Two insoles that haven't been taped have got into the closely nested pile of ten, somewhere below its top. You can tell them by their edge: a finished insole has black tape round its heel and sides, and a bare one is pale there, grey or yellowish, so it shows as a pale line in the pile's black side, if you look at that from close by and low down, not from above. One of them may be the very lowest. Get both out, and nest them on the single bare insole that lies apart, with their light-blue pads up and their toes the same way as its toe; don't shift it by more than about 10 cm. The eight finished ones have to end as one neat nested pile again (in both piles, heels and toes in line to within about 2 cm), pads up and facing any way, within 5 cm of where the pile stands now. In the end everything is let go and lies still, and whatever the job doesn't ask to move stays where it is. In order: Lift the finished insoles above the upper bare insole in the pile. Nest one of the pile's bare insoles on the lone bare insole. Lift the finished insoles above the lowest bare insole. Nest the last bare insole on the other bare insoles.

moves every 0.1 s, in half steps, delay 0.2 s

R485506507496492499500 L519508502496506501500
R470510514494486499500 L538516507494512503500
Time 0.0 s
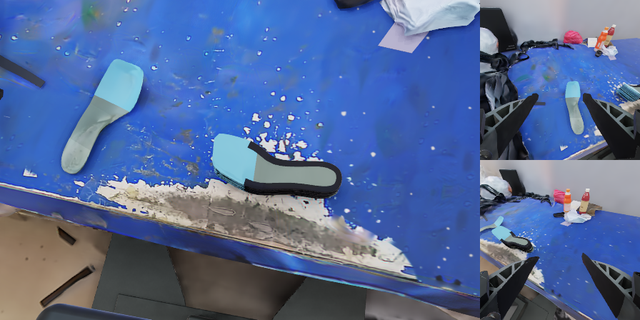C573 R599665272481558579598503522082e548646176 L408666333543559568586496449083e417653223

R440518528487472496500e548470474 L574528512489522506500
R420526538482462493500e572460474 L601538517485530509500e447478512
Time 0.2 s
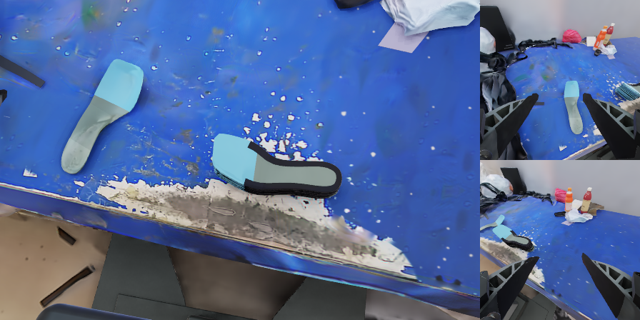C573 R598665272480559578597502523082e549646176 L409667333544560567585496448083e417653223

R398536544480454490500 L620546520484536511500e436472529
R391538547480450490500 L621558513481540516500
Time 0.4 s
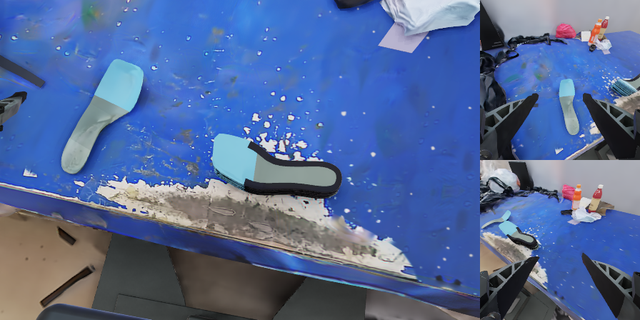C573 R593667275474562574595502531082e553644174 L415670334547563562582496443083e415653225

R388534554481448487500e615464539 L626558519483540518500
R388534554481448485500e628456561 L625552525487538517500
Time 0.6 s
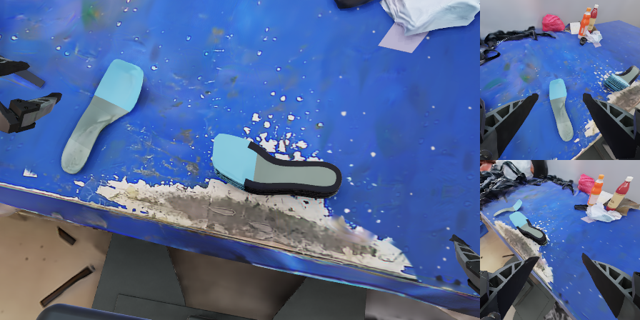C573 R581672281464570562587502549082e564640174 L431676336552570549572495431083e408649228

R389542548482446481500 L625552525487538517500e491484600
R394544551484448481500 L625554525487538517500e503482609
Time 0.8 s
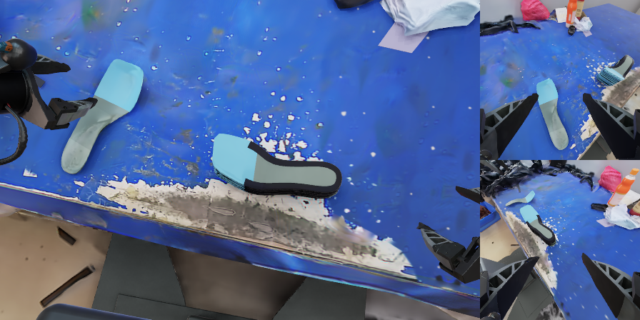C573 R570675287457575550577502564082e575637179 L443683338554576537562494422083e406648236

R398548552488450480500 L621554526489538518500
R400550552490450480500 L622554530491538518500
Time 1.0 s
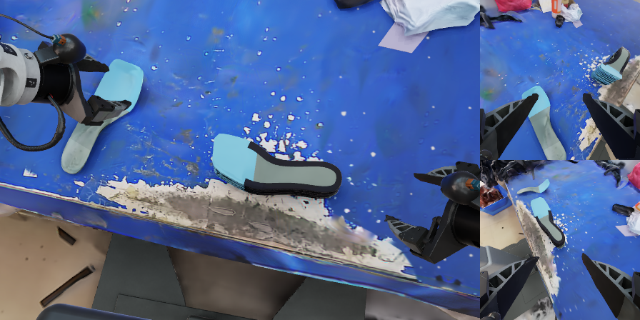C573 R559679291454581536563502577082e586634189 L456689340553581526551493414083e406647246

R402556549492452481500e516506646 L626554529493538518500
R404560553494454481500e491510644 L626554529496536519500
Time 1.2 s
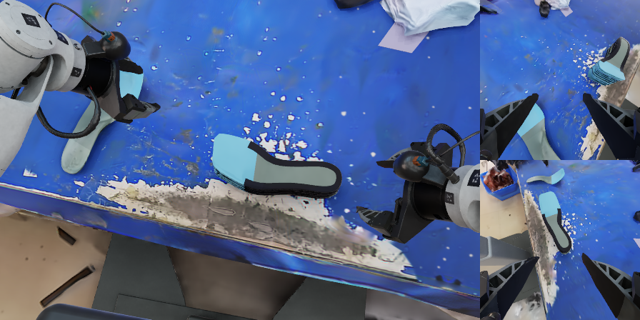C573 R548685296455586524549501587082e592634203 L468696341550585515540492409083e409646257

R419564546496460480500 L621552526495534517500
R426562539497464484500 L615548525497532515500e605462592
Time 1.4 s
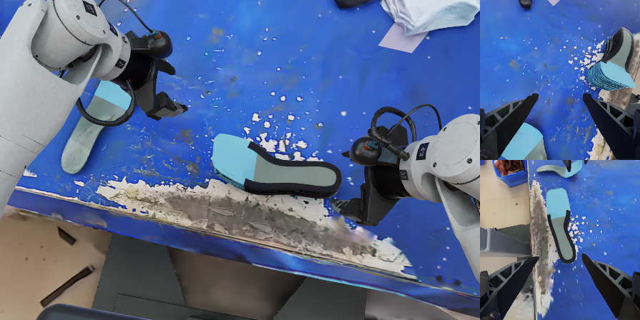C573 R539691301458590514534501594082e592635217 L480703344545589506528492404083e417645268

R450550526498476490500 L585534520498524513500e585462569
R467536519499484494500e485496550 L558520517500516510500
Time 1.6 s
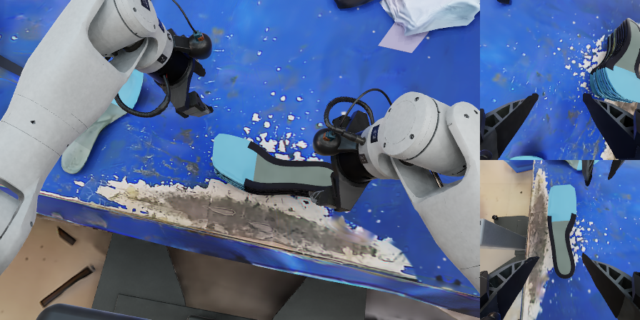C573 R531698306463593508520500598082e589637228 L491709346540592499517492402083e427642276

R488518510499492496500e499490527 L529508511501508504500
R497504505 L513500504
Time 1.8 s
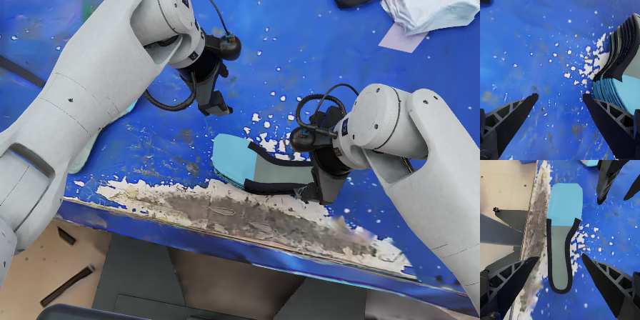C573 R526703308465594504513500599082e586638234 L499712347536593496509492401083e435639282

hold
hold
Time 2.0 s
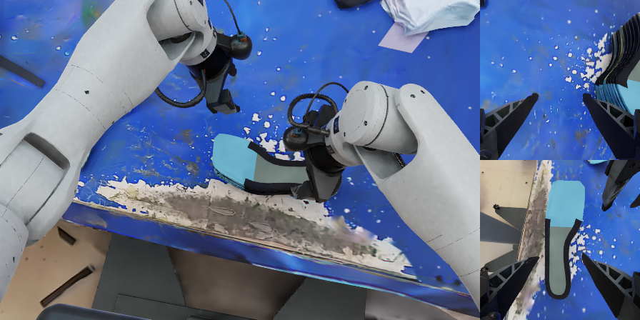C573 R525704308466594503510500599082e586638237 L501713348535594495507492401083e438638284

hold
hold
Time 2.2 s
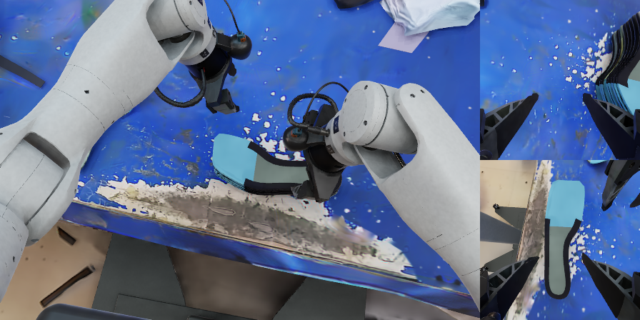C573 R525704309466594503510500599082e585637237 L501713348535594495507492401083e438637285

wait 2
Le483482516
Le468462533
L487500505e463448540
L487502507e468440543
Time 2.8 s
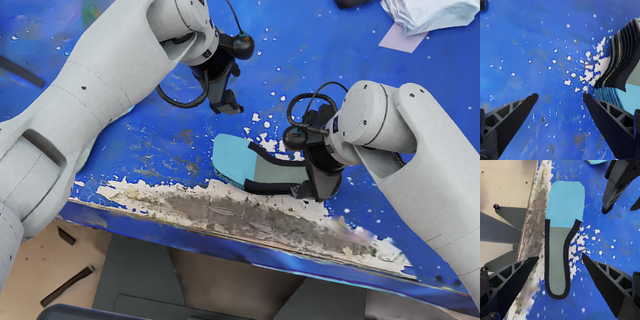C573 R525704309466594503510500599082e585638237 L503713347537593494507491401083e436636286

L480502514503498507500e474432544
L466502527508496509500e477424547
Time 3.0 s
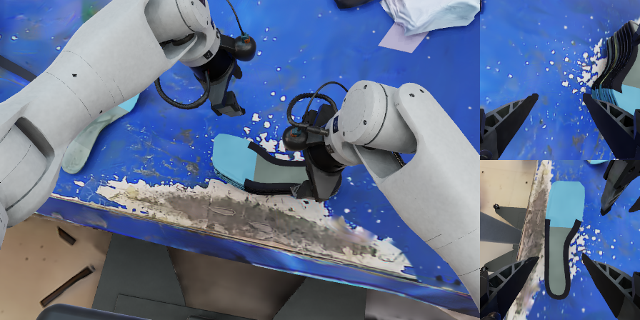C573 R525704309466594503510500599082e585638237 L505713345538592492506489401083e434631289

L462504534508494509500e482416546
L466506525505494507500e491404551
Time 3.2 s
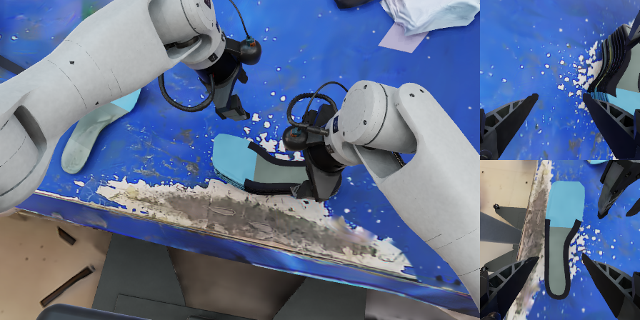C573 R525704309466594503510500599082e585638237 L506712344538592490504488401083e433628292

L476506515503494506500e505388556
L472508515503492506500e516370562
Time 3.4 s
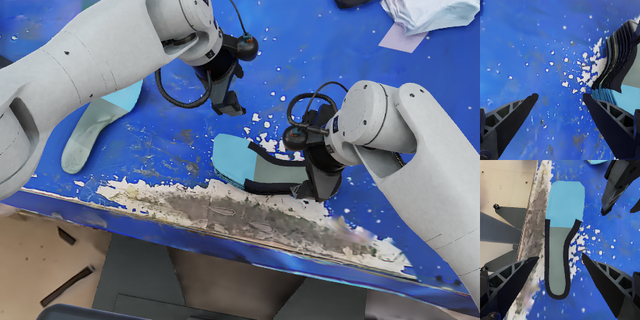C573 R525704309466594503510500599082e585638237 L505712346537593493504491401083e432625294

L467508519503492506500e529352566
L461508522503490507500e546336569
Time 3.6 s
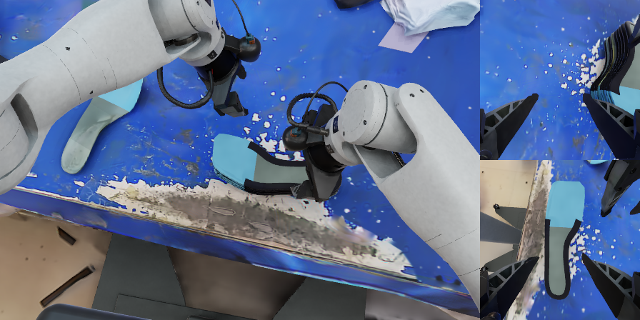C573 R525704309466594503510500599082e585638237 L505712346537593492503491400083e432623295

L456510525503488507500e558328568
L449510530504486509500e555334565
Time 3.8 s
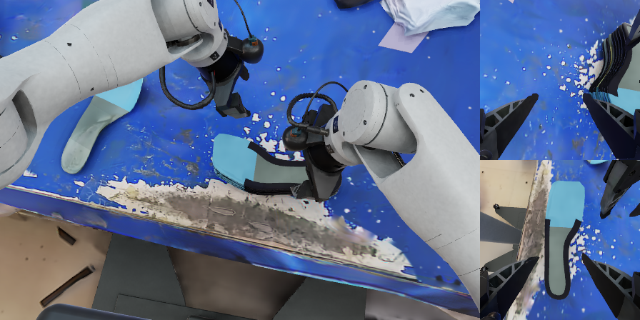C573 R525704309466594503510500599082e585638237 L507712345538592491501490400083e432621296

L442510536504482509500e552340561
L437512541504480509500e550346558
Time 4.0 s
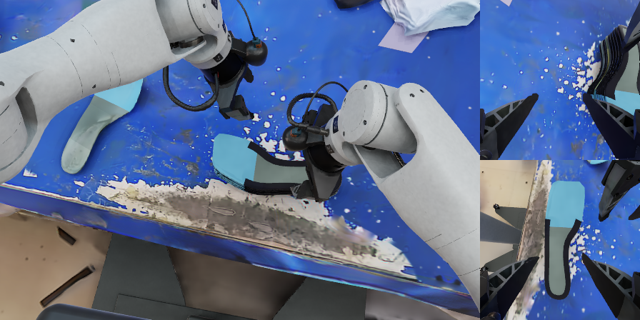C573 R525704309466594503510500599082e585638237 L509711343538592490499490401083e433620297

L429512546504478511500e545354554
L424512551506476511500e542360551
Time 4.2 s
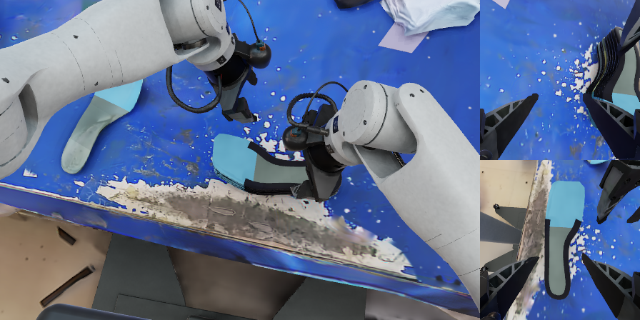C573 R525704309466594503510500599082e585638237 L510711342539592489498490401083e434618298

L419510556507476513500e540366547
L414510561507474513500e535372544
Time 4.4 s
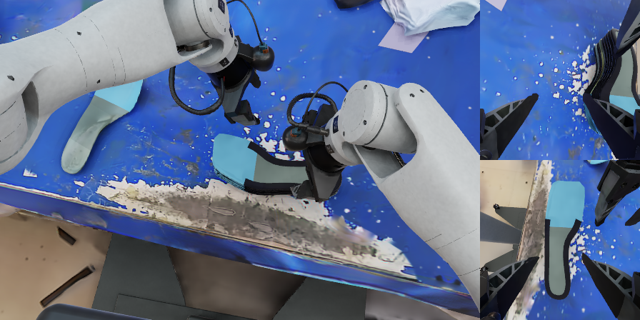C573 R525704309466594503510500599082e585638237 L512712341539591488496489401083e435617299

L411510566509472513500e532378541
L408510571509472515500e528386537
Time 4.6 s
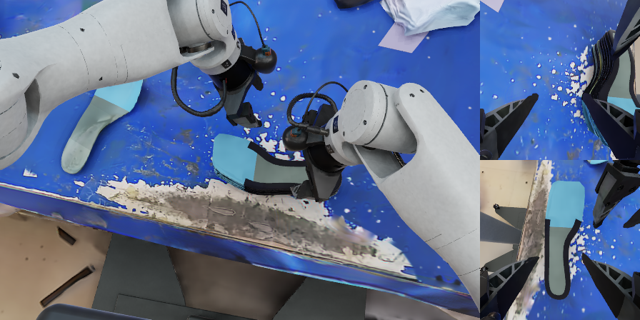C573 R525704309466594503510500599082e585638237 L513712340539591487494488401083e436615300

L405508575509470515500e525392534
L403508578509470515500e522398530
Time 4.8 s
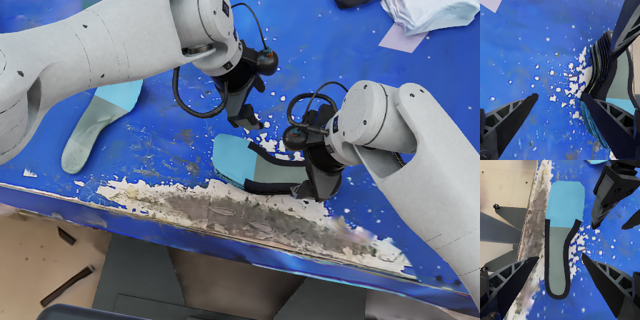C573 R525704309466594503510500599082e585638237 L513712339539591486494488401083e437613301

L403508580511470514500e517406527
L404506582511468514500e515412526
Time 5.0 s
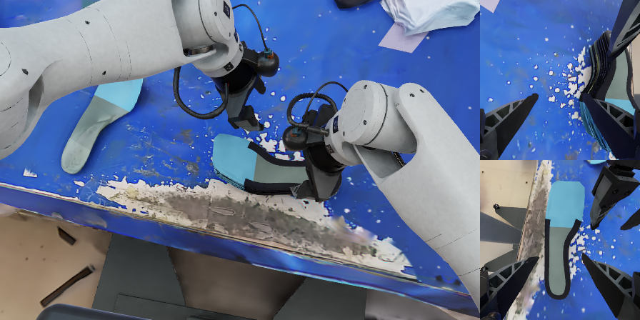C573 R525704309466594503510500599082e585638237 L513712338539591486493487401083e437611301

L404506582511468514500e510420522
L406504581511470514500e508426519
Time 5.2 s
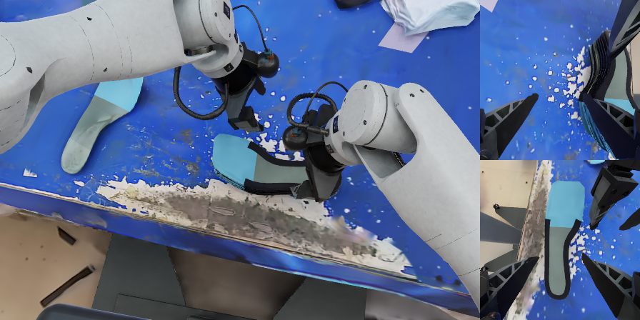C573 R525704309466594503510500599082e585638237 L513712338539591485493487401083e438610302

L408504581511470514500
L409504579510472512500
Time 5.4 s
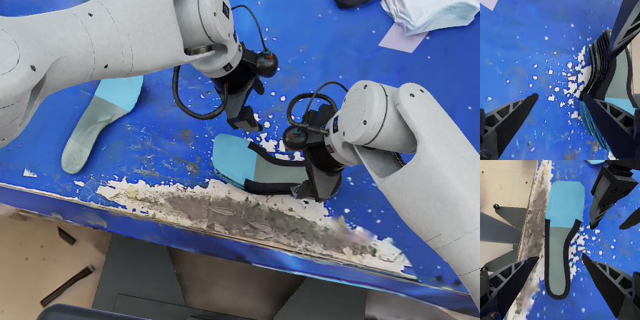C573 R525704309466594503510500599082e585638237 L513712338539591486494487401083e439608303

L423504564508476511500e505446513
L438508547506480509500e510450512
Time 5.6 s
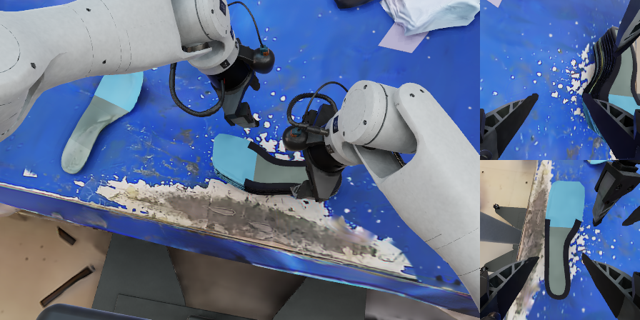C573 R525704309466594503510500599082e585638237 L510712341538592488497489401083e439607303

L440506550508480509500
L437504555508478511500
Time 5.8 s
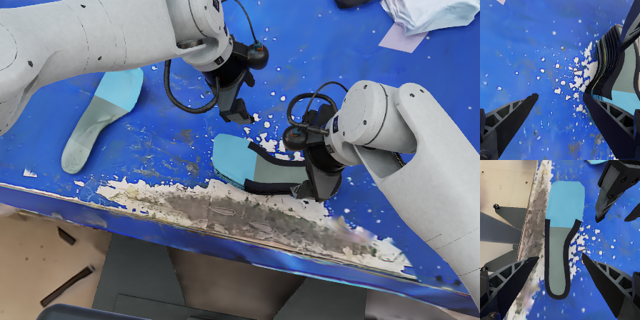C573 R525704309466594503510500599082e585638237 L509712342538592488498488401083e439606303

L436504551508478509500e500464508
L453506531503484506500e503470507
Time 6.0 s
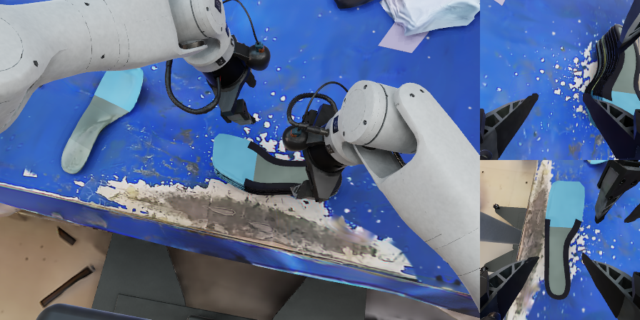C573 R525704309466594503510500599082e585638237 L508712343537592490499490401083e439604304

L466508515501490506500
L481504510500492502500
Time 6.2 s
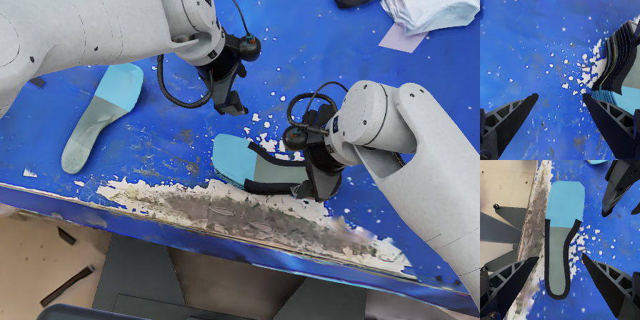C573 R525704309466594503510500599082e585638237 L504712347536593494504492400083e439602304

L487502505
L493502503
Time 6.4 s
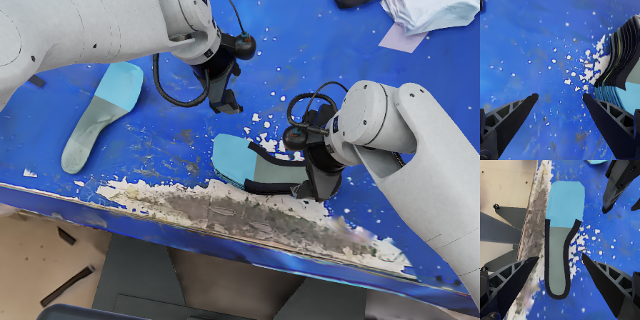C573 R525704309466594503510500599082e585638237 L503712347535593494505492400083e439601304

hold
hold
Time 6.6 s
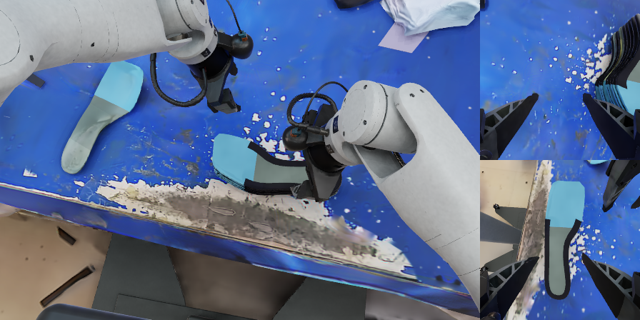C573 R525704309466594503510500599082e585638237 L501713348535594495507492401083e439600304

hold
hold
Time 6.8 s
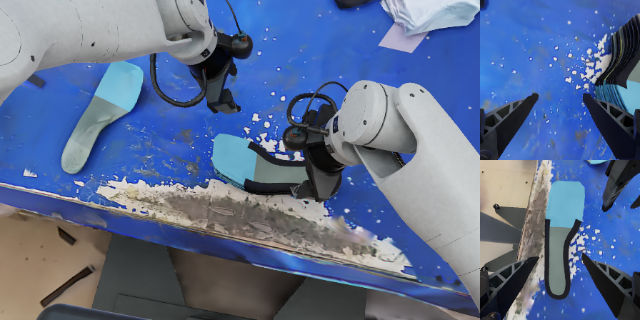C573 R525704309466594503510500599082e585638237 L501713348535594495507492401083e439600305

hold
hold
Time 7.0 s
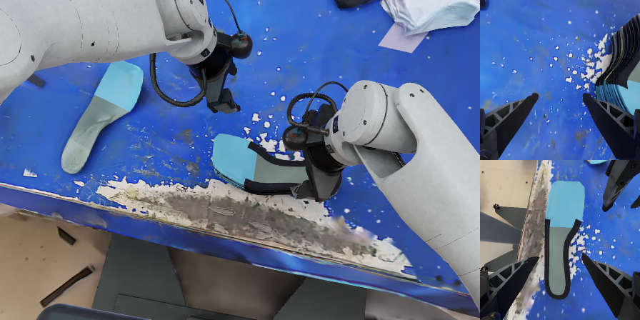C573 R525704309466594503510500599082e585638237 L501713348535594495508492401083e439600305

R497510493
R491522483
R485546485
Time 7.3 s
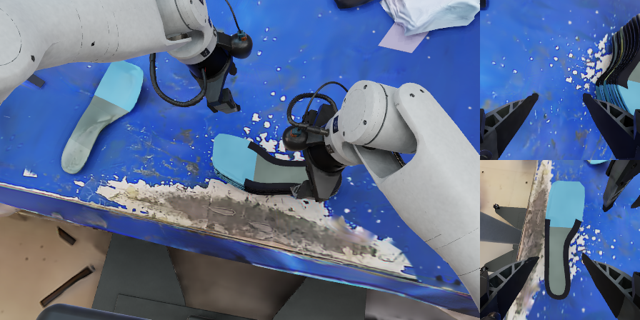C573 R525704309466594504510500599082e585638237 L501713348535594495508492401083e439600305

R480560494
R485556497
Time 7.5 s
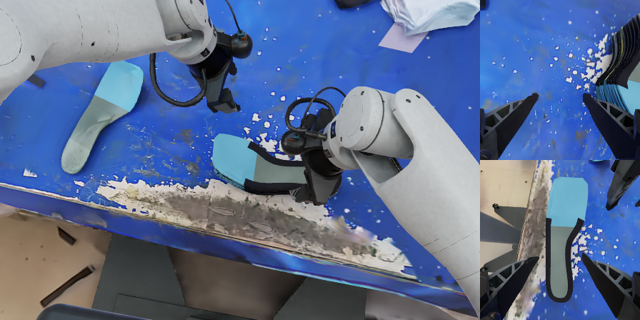C573 R524707308466594504510500599082e585639236 L501713348535594495508492401083e439600305

R489542496
R493528497e496502503
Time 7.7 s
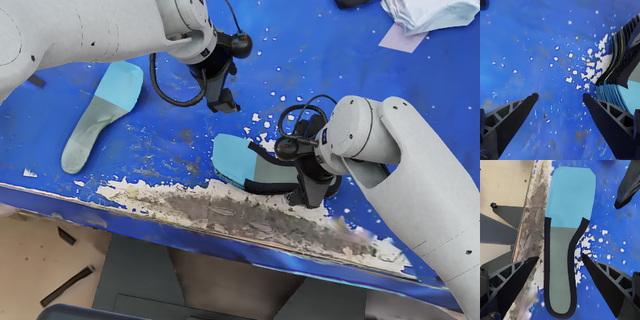C573 R522713307466594504510500600082e583640236 L501713348535594495508492401083e439600305

R495522497e500498502
R502510500500500500460
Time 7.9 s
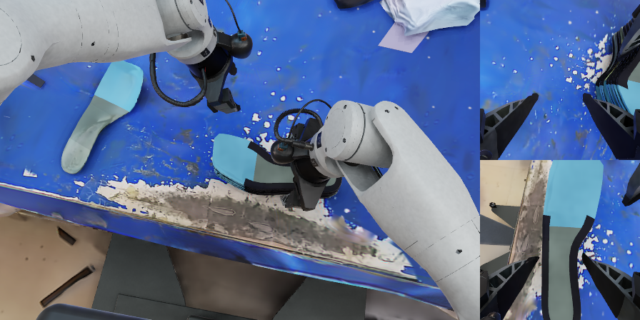C573 R521717307466594503510500599082e581641236 L501713348535594495508492401083e439600305

R502502500500502500460
R502500500500502500472
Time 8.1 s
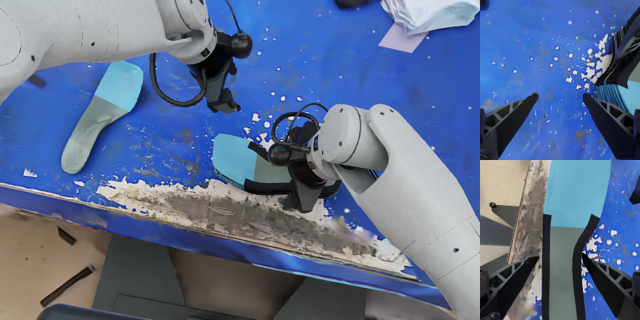C573 R521718307466594503510500600082e581641237 L501713348535594495508492401083e439600305

R502500500500500500483
R502500500500500500483
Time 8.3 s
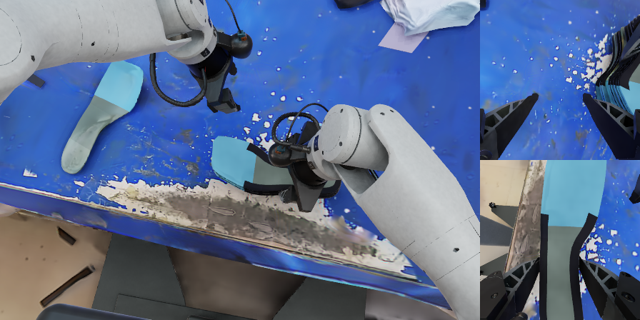C573 R521718307466594503510500599059e581641237 L501713348535594495508492401083e439600305

R502500500500500500483
hold
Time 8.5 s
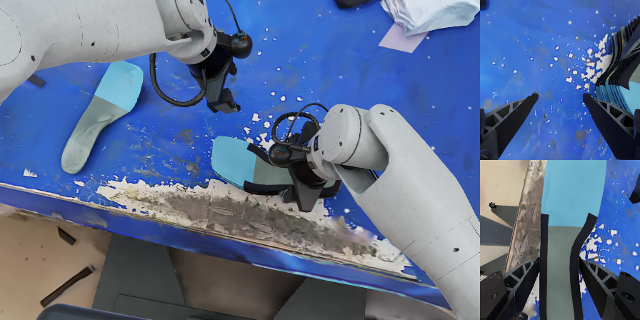C573 R521718307466594503510500599058e581641237 L501713348535594495508492401083e439600305

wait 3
R500494500
R500486500
R500470502
R501458506
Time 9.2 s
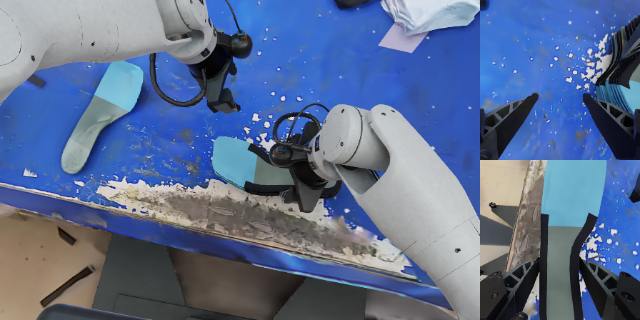C573 R521718307466594503510500599058e582641236 L501713348535594495508492401083e439600305

R530456519
R558460527
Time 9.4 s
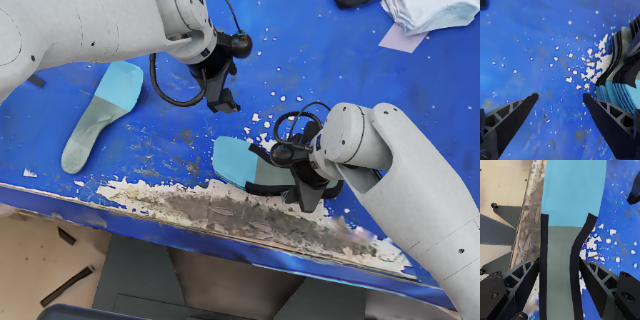C573 R521715306466594503510501599058e583640236 L501713348535594495508492401083e439600305

R595474541 L500500498
R615488545
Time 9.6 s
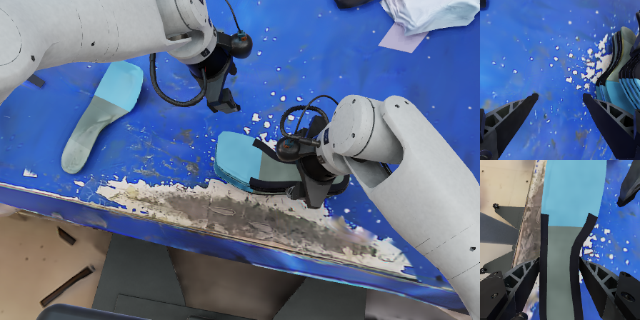C573 R525711308466594502510501600058e585638237 L501713348535594495508492401083e439600305

R625496547 L502500491499502504500
R623496548 L506498487499502506500
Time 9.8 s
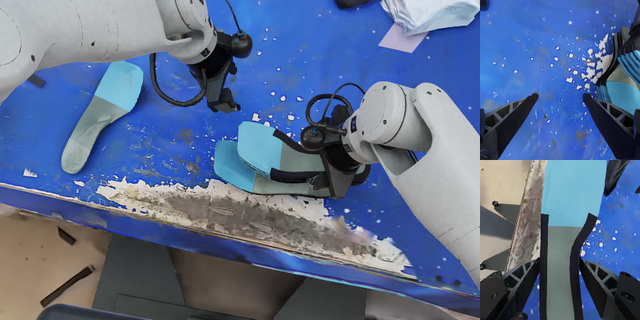C573 R535709311466594503509500600058e587635237 L501713348535594495508492401083e439600305

R621496548 L515496475502504508500
R624494550 L520494468502506512500
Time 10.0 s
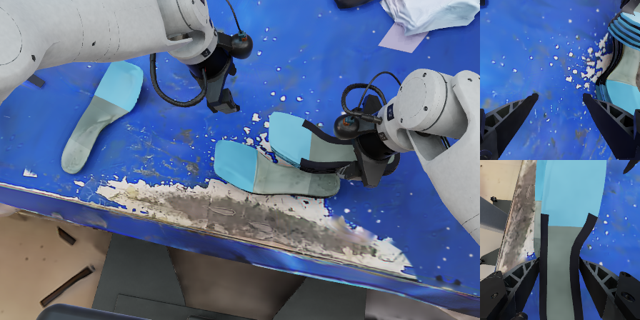C573 R547709316466594503509500600058e589633238 L501713348533594495508492401083e440599305

R613494546e504468542 L537488440504510522495
R600494542e499468547 L552482419508514531495
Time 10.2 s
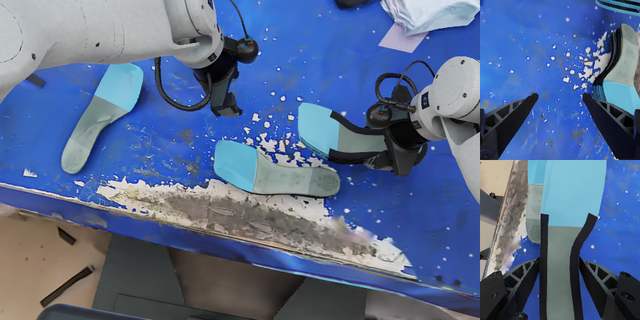C573 R560709320466594503509500600058e590630241 L502713345530595496507493400083e441598305

R575496532 L569478393511520537492
R551496523 L576478386514522540495
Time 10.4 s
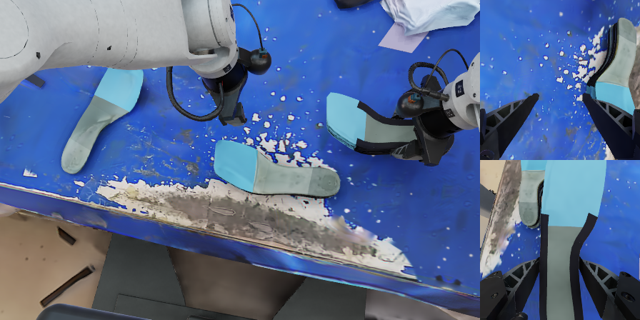C573 R571709324466594503509500600058e590627245 L505712339520598497505496400080e444595305

R521498512 L578496385510522531495
R505498505 L573512394506518523500
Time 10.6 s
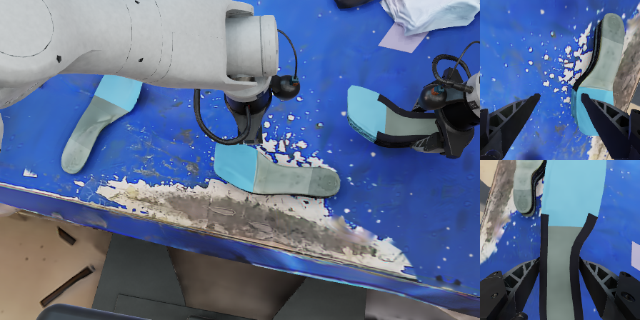C573 R579709327466594503510500599058e590625249 L511710329505600501500501400075e452593305

R494498503 L546524420503510514500e584506472
R494498503 L536526442501506504500e565498475
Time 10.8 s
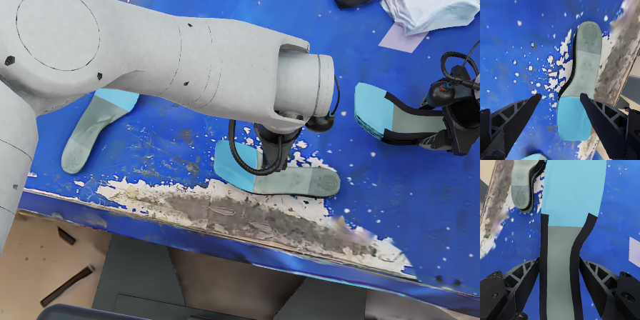C573 R581709327466594503511500599058e589625250 L518709319494600505493505400072e462593303

R494498503e509486502 L511518482505504505500
R496498503e509484504 L510514486
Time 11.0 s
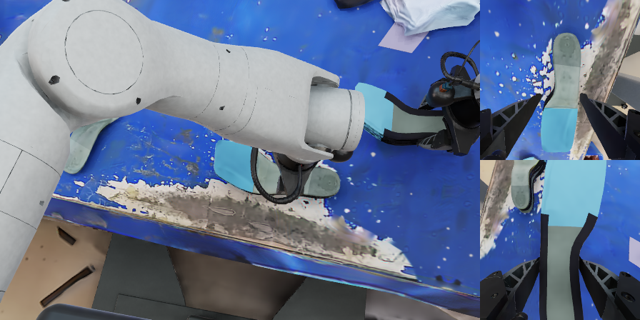C573 R581709327466594503511500599058e589625250 L523712311491600505490504401072e469594300

R506498501 L504510489
L501504494e509494496
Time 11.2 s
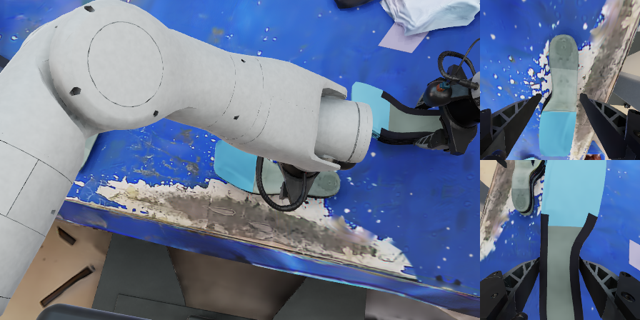C573 R580709328466594503510500599058e590624251 L524713309490599507489506401072e472594299

Le507492497
hold
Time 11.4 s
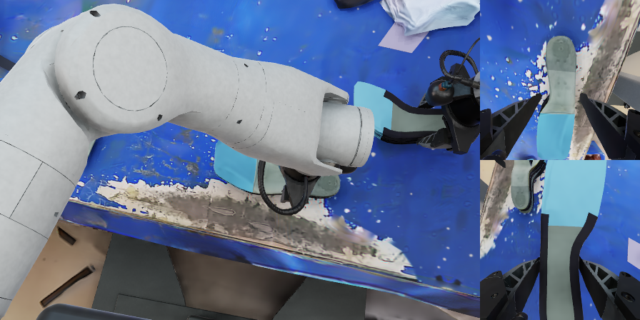C573 R580708328466594503510500599058e590623251 L525714308490599506489505401072e473595298

hold
hold
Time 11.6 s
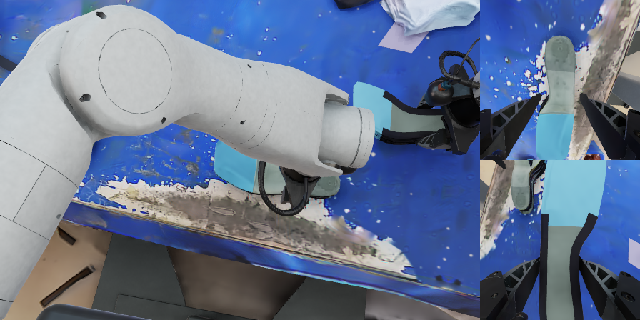C573 R580708328466594503510500599058e590623251 L525714308490599506489505401072e474594298

hold
hold
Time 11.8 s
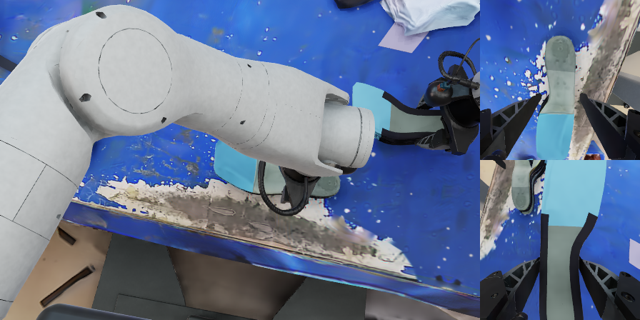C573 R580709328466594503510500599058e590623251 L525714308490599507489505401072e474594298

hold
L498514500
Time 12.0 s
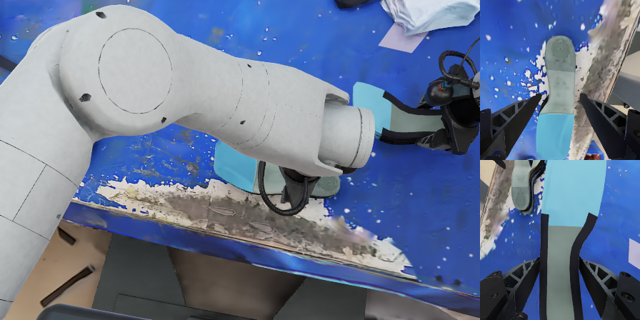C573 R580708328466594503510500599058e590623251 L525714308490599507489505401072e474594298

L496526499
L493528495
L495524495
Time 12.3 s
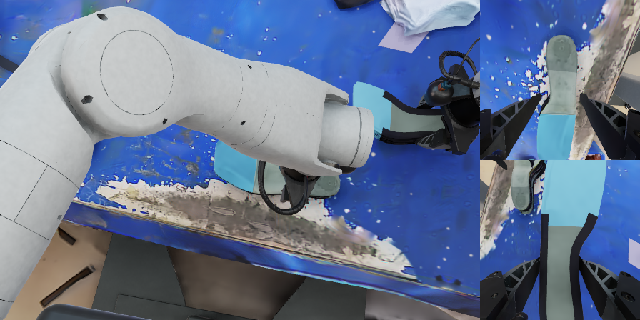C573 R580708328466594503510500599058e590623251 L525716309490599507489506401072e474595298

L500514498500500498495e513498493
L501506496498500498495e515490493
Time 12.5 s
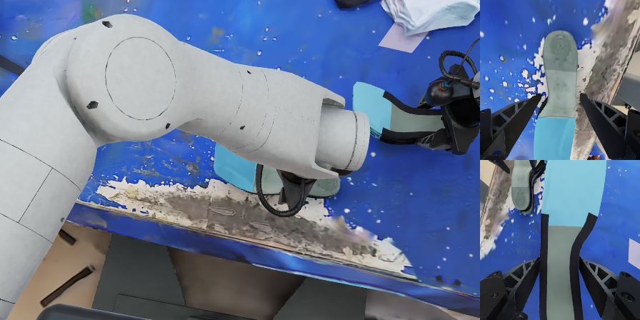C573 R580708328466594503510500599058e590623251 L524718309490599507489506401072e474597297

L498498502500500502472
L500500502500500500474
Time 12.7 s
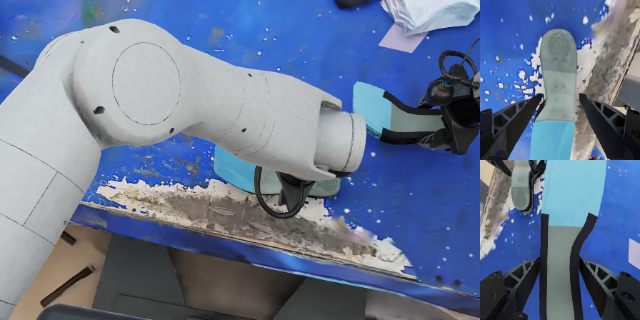C573 R580708328466594503510500599058e590623251 L524720308491599506489505401069e475597297

L500500500500500500485
L500500500500500500489
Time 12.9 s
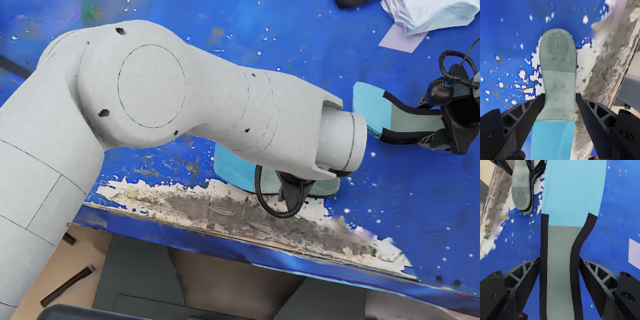C573 R580708328466594503510500599058e590623251 L524719308490599506489505401057e476596297

L500500500500500500489
L500500500500500500489
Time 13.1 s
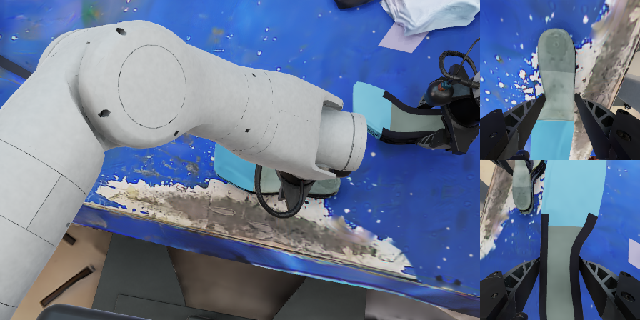C573 R580708328466594503510500599058e590623251 L524719308490599506489505401053e476596297

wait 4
L500500500500500500514
L500500500500500500508
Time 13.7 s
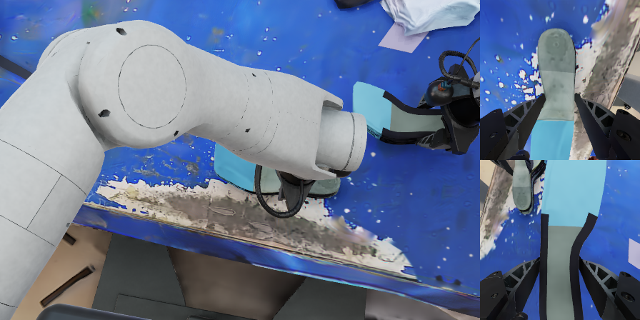C573 R580708328466594503510500599058e590623251 L524719308490599506489505401053e476596297

hold
hold
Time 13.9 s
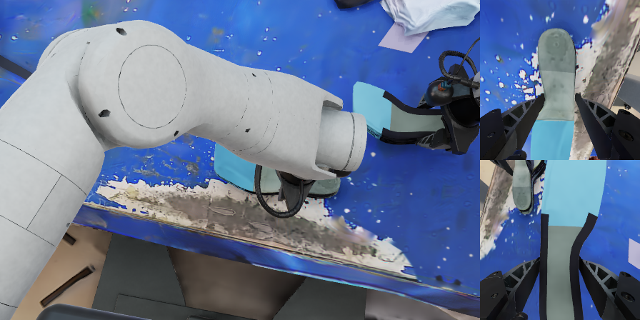C573 R580708328466594503510500599058e590623251 L524719308490599506489505401059e476596297

hold
hold
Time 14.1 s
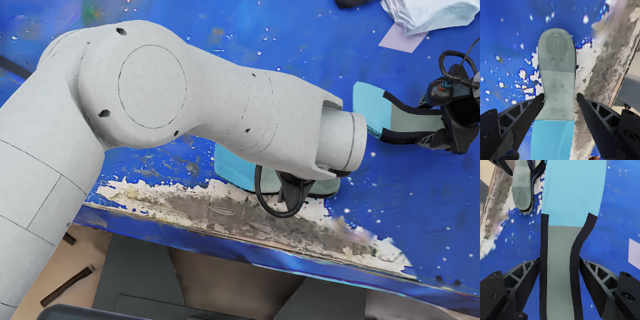C573 R580708328466594503510500599058e590623251 L524719308490599506489505401061e476596297

hold
L500498500502500500500
L500494500504500499500
L500496498
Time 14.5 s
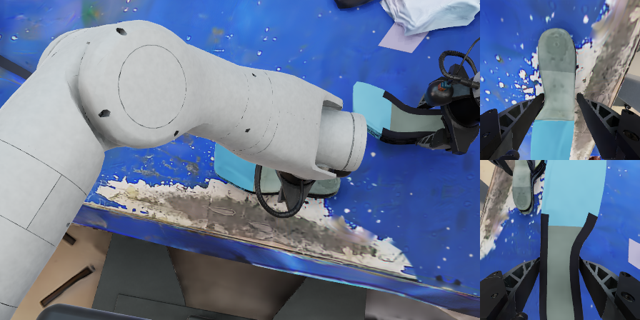C573 R580708328466594503510500599058e590623251 L524719308490599507489505401061e476596297

hold
hold
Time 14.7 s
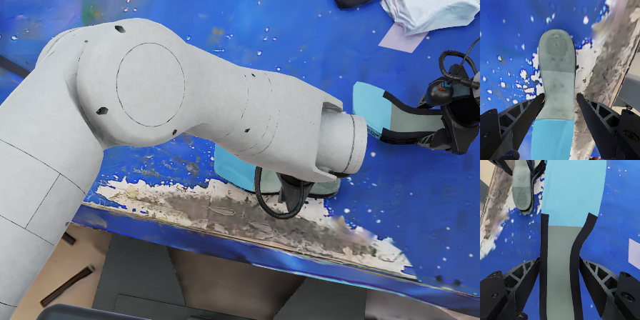C573 R580708328466594503510500599058e590623251 L524719308490599507489506401061e476596297

hold
hold
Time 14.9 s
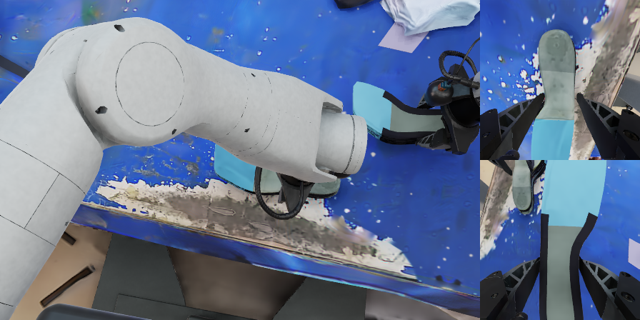C573 R580708328466594503510500599058e590623251 L524719308491599508489507401061e476595297

L500500500500500500480
L500500500500500500480
L500500500500500500489
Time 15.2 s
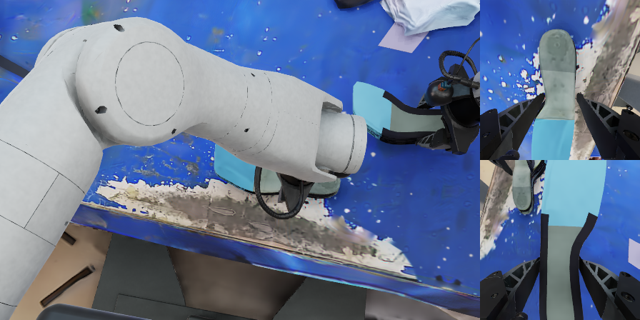C573 R580708328466594503510500599058e590623251 L524719308491599508489507401057e476595297

L500500500500500500491
L500500500500500500491
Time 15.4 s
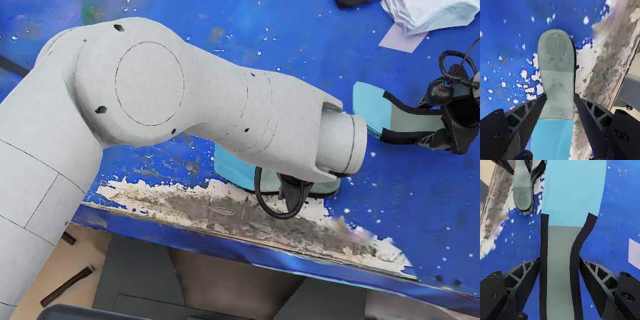C573 R580708328466594503510500599058e590623251 L524719308491599508489507401051e476595297

L500500500500500500491
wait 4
L500492500
L500484500
L498468502
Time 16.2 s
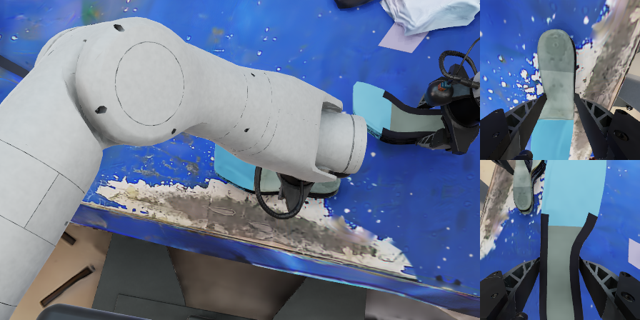C573 R580708328466594503510500599058e590623251 L524719308490599508489507401051e476595297

L496456503502504500490
R494500499 L471440510502522500490e487422509
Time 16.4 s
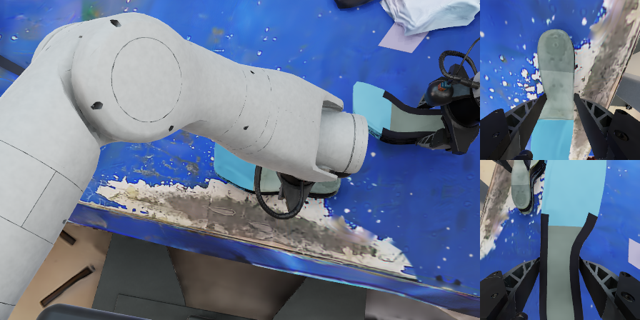C573 R580708328466594503510500599058e590623251 L524717308490599507489506401051e475594297

R490500500 L448432516500538500490e477398508
R479504498e507492497 L417438532504554501490
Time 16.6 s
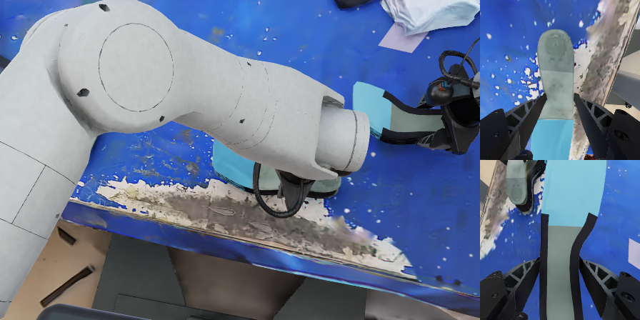C573 R580708328466594503510500599058e590623251 L523714308490599508488507401051e474591298

R473506495e509492494 L406450532504562501490
R466502494 L397468526503562504490
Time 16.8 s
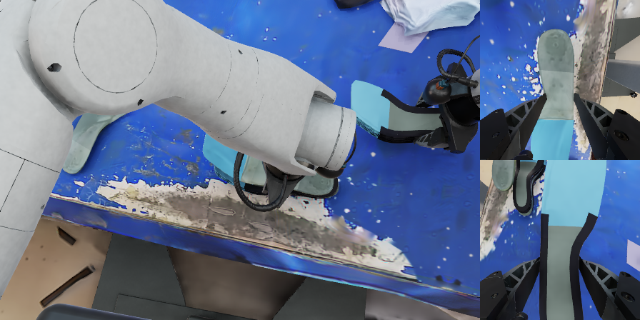C573 R578708328466594504511500599058e591623251 L517706308493599509469506405051e472579299

R459500498 L399480527502562502490
R448504494 L397492524500562502490
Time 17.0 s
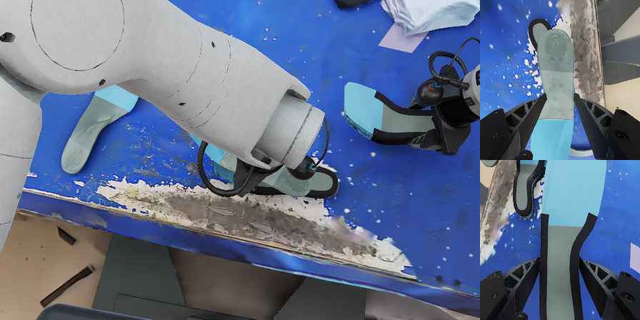C573 R576708328466594504511500599058e591622250 L508702311496599511447507415051e467570299

R444506493 L397498524500562502490
R437506492 L399504524502562502490
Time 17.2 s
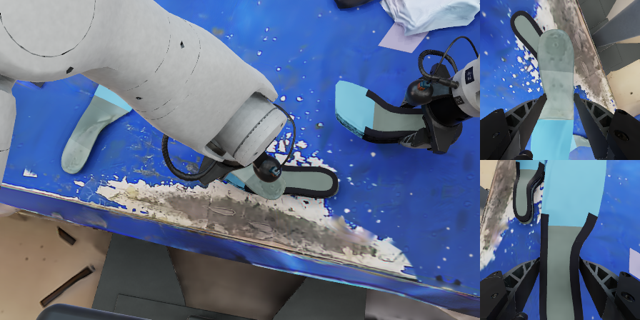C573 R572708328466594504511500599058e591622250 L501701312498599512433508426051e465566299

R433506492 L398508522502562502490
R431506493 L398516520500562502490
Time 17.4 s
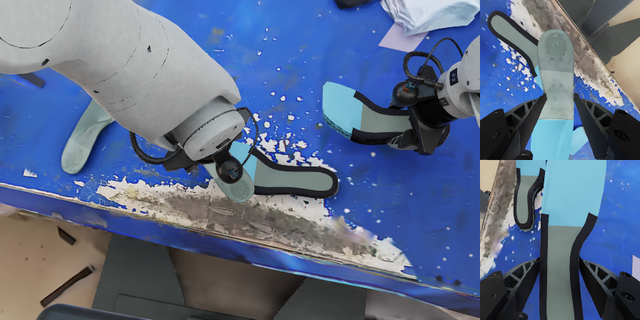C573 R566708327466594504511500599058e591623249 L489701315502599512414508450051e461561299

R436506494 L398522520501562504490
R444506494 L397530518501562504490
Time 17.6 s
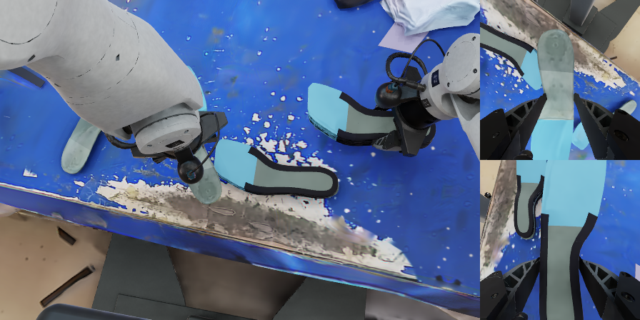C573 R559709327466594504511500599058e591624249 L479702317505599512405508472051e459560299

R450504493 L397538516498562502490e479534518
R458504494 L401540517498558502490e475542519
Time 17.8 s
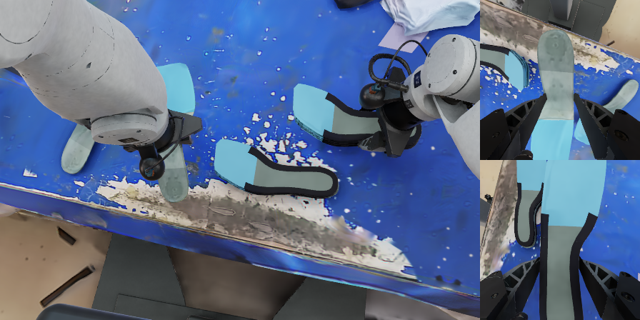C573 R554709327466594504511500599058e590625249 L470705319507599511400508495051e458561299

R462504495 L409540513500552502490
R473504495 L432532509500538502490
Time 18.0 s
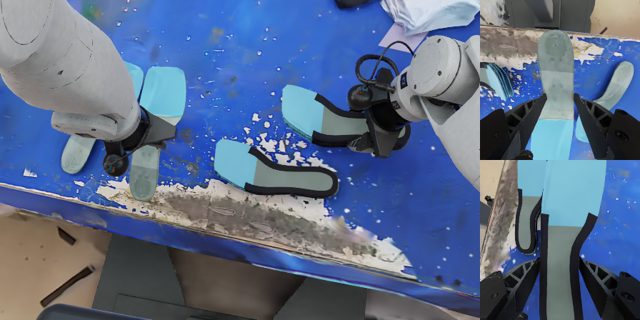C573 R549709326466594504511500599058e589626250 L460708321510599509402508518051e457565301

R479504496 L450524506498526502490
R489504496 L476512505500514502490
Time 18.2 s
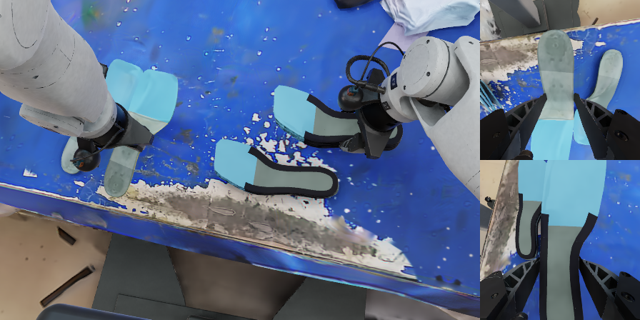C573 R546709326466594504511500599058e588627250 L452712322511599508407508535051e455569302

R493504497 L490504502
R498504498
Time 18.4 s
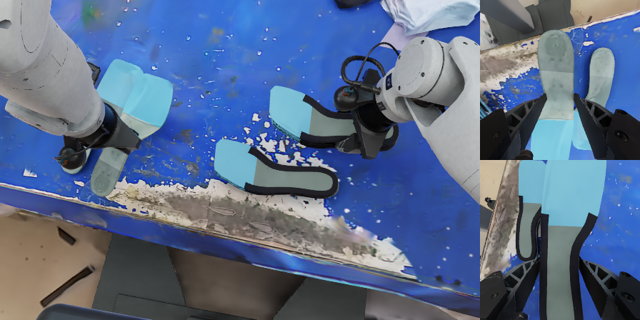C573 R545709326466594504511500599058e588627250 L449713323511599506410508542051e454571303

R498504498
R498502498
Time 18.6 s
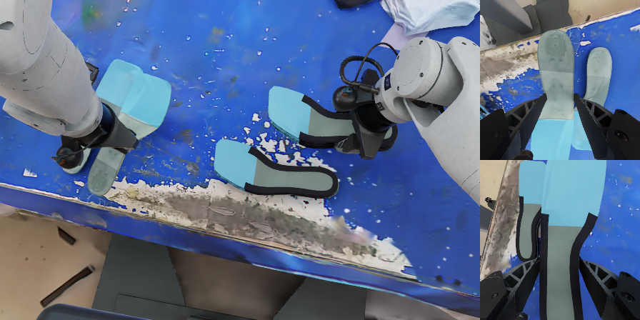C573 R544709326466594503510500599058e588627250 L448714323511599507410507543051e454571303

R497502496
R498502498
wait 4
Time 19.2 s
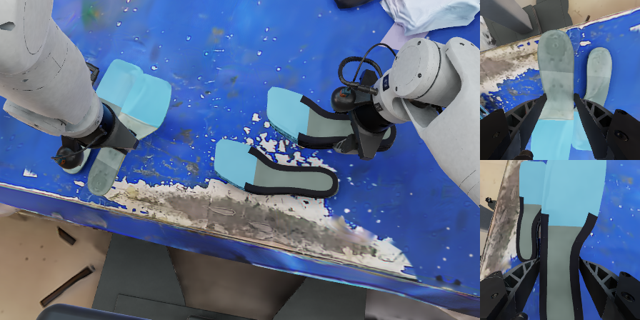C573 R544710326466594503510500599058e588627250 L448714323511599507410507543051e454571303

R485500487 L486500511
R468500473 L472500522
R437500449500502500490 L446500545
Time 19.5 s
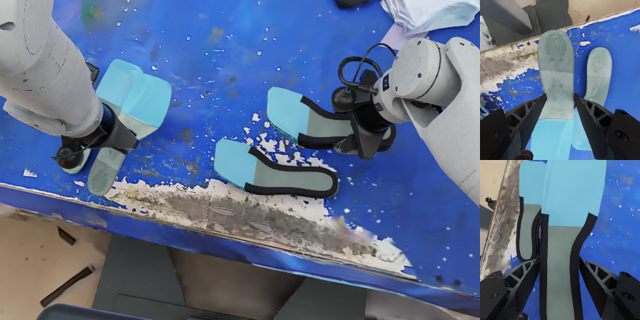C573 R544710326466594503510500599058e588627250 L448714323511599507410507544051e454572303

R415500431 L429502556
R406510422 L427518557
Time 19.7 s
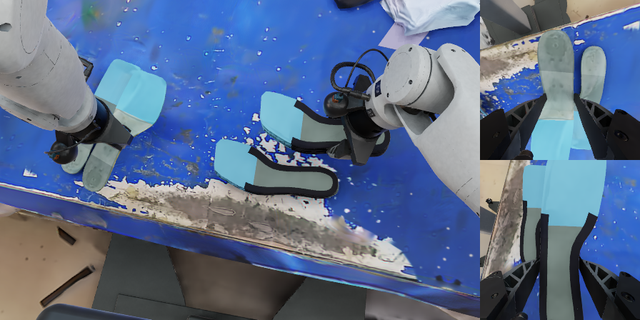C573 R540710323467594504512500599058e588628248 L444714326511599506410507544051e452572304

R410518426500500502490 L438534549
R444534452 L464542523
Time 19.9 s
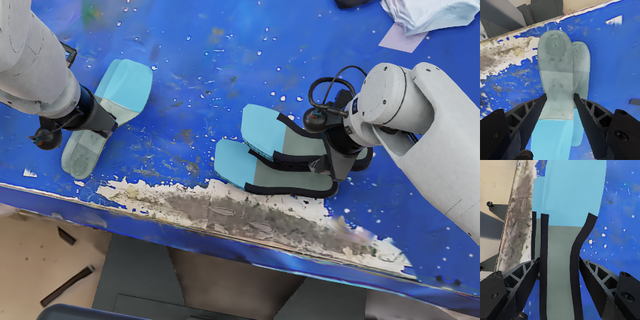C573 R531710316467594504513500599058e589630244 L437714332511599507410507544051e449575305

R473544475 L483542507
R495538495 L498534498
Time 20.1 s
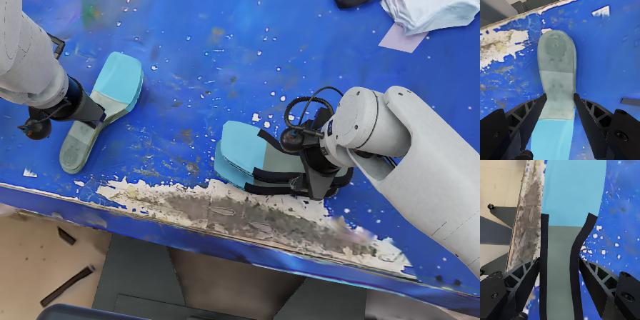C573 R523712309466594505513500599058e588632242 L432717336511599507410507544051e446580305

R499526496e487518494 L500524498
R498512500e491512494 L500512500
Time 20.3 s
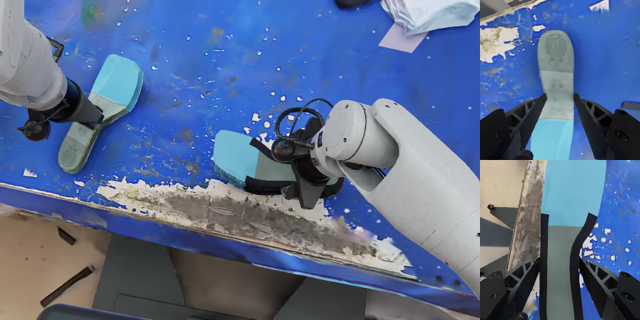C573 R522716308466594505513500599058e587634241 L431721336510599507410506544051e445583306

R498504498 L500506500
R498500500500500500521 L498502502500500500520
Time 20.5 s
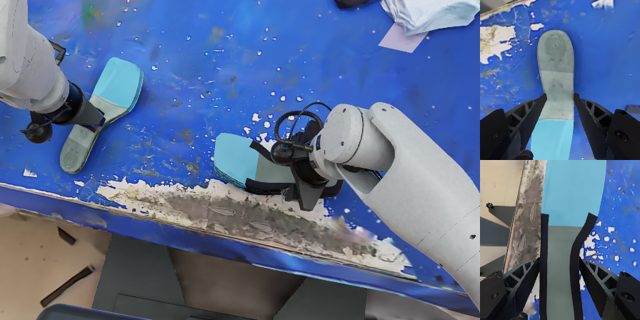C573 R522719308467594505513500599058e586636240 L431723336510599506410507544051e444585306

R498500500500500500521 L498502502500500500520
R498500500500500500516 L498500502500500500515
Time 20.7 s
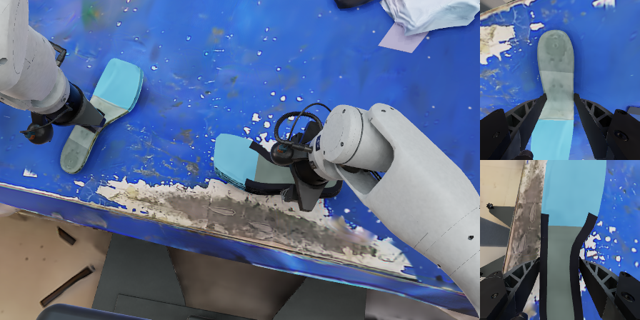C573 R522719308466594505513500599060e585636240 L431724336510599506410506544053e444586306

hold
hold
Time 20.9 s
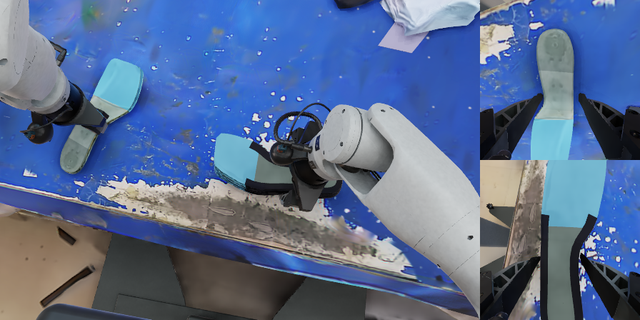C573 R521719308466594505513500599076e585636240 L431724336510599507410506544068e444586306

hold
hold
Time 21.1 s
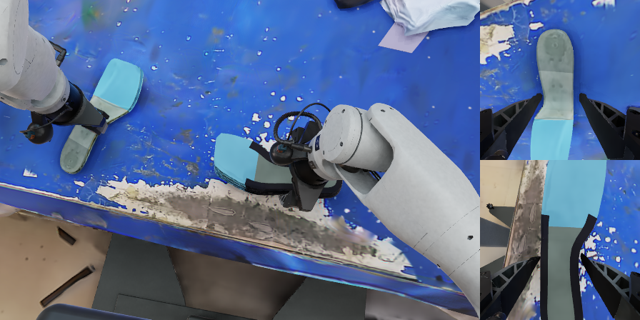C573 R521719308466594505513500599078e585636240 L431724336510599506410507544070e444586306

hold
R500512500
R500522500 L500498500
R500524498 L500494500
R499520496 L500492500
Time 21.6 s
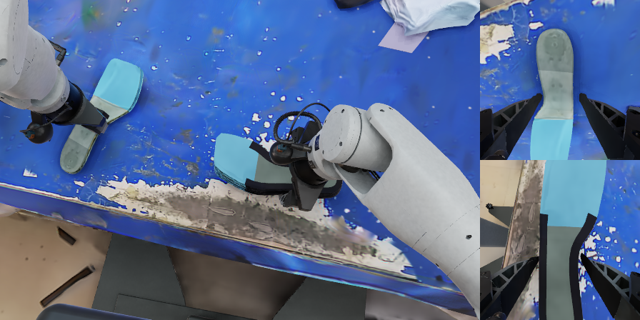C573 R521720308466594505513500599078e585636240 L431724336510599506410507544070e444586306

R499512496500498500463 L502488500
R499506496500498500463 L502486498
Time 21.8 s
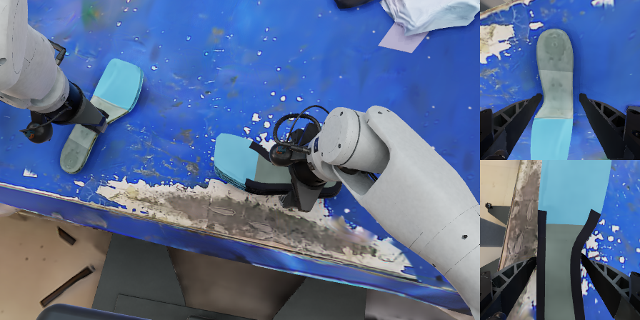C573 R521722308466594505513500599078e584637240 L431723336510599507410507544070e444585306

R500502498500500500476 L504480499500498500500
R500502498500500500484 L504476499
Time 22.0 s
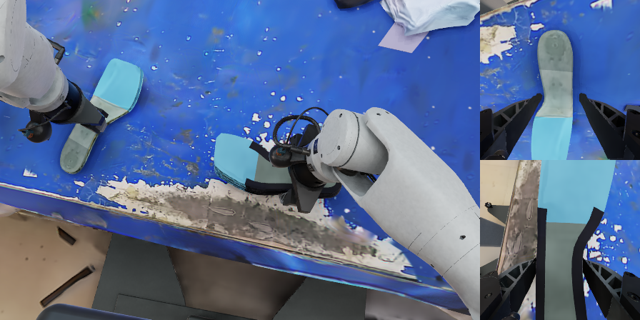C573 R521723308466594505513500599061e584637240 L431722336510599506410507544070e444584306

R500502498500500500484 L518470497500488500500
R500500498500500500484 L529464492500480500500
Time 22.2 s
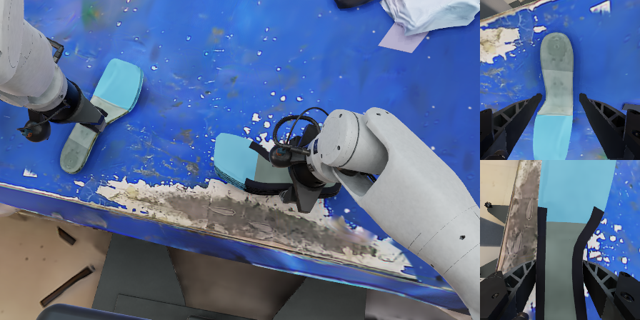C573 R521723308466594505513500599057e584637240 L431720336510599506410507543070e445582306

R500494498 L551466490502468498500
R500486498 L563470488502460500500
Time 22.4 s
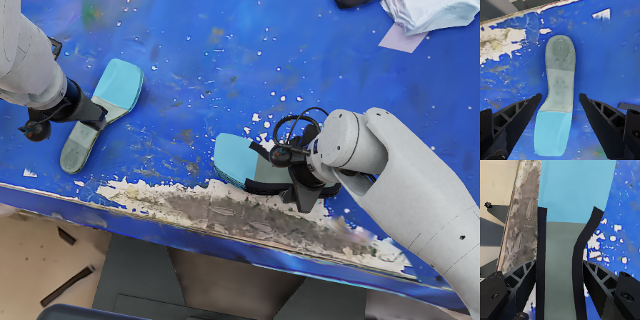C573 R521723308466594505513500599057e584637240 L433717335510599507408506538070e445579305

R502470502 L577478479500454498500
R503458506 L585484477500450498500
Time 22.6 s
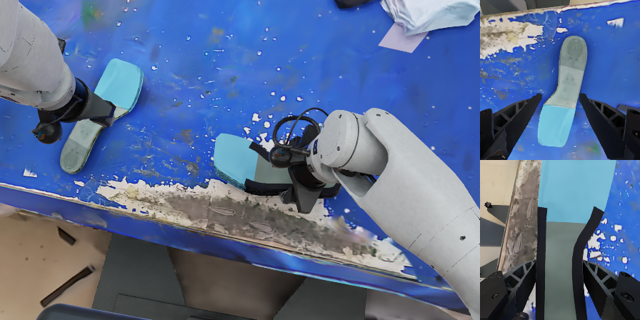C573 R521723307467594504513500599057e584637240 L437714334509599509403506525070e447575305

R533452522 L588488473500444498500
R563454529 L594488472500442498500
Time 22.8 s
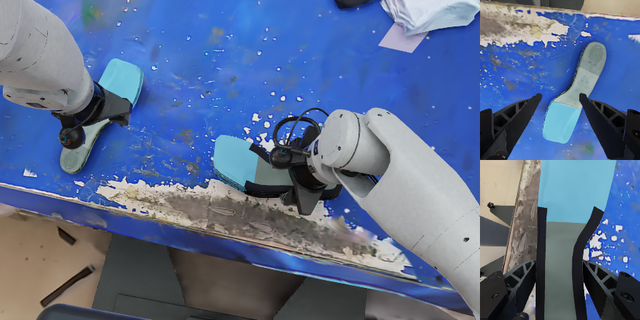C573 R522721306467594504513501599057e585636240 L445712332507599510400506507070e449571304

R600470542 L598488469500440498500
R617486547 L602488470500438498500
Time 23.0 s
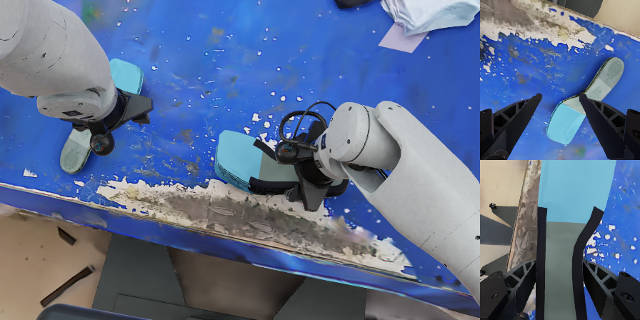C573 R525716308466594503512501599057e587634240 L453711330505599512401506485070e450569303

R629494548e513484504 L601488466498438498500
R630492550e506488509 L601488466498438498500
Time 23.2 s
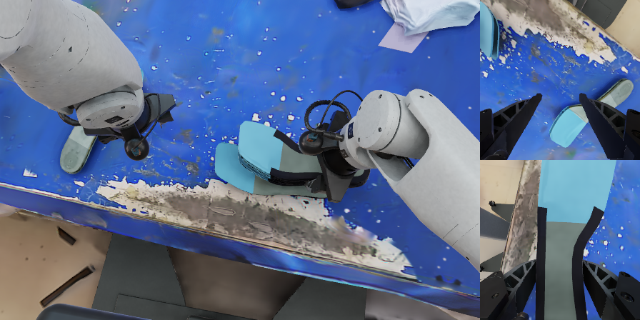C573 R535715311466594504512500599057e590631240 L463710327502599513408507462070e452568303

R628492549 L601490466500436498500
R626492549 L601492466500436498500
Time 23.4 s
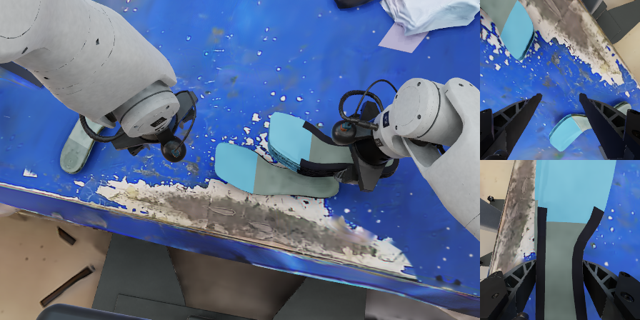C573 R548714315466594503511500599057e591630240 L472709325499599513419507441070e454568302

R615490547 L601492464498438498500
R604490543 L603492464498438498500
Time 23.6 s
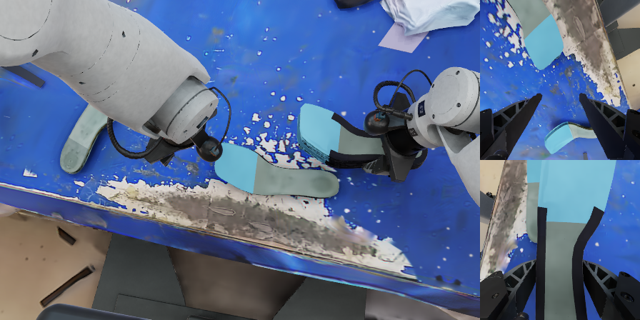C573 R561715319466594503511500599057e592628242 L482708322496599513436507423070e456569302

R578490534 L617506461498442498500
R556490526 L626522455498448498500
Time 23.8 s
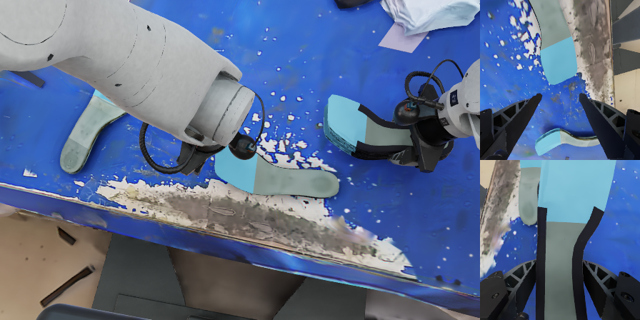C573 R572714323466594504512500599057e591627246 L491707319493599512456507410070e458572303

R525492515 L619544453497470496500
R510492508 L605556455497488496500
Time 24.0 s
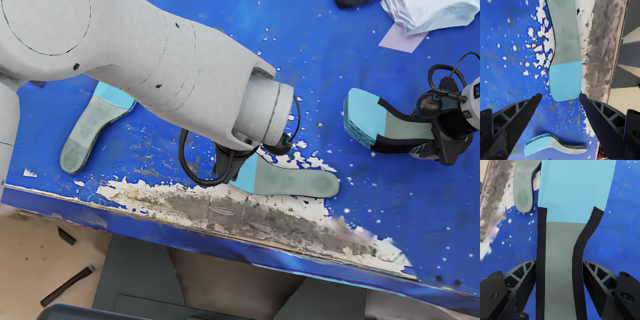C573 R579714325467594504512500599057e590625249 L503707317490599510476508403070e462578302

R499494506 L573550466
R499494506 L554536471e552540472
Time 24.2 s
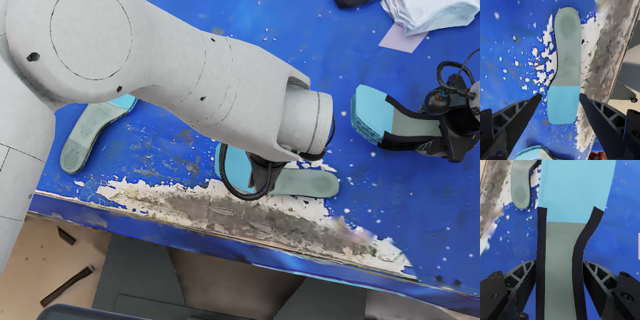C573 R581714326467594504513500599057e589625250 L514711313491599509485508401070e469585301

R499494506 L531524482e537522479
R501492506 L522516490
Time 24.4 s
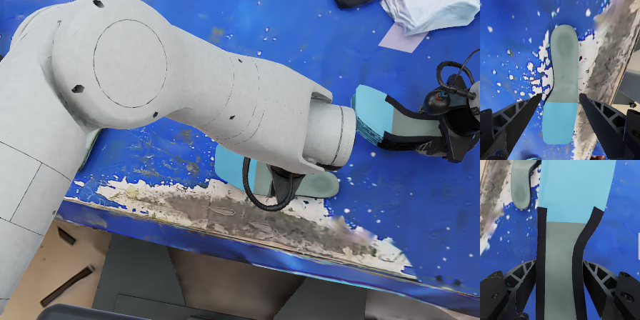C573 R581714326467594504513500599057e589625250 L521716310491599509487508401070e474591298

R501494504 L509508494
R501496504e503490506 L503504493
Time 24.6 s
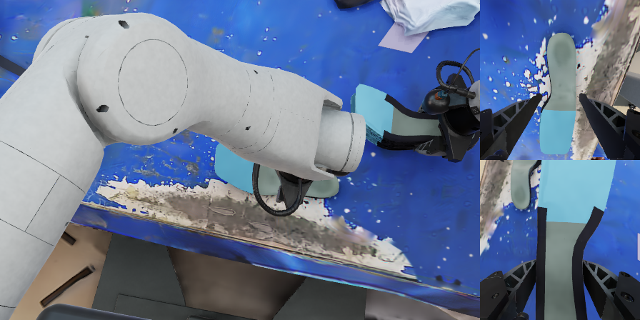C573 R581714327467594504513500599057e589625251 L524718309491599509487508401070e477593296

Re503490506
R504500501
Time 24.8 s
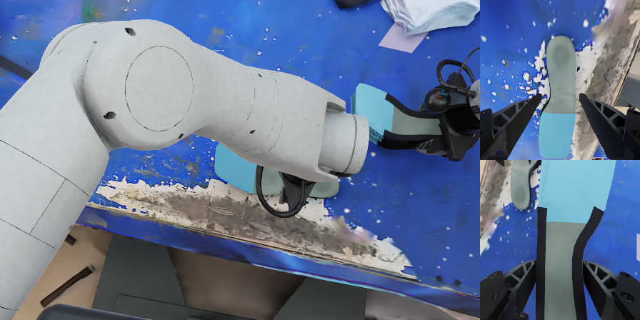C573 R581713327466594504513500599057e589624251 L525718309491599509487507401070e478594296

hold
hold
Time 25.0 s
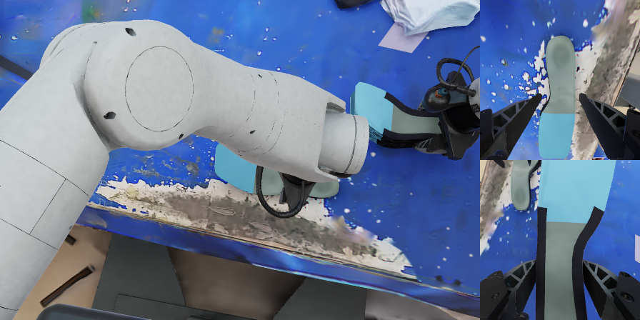C573 R581713327467594504512500599057e590624251 L525718309491599509487507401070e478594296

hold
hold
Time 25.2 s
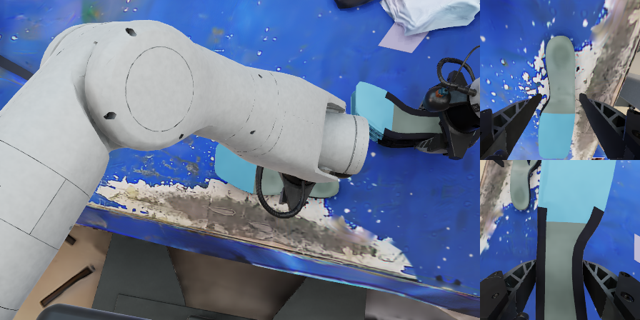C573 R581713327467594505513500599057e590624251 L525718309491599509486507401070e478594296

hold
hold
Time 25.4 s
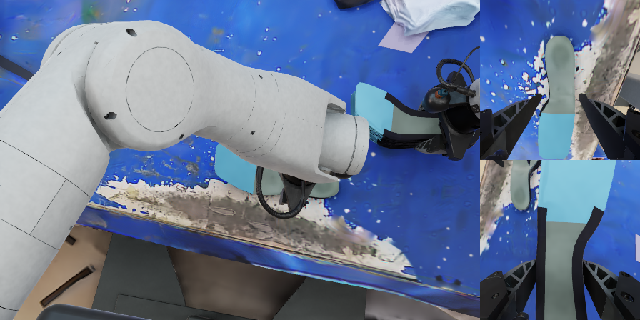C573 R581713327466594504513500599057e590624251 L525719309491599509486507401070e478594296

hold
hold
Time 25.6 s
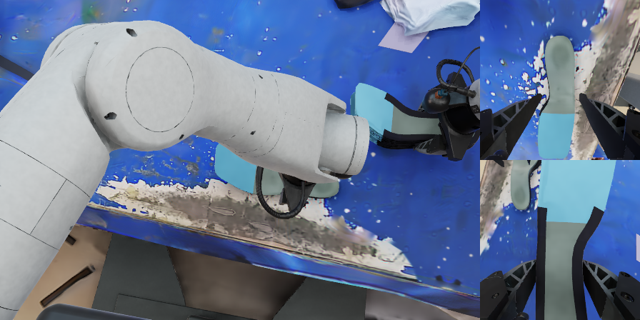C573 R581713327466594504513500599057e590624251 L525719308491599508486507401070e478594296

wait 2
L498510498
L497522496500496500500
L497524496
L497520494
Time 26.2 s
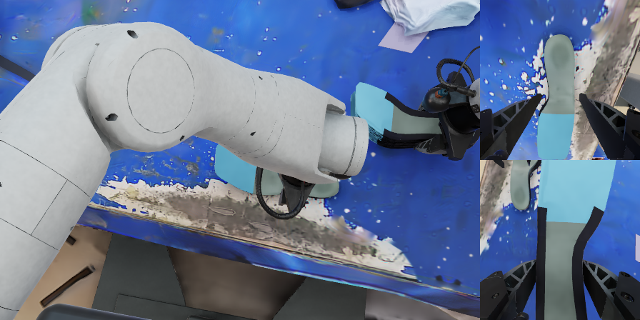C573 R581713327466594504513500599057e590624251 L525720308491599509487507401070e478595296

L500512498
L500506500
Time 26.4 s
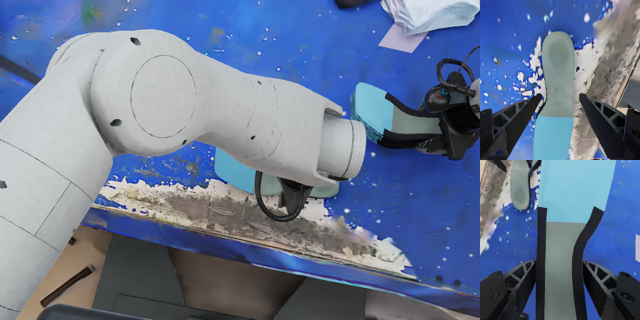C573 R581713327466594504513500599057e590624251 L524722308491599508488507401070e478597295

L502500502500500500471
L502500502500500500471
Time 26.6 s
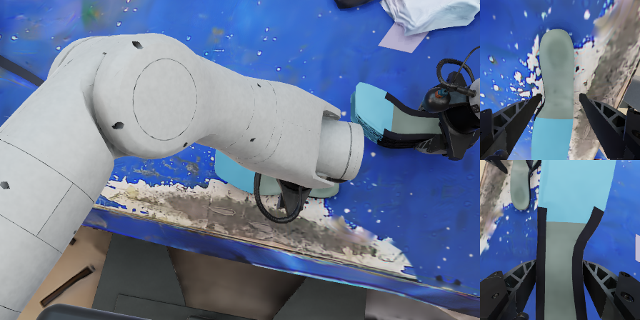C573 R581713327466594504513500599057e590624251 L524723308491599508488507401070e478598295

L502500502500500500482
L500500500500500500492
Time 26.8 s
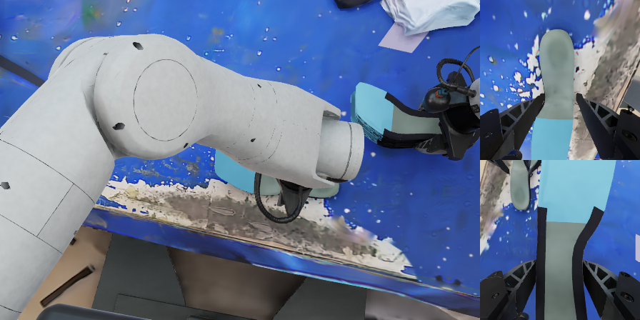C573 R581713327466594504513500599057e590624251 L524723308491599508489507401054e478598295

L500500500500500500492
L500500500500500500492
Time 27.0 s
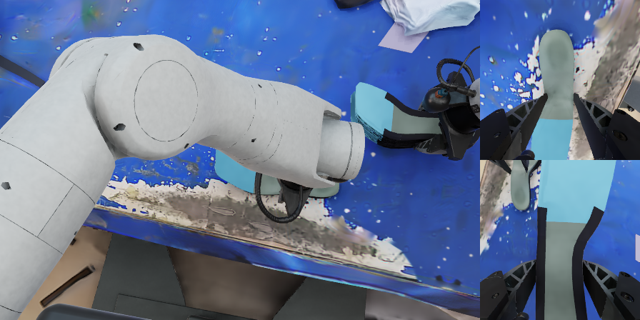C573 R581713327466594504513500599057e590624251 L524723308491599508489507401049e478598295

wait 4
L500492500
L500484500
L498468502
L497456505500502500490
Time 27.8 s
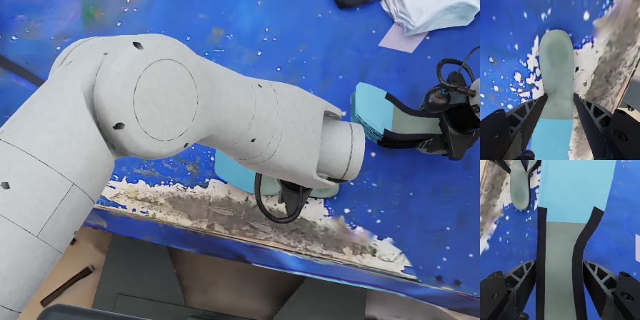C573 R581713327466594504513500599057e590624251 L524723307490599508488507401049e478598295

R494500499 L472440512500522500490
R489500498 L448430516502538500490
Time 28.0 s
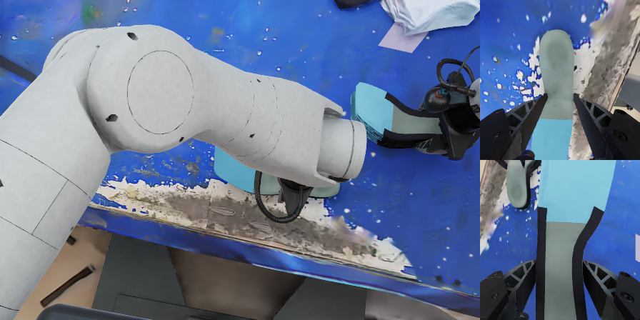C573 R581713327466594504513500599057e590624251 L524719307490599508488507401049e477594296

R477502498 L420436528502552502490
R471504495 L408450528502560500490
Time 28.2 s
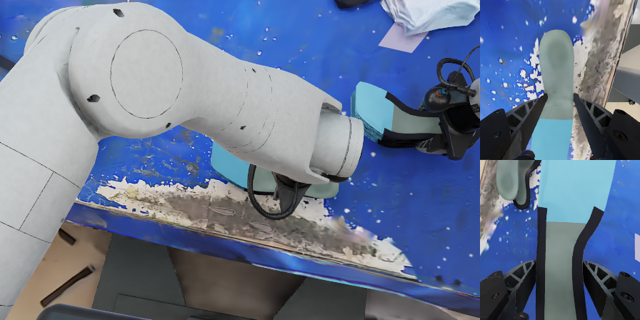C573 R581713327467594505513500599057e590624251 L521714307492599508477506403049e475587298

R460504495 L398468530502562502490
R454504495 L397478526502562502490
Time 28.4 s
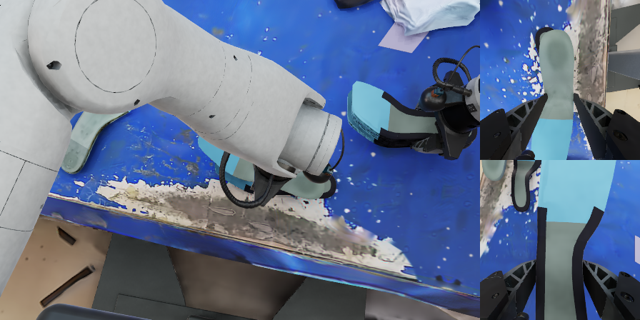C573 R579713327467594505513500599057e590624250 L513708309495599510457507410049e471578299

R444504494e501500496 L399490526502562502490
R440504495e502502498 L399496524501562504490
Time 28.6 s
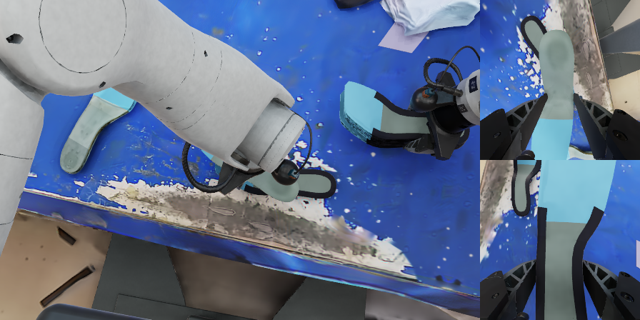C573 R575713327467594505514500599057e590624250 L504706311498599511437507423049e467571299

R438502496 L399500524501562504490
R434502496 L399504524502562502490e470482504
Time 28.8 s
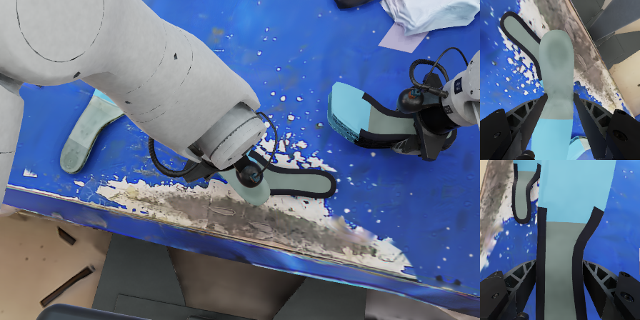C573 R571713327466594505514500599057e590625249 L497706313500599512424508435049e465567299

R429506493 L396508522500560502490e471492506
R432506495 L399512517498560502490
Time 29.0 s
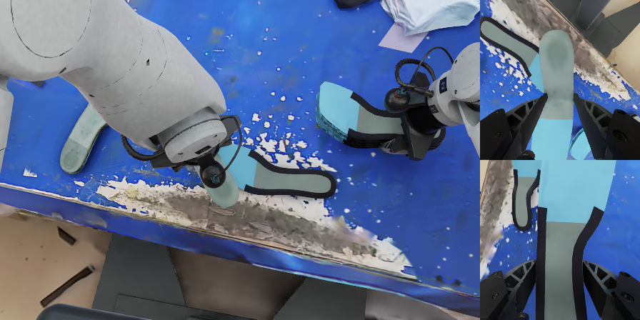C573 R566713327467594505514499599057e590625249 L487706315502599512411507455049e464564299

R440504495 L400514521500562502490
R446504494 L399518517500562502490
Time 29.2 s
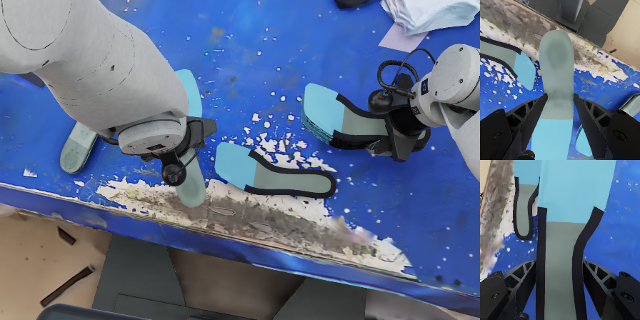C573 R558714327467594505514500599057e589626249 L475707318506599511402508483049e460564300

R456504494 L403520517500556502490
R460502495 L411522515500552502490
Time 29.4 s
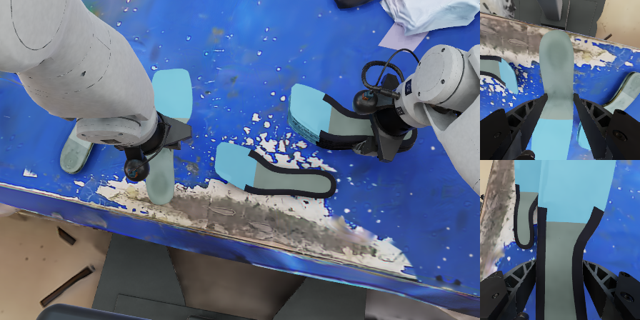C573 R553714327467594505514500599057e588627249 L466708320508599510401508507049e459565300

R471502497 L433518513500538502490
R475502497 L453512509500524502490
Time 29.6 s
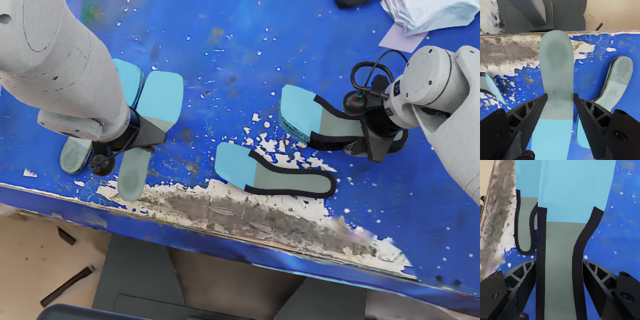C573 R549714326467594505514500599057e588628249 L457710321510599508404508528049e458567301

R483502497 L479506506500512500490
R489502496 L491502504
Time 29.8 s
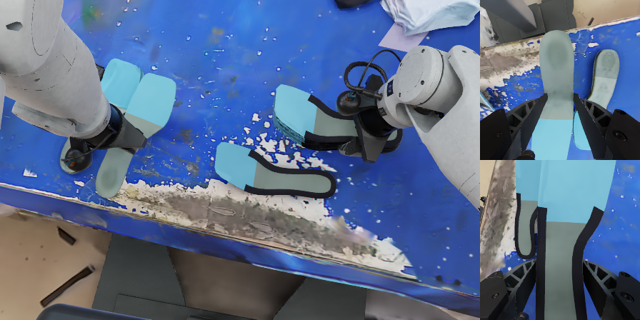C573 R547714326467594505513500599057e587628250 L451712322511599507409507540049e457570302

R493502497
R495502497
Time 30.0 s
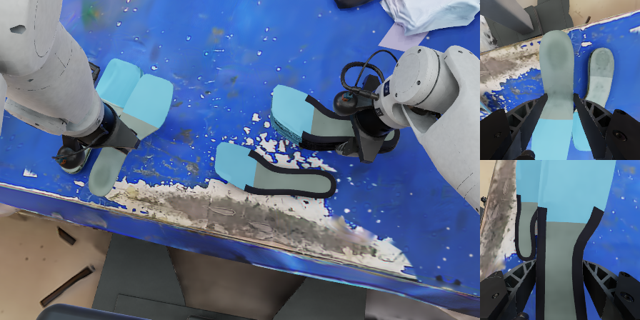C573 R546714326467594505513500599057e587628250 L449713322511599506410507543049e457571303

R495502497
R495502497
R496502499
hold
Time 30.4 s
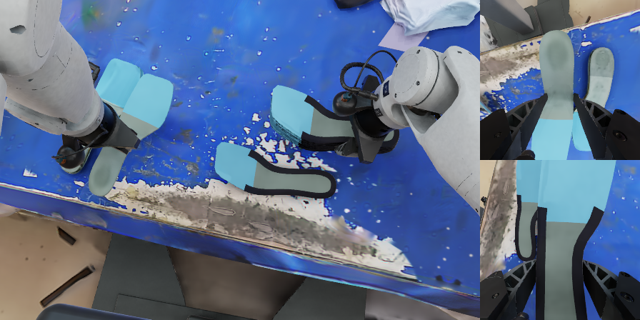C573 R546714326467594505513500599057e587628250 L449713323511599506410507543049e456571303

hold
hold
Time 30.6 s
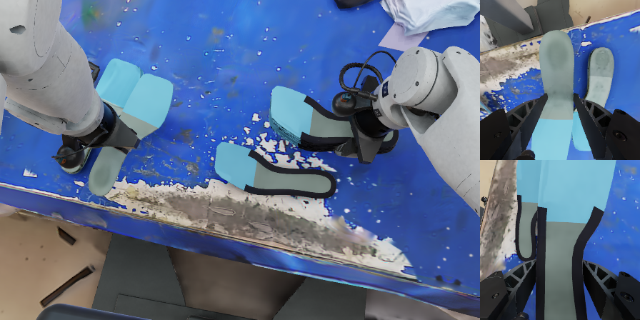C573 R545714326467594505513500599057e587629250 L449713323511599506410507543049e456571303

hold
R483500487 L486500511
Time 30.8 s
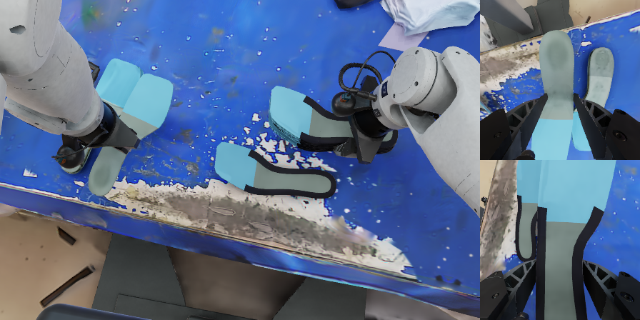C573 R545714326467594505513500599057e587629250 L449713323511599506410507543049e456571303

R466500474 L474500521
R435500449 L445500541
R416500433 L429502554
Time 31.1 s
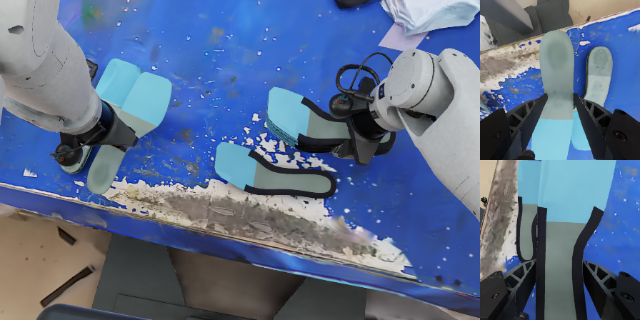C573 R543714325467594505513500599057e587629249 L447712324511599506410507543049e455571303

R404510425 L425516557
R409518428498496502490 L436532547
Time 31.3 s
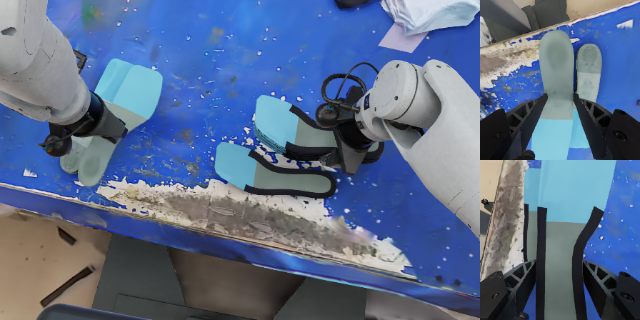C573 R536714320467594505514499599057e588630246 L442712329511599506410508543049e452573304

R442534452 L462542524
R472544479e477530488 L483544505
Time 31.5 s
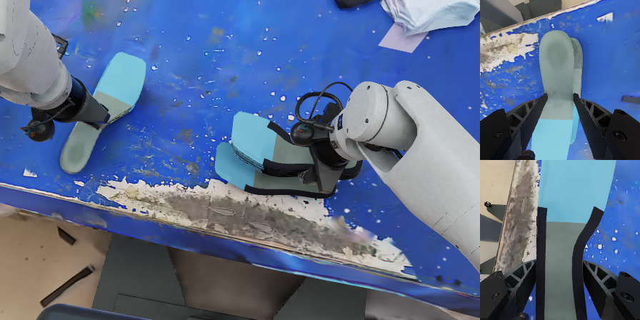C573 R527716313467594505513499599057e587633243 L435714335511599507410507543049e448576305

R499538496e482522491 L499534496
R499526494 L501524496
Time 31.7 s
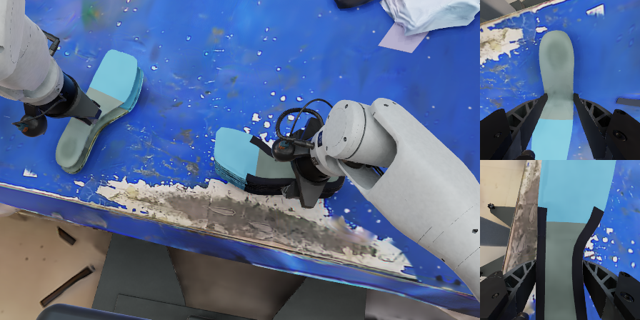C573 R522719309466594504512500599057e586635242 L431718337511599507410507543049e446581306

R500512500 L502512498
R500506500 L502506498
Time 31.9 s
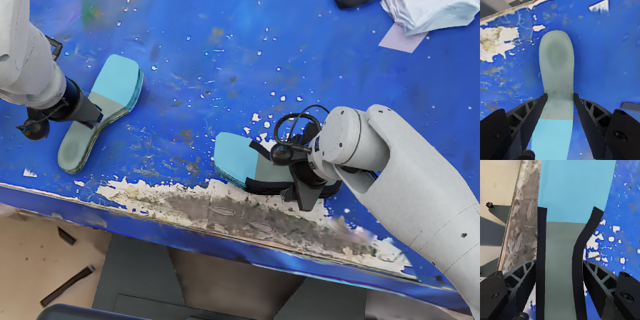C573 R522723308466594504512500599057e584637241 L431721337511599506410507543049e446584306

R500502500500500500522 L500504500500498500522
R500502500500500500522 L502504502500498500522
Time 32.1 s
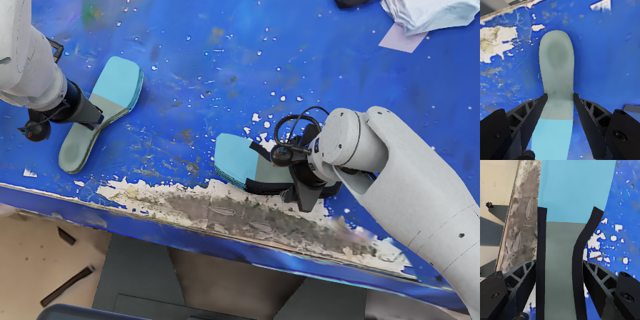C573 R522724308466594504512500599057e583638241 L431722336511599506410507543049e445585306

R500502500500500500517 L502502500500500500515
hold
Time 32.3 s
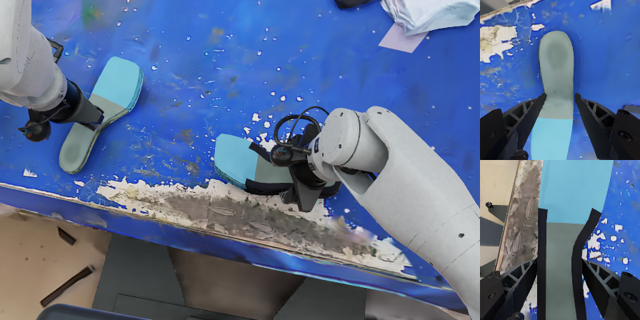C573 R522724308466594504512500599069e583638241 L431722336511599506410507543061e445585306

hold
hold
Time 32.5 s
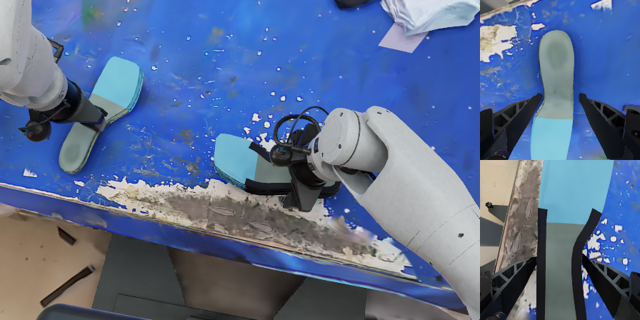C573 R521724308466594504512500599078e583638241 L431722337511599506410507542069e445585306

hold
R500492500 L502494498
R500484500 L502488500
R502466500 L501478504
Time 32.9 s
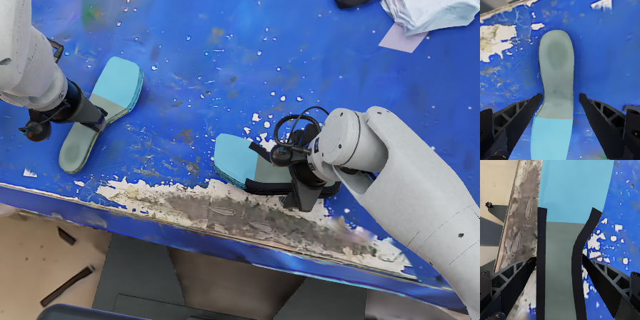C573 R521724308466594504512500599078e583638241 L431722336511599506410507543069e445585306

R502452502 L498470502
R507422503 L498454502500500500507
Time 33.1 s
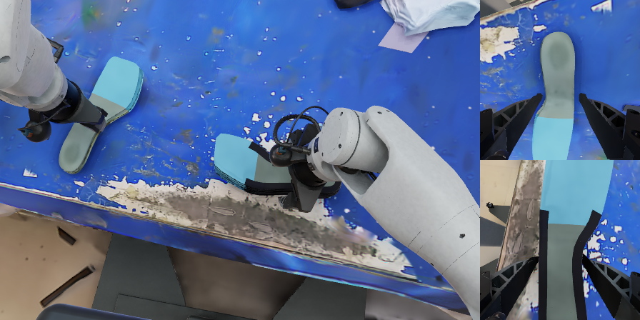C573 R521722308466594504512501599078e584637241 L431721336511599506410507543069e446584306

R510396500 L501440504502500500507
R539396492 L501424506502500500508
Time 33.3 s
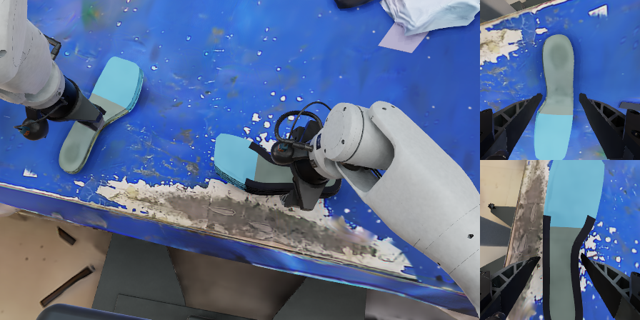C573 R522717307466594503512501599078e586635240 L431718336511599506410507543071e446581306

R562408482 L501418506502500500505
R564438482 L500432508502500500505
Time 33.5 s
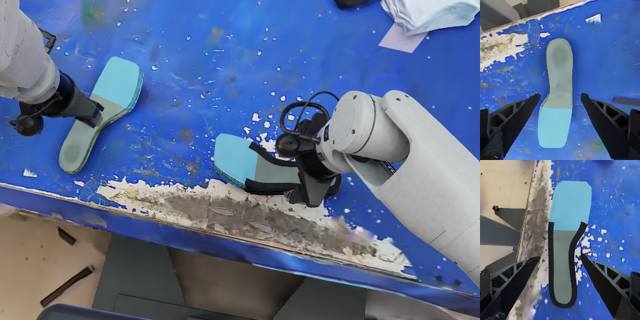C573 R524707307466594503512501599078e590632239 L431712336511599506410507543076e447575305

R542456488 L501452506
R521478492 L500476502
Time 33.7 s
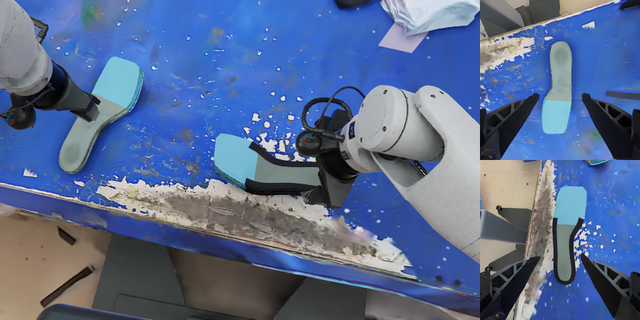C573 R530699305466594504512501599078e595627236 L431704336511599506410507543080e448569303

R506492497 L500490502
hold
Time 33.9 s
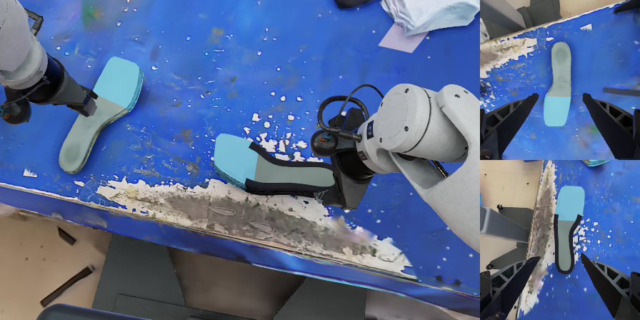C573 R534695304466594504512500599078e598624234 L431700336511599507410507543082e448566303

hold
hold
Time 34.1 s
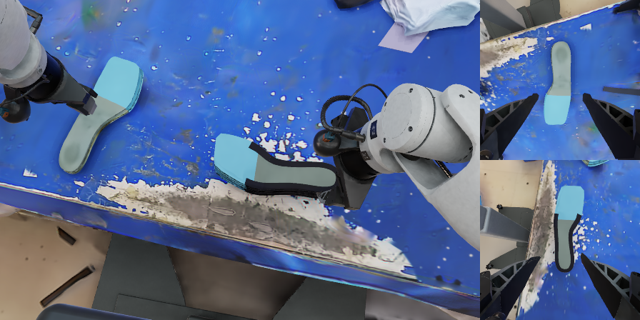C573 R534695304466594504512500599078e598624234 L431700336511599507410507543082e448565302

hold
hold
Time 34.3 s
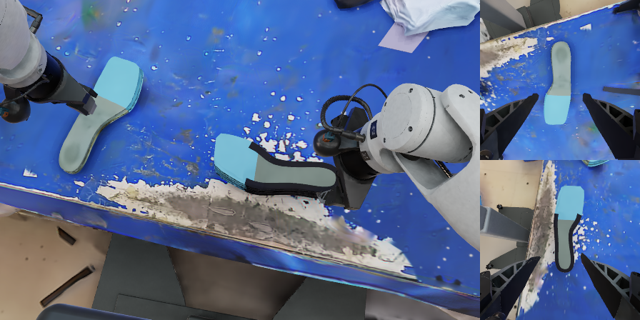C573 R534695304466594504512500599078e598624234 L431700336511599507410507543082e448565302

hold
hold
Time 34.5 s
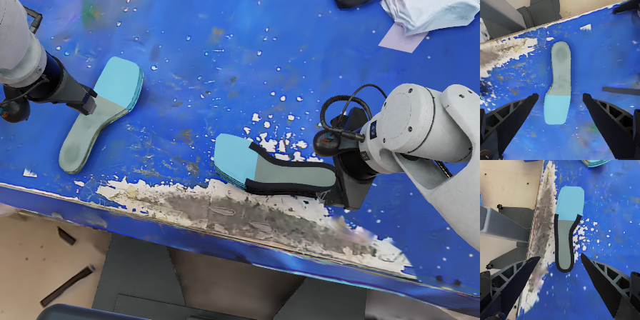C573 R534695303466594504512500599078e598624234 L431700336511599507410507543082e448565302

hold
hold
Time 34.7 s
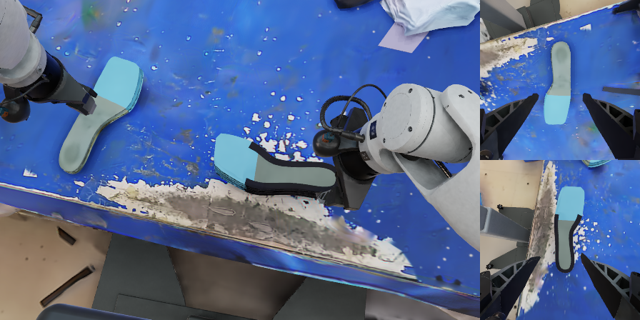C573 R534695303466594504512500599078e598624234 L431700336511599507410507543082e448565302

hold
hold
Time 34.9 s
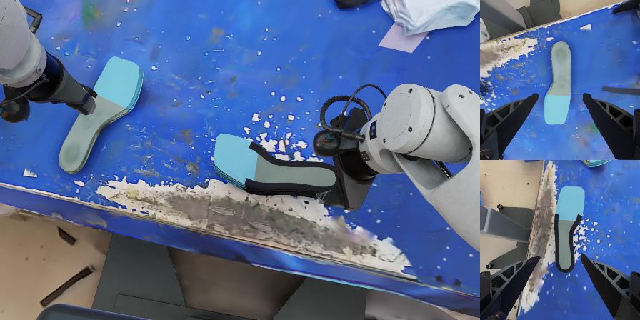C573 R534695303466594504512500599078e598624234 L431700336511599507410507543082e448565302

hold
hold
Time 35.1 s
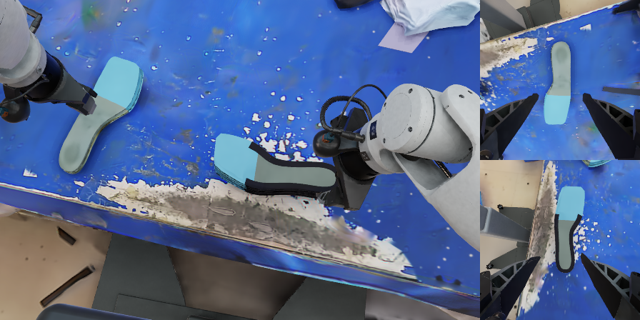C573 R534695303466594504512500599078e598624234 L431700336511599507410507543082e448565302

done
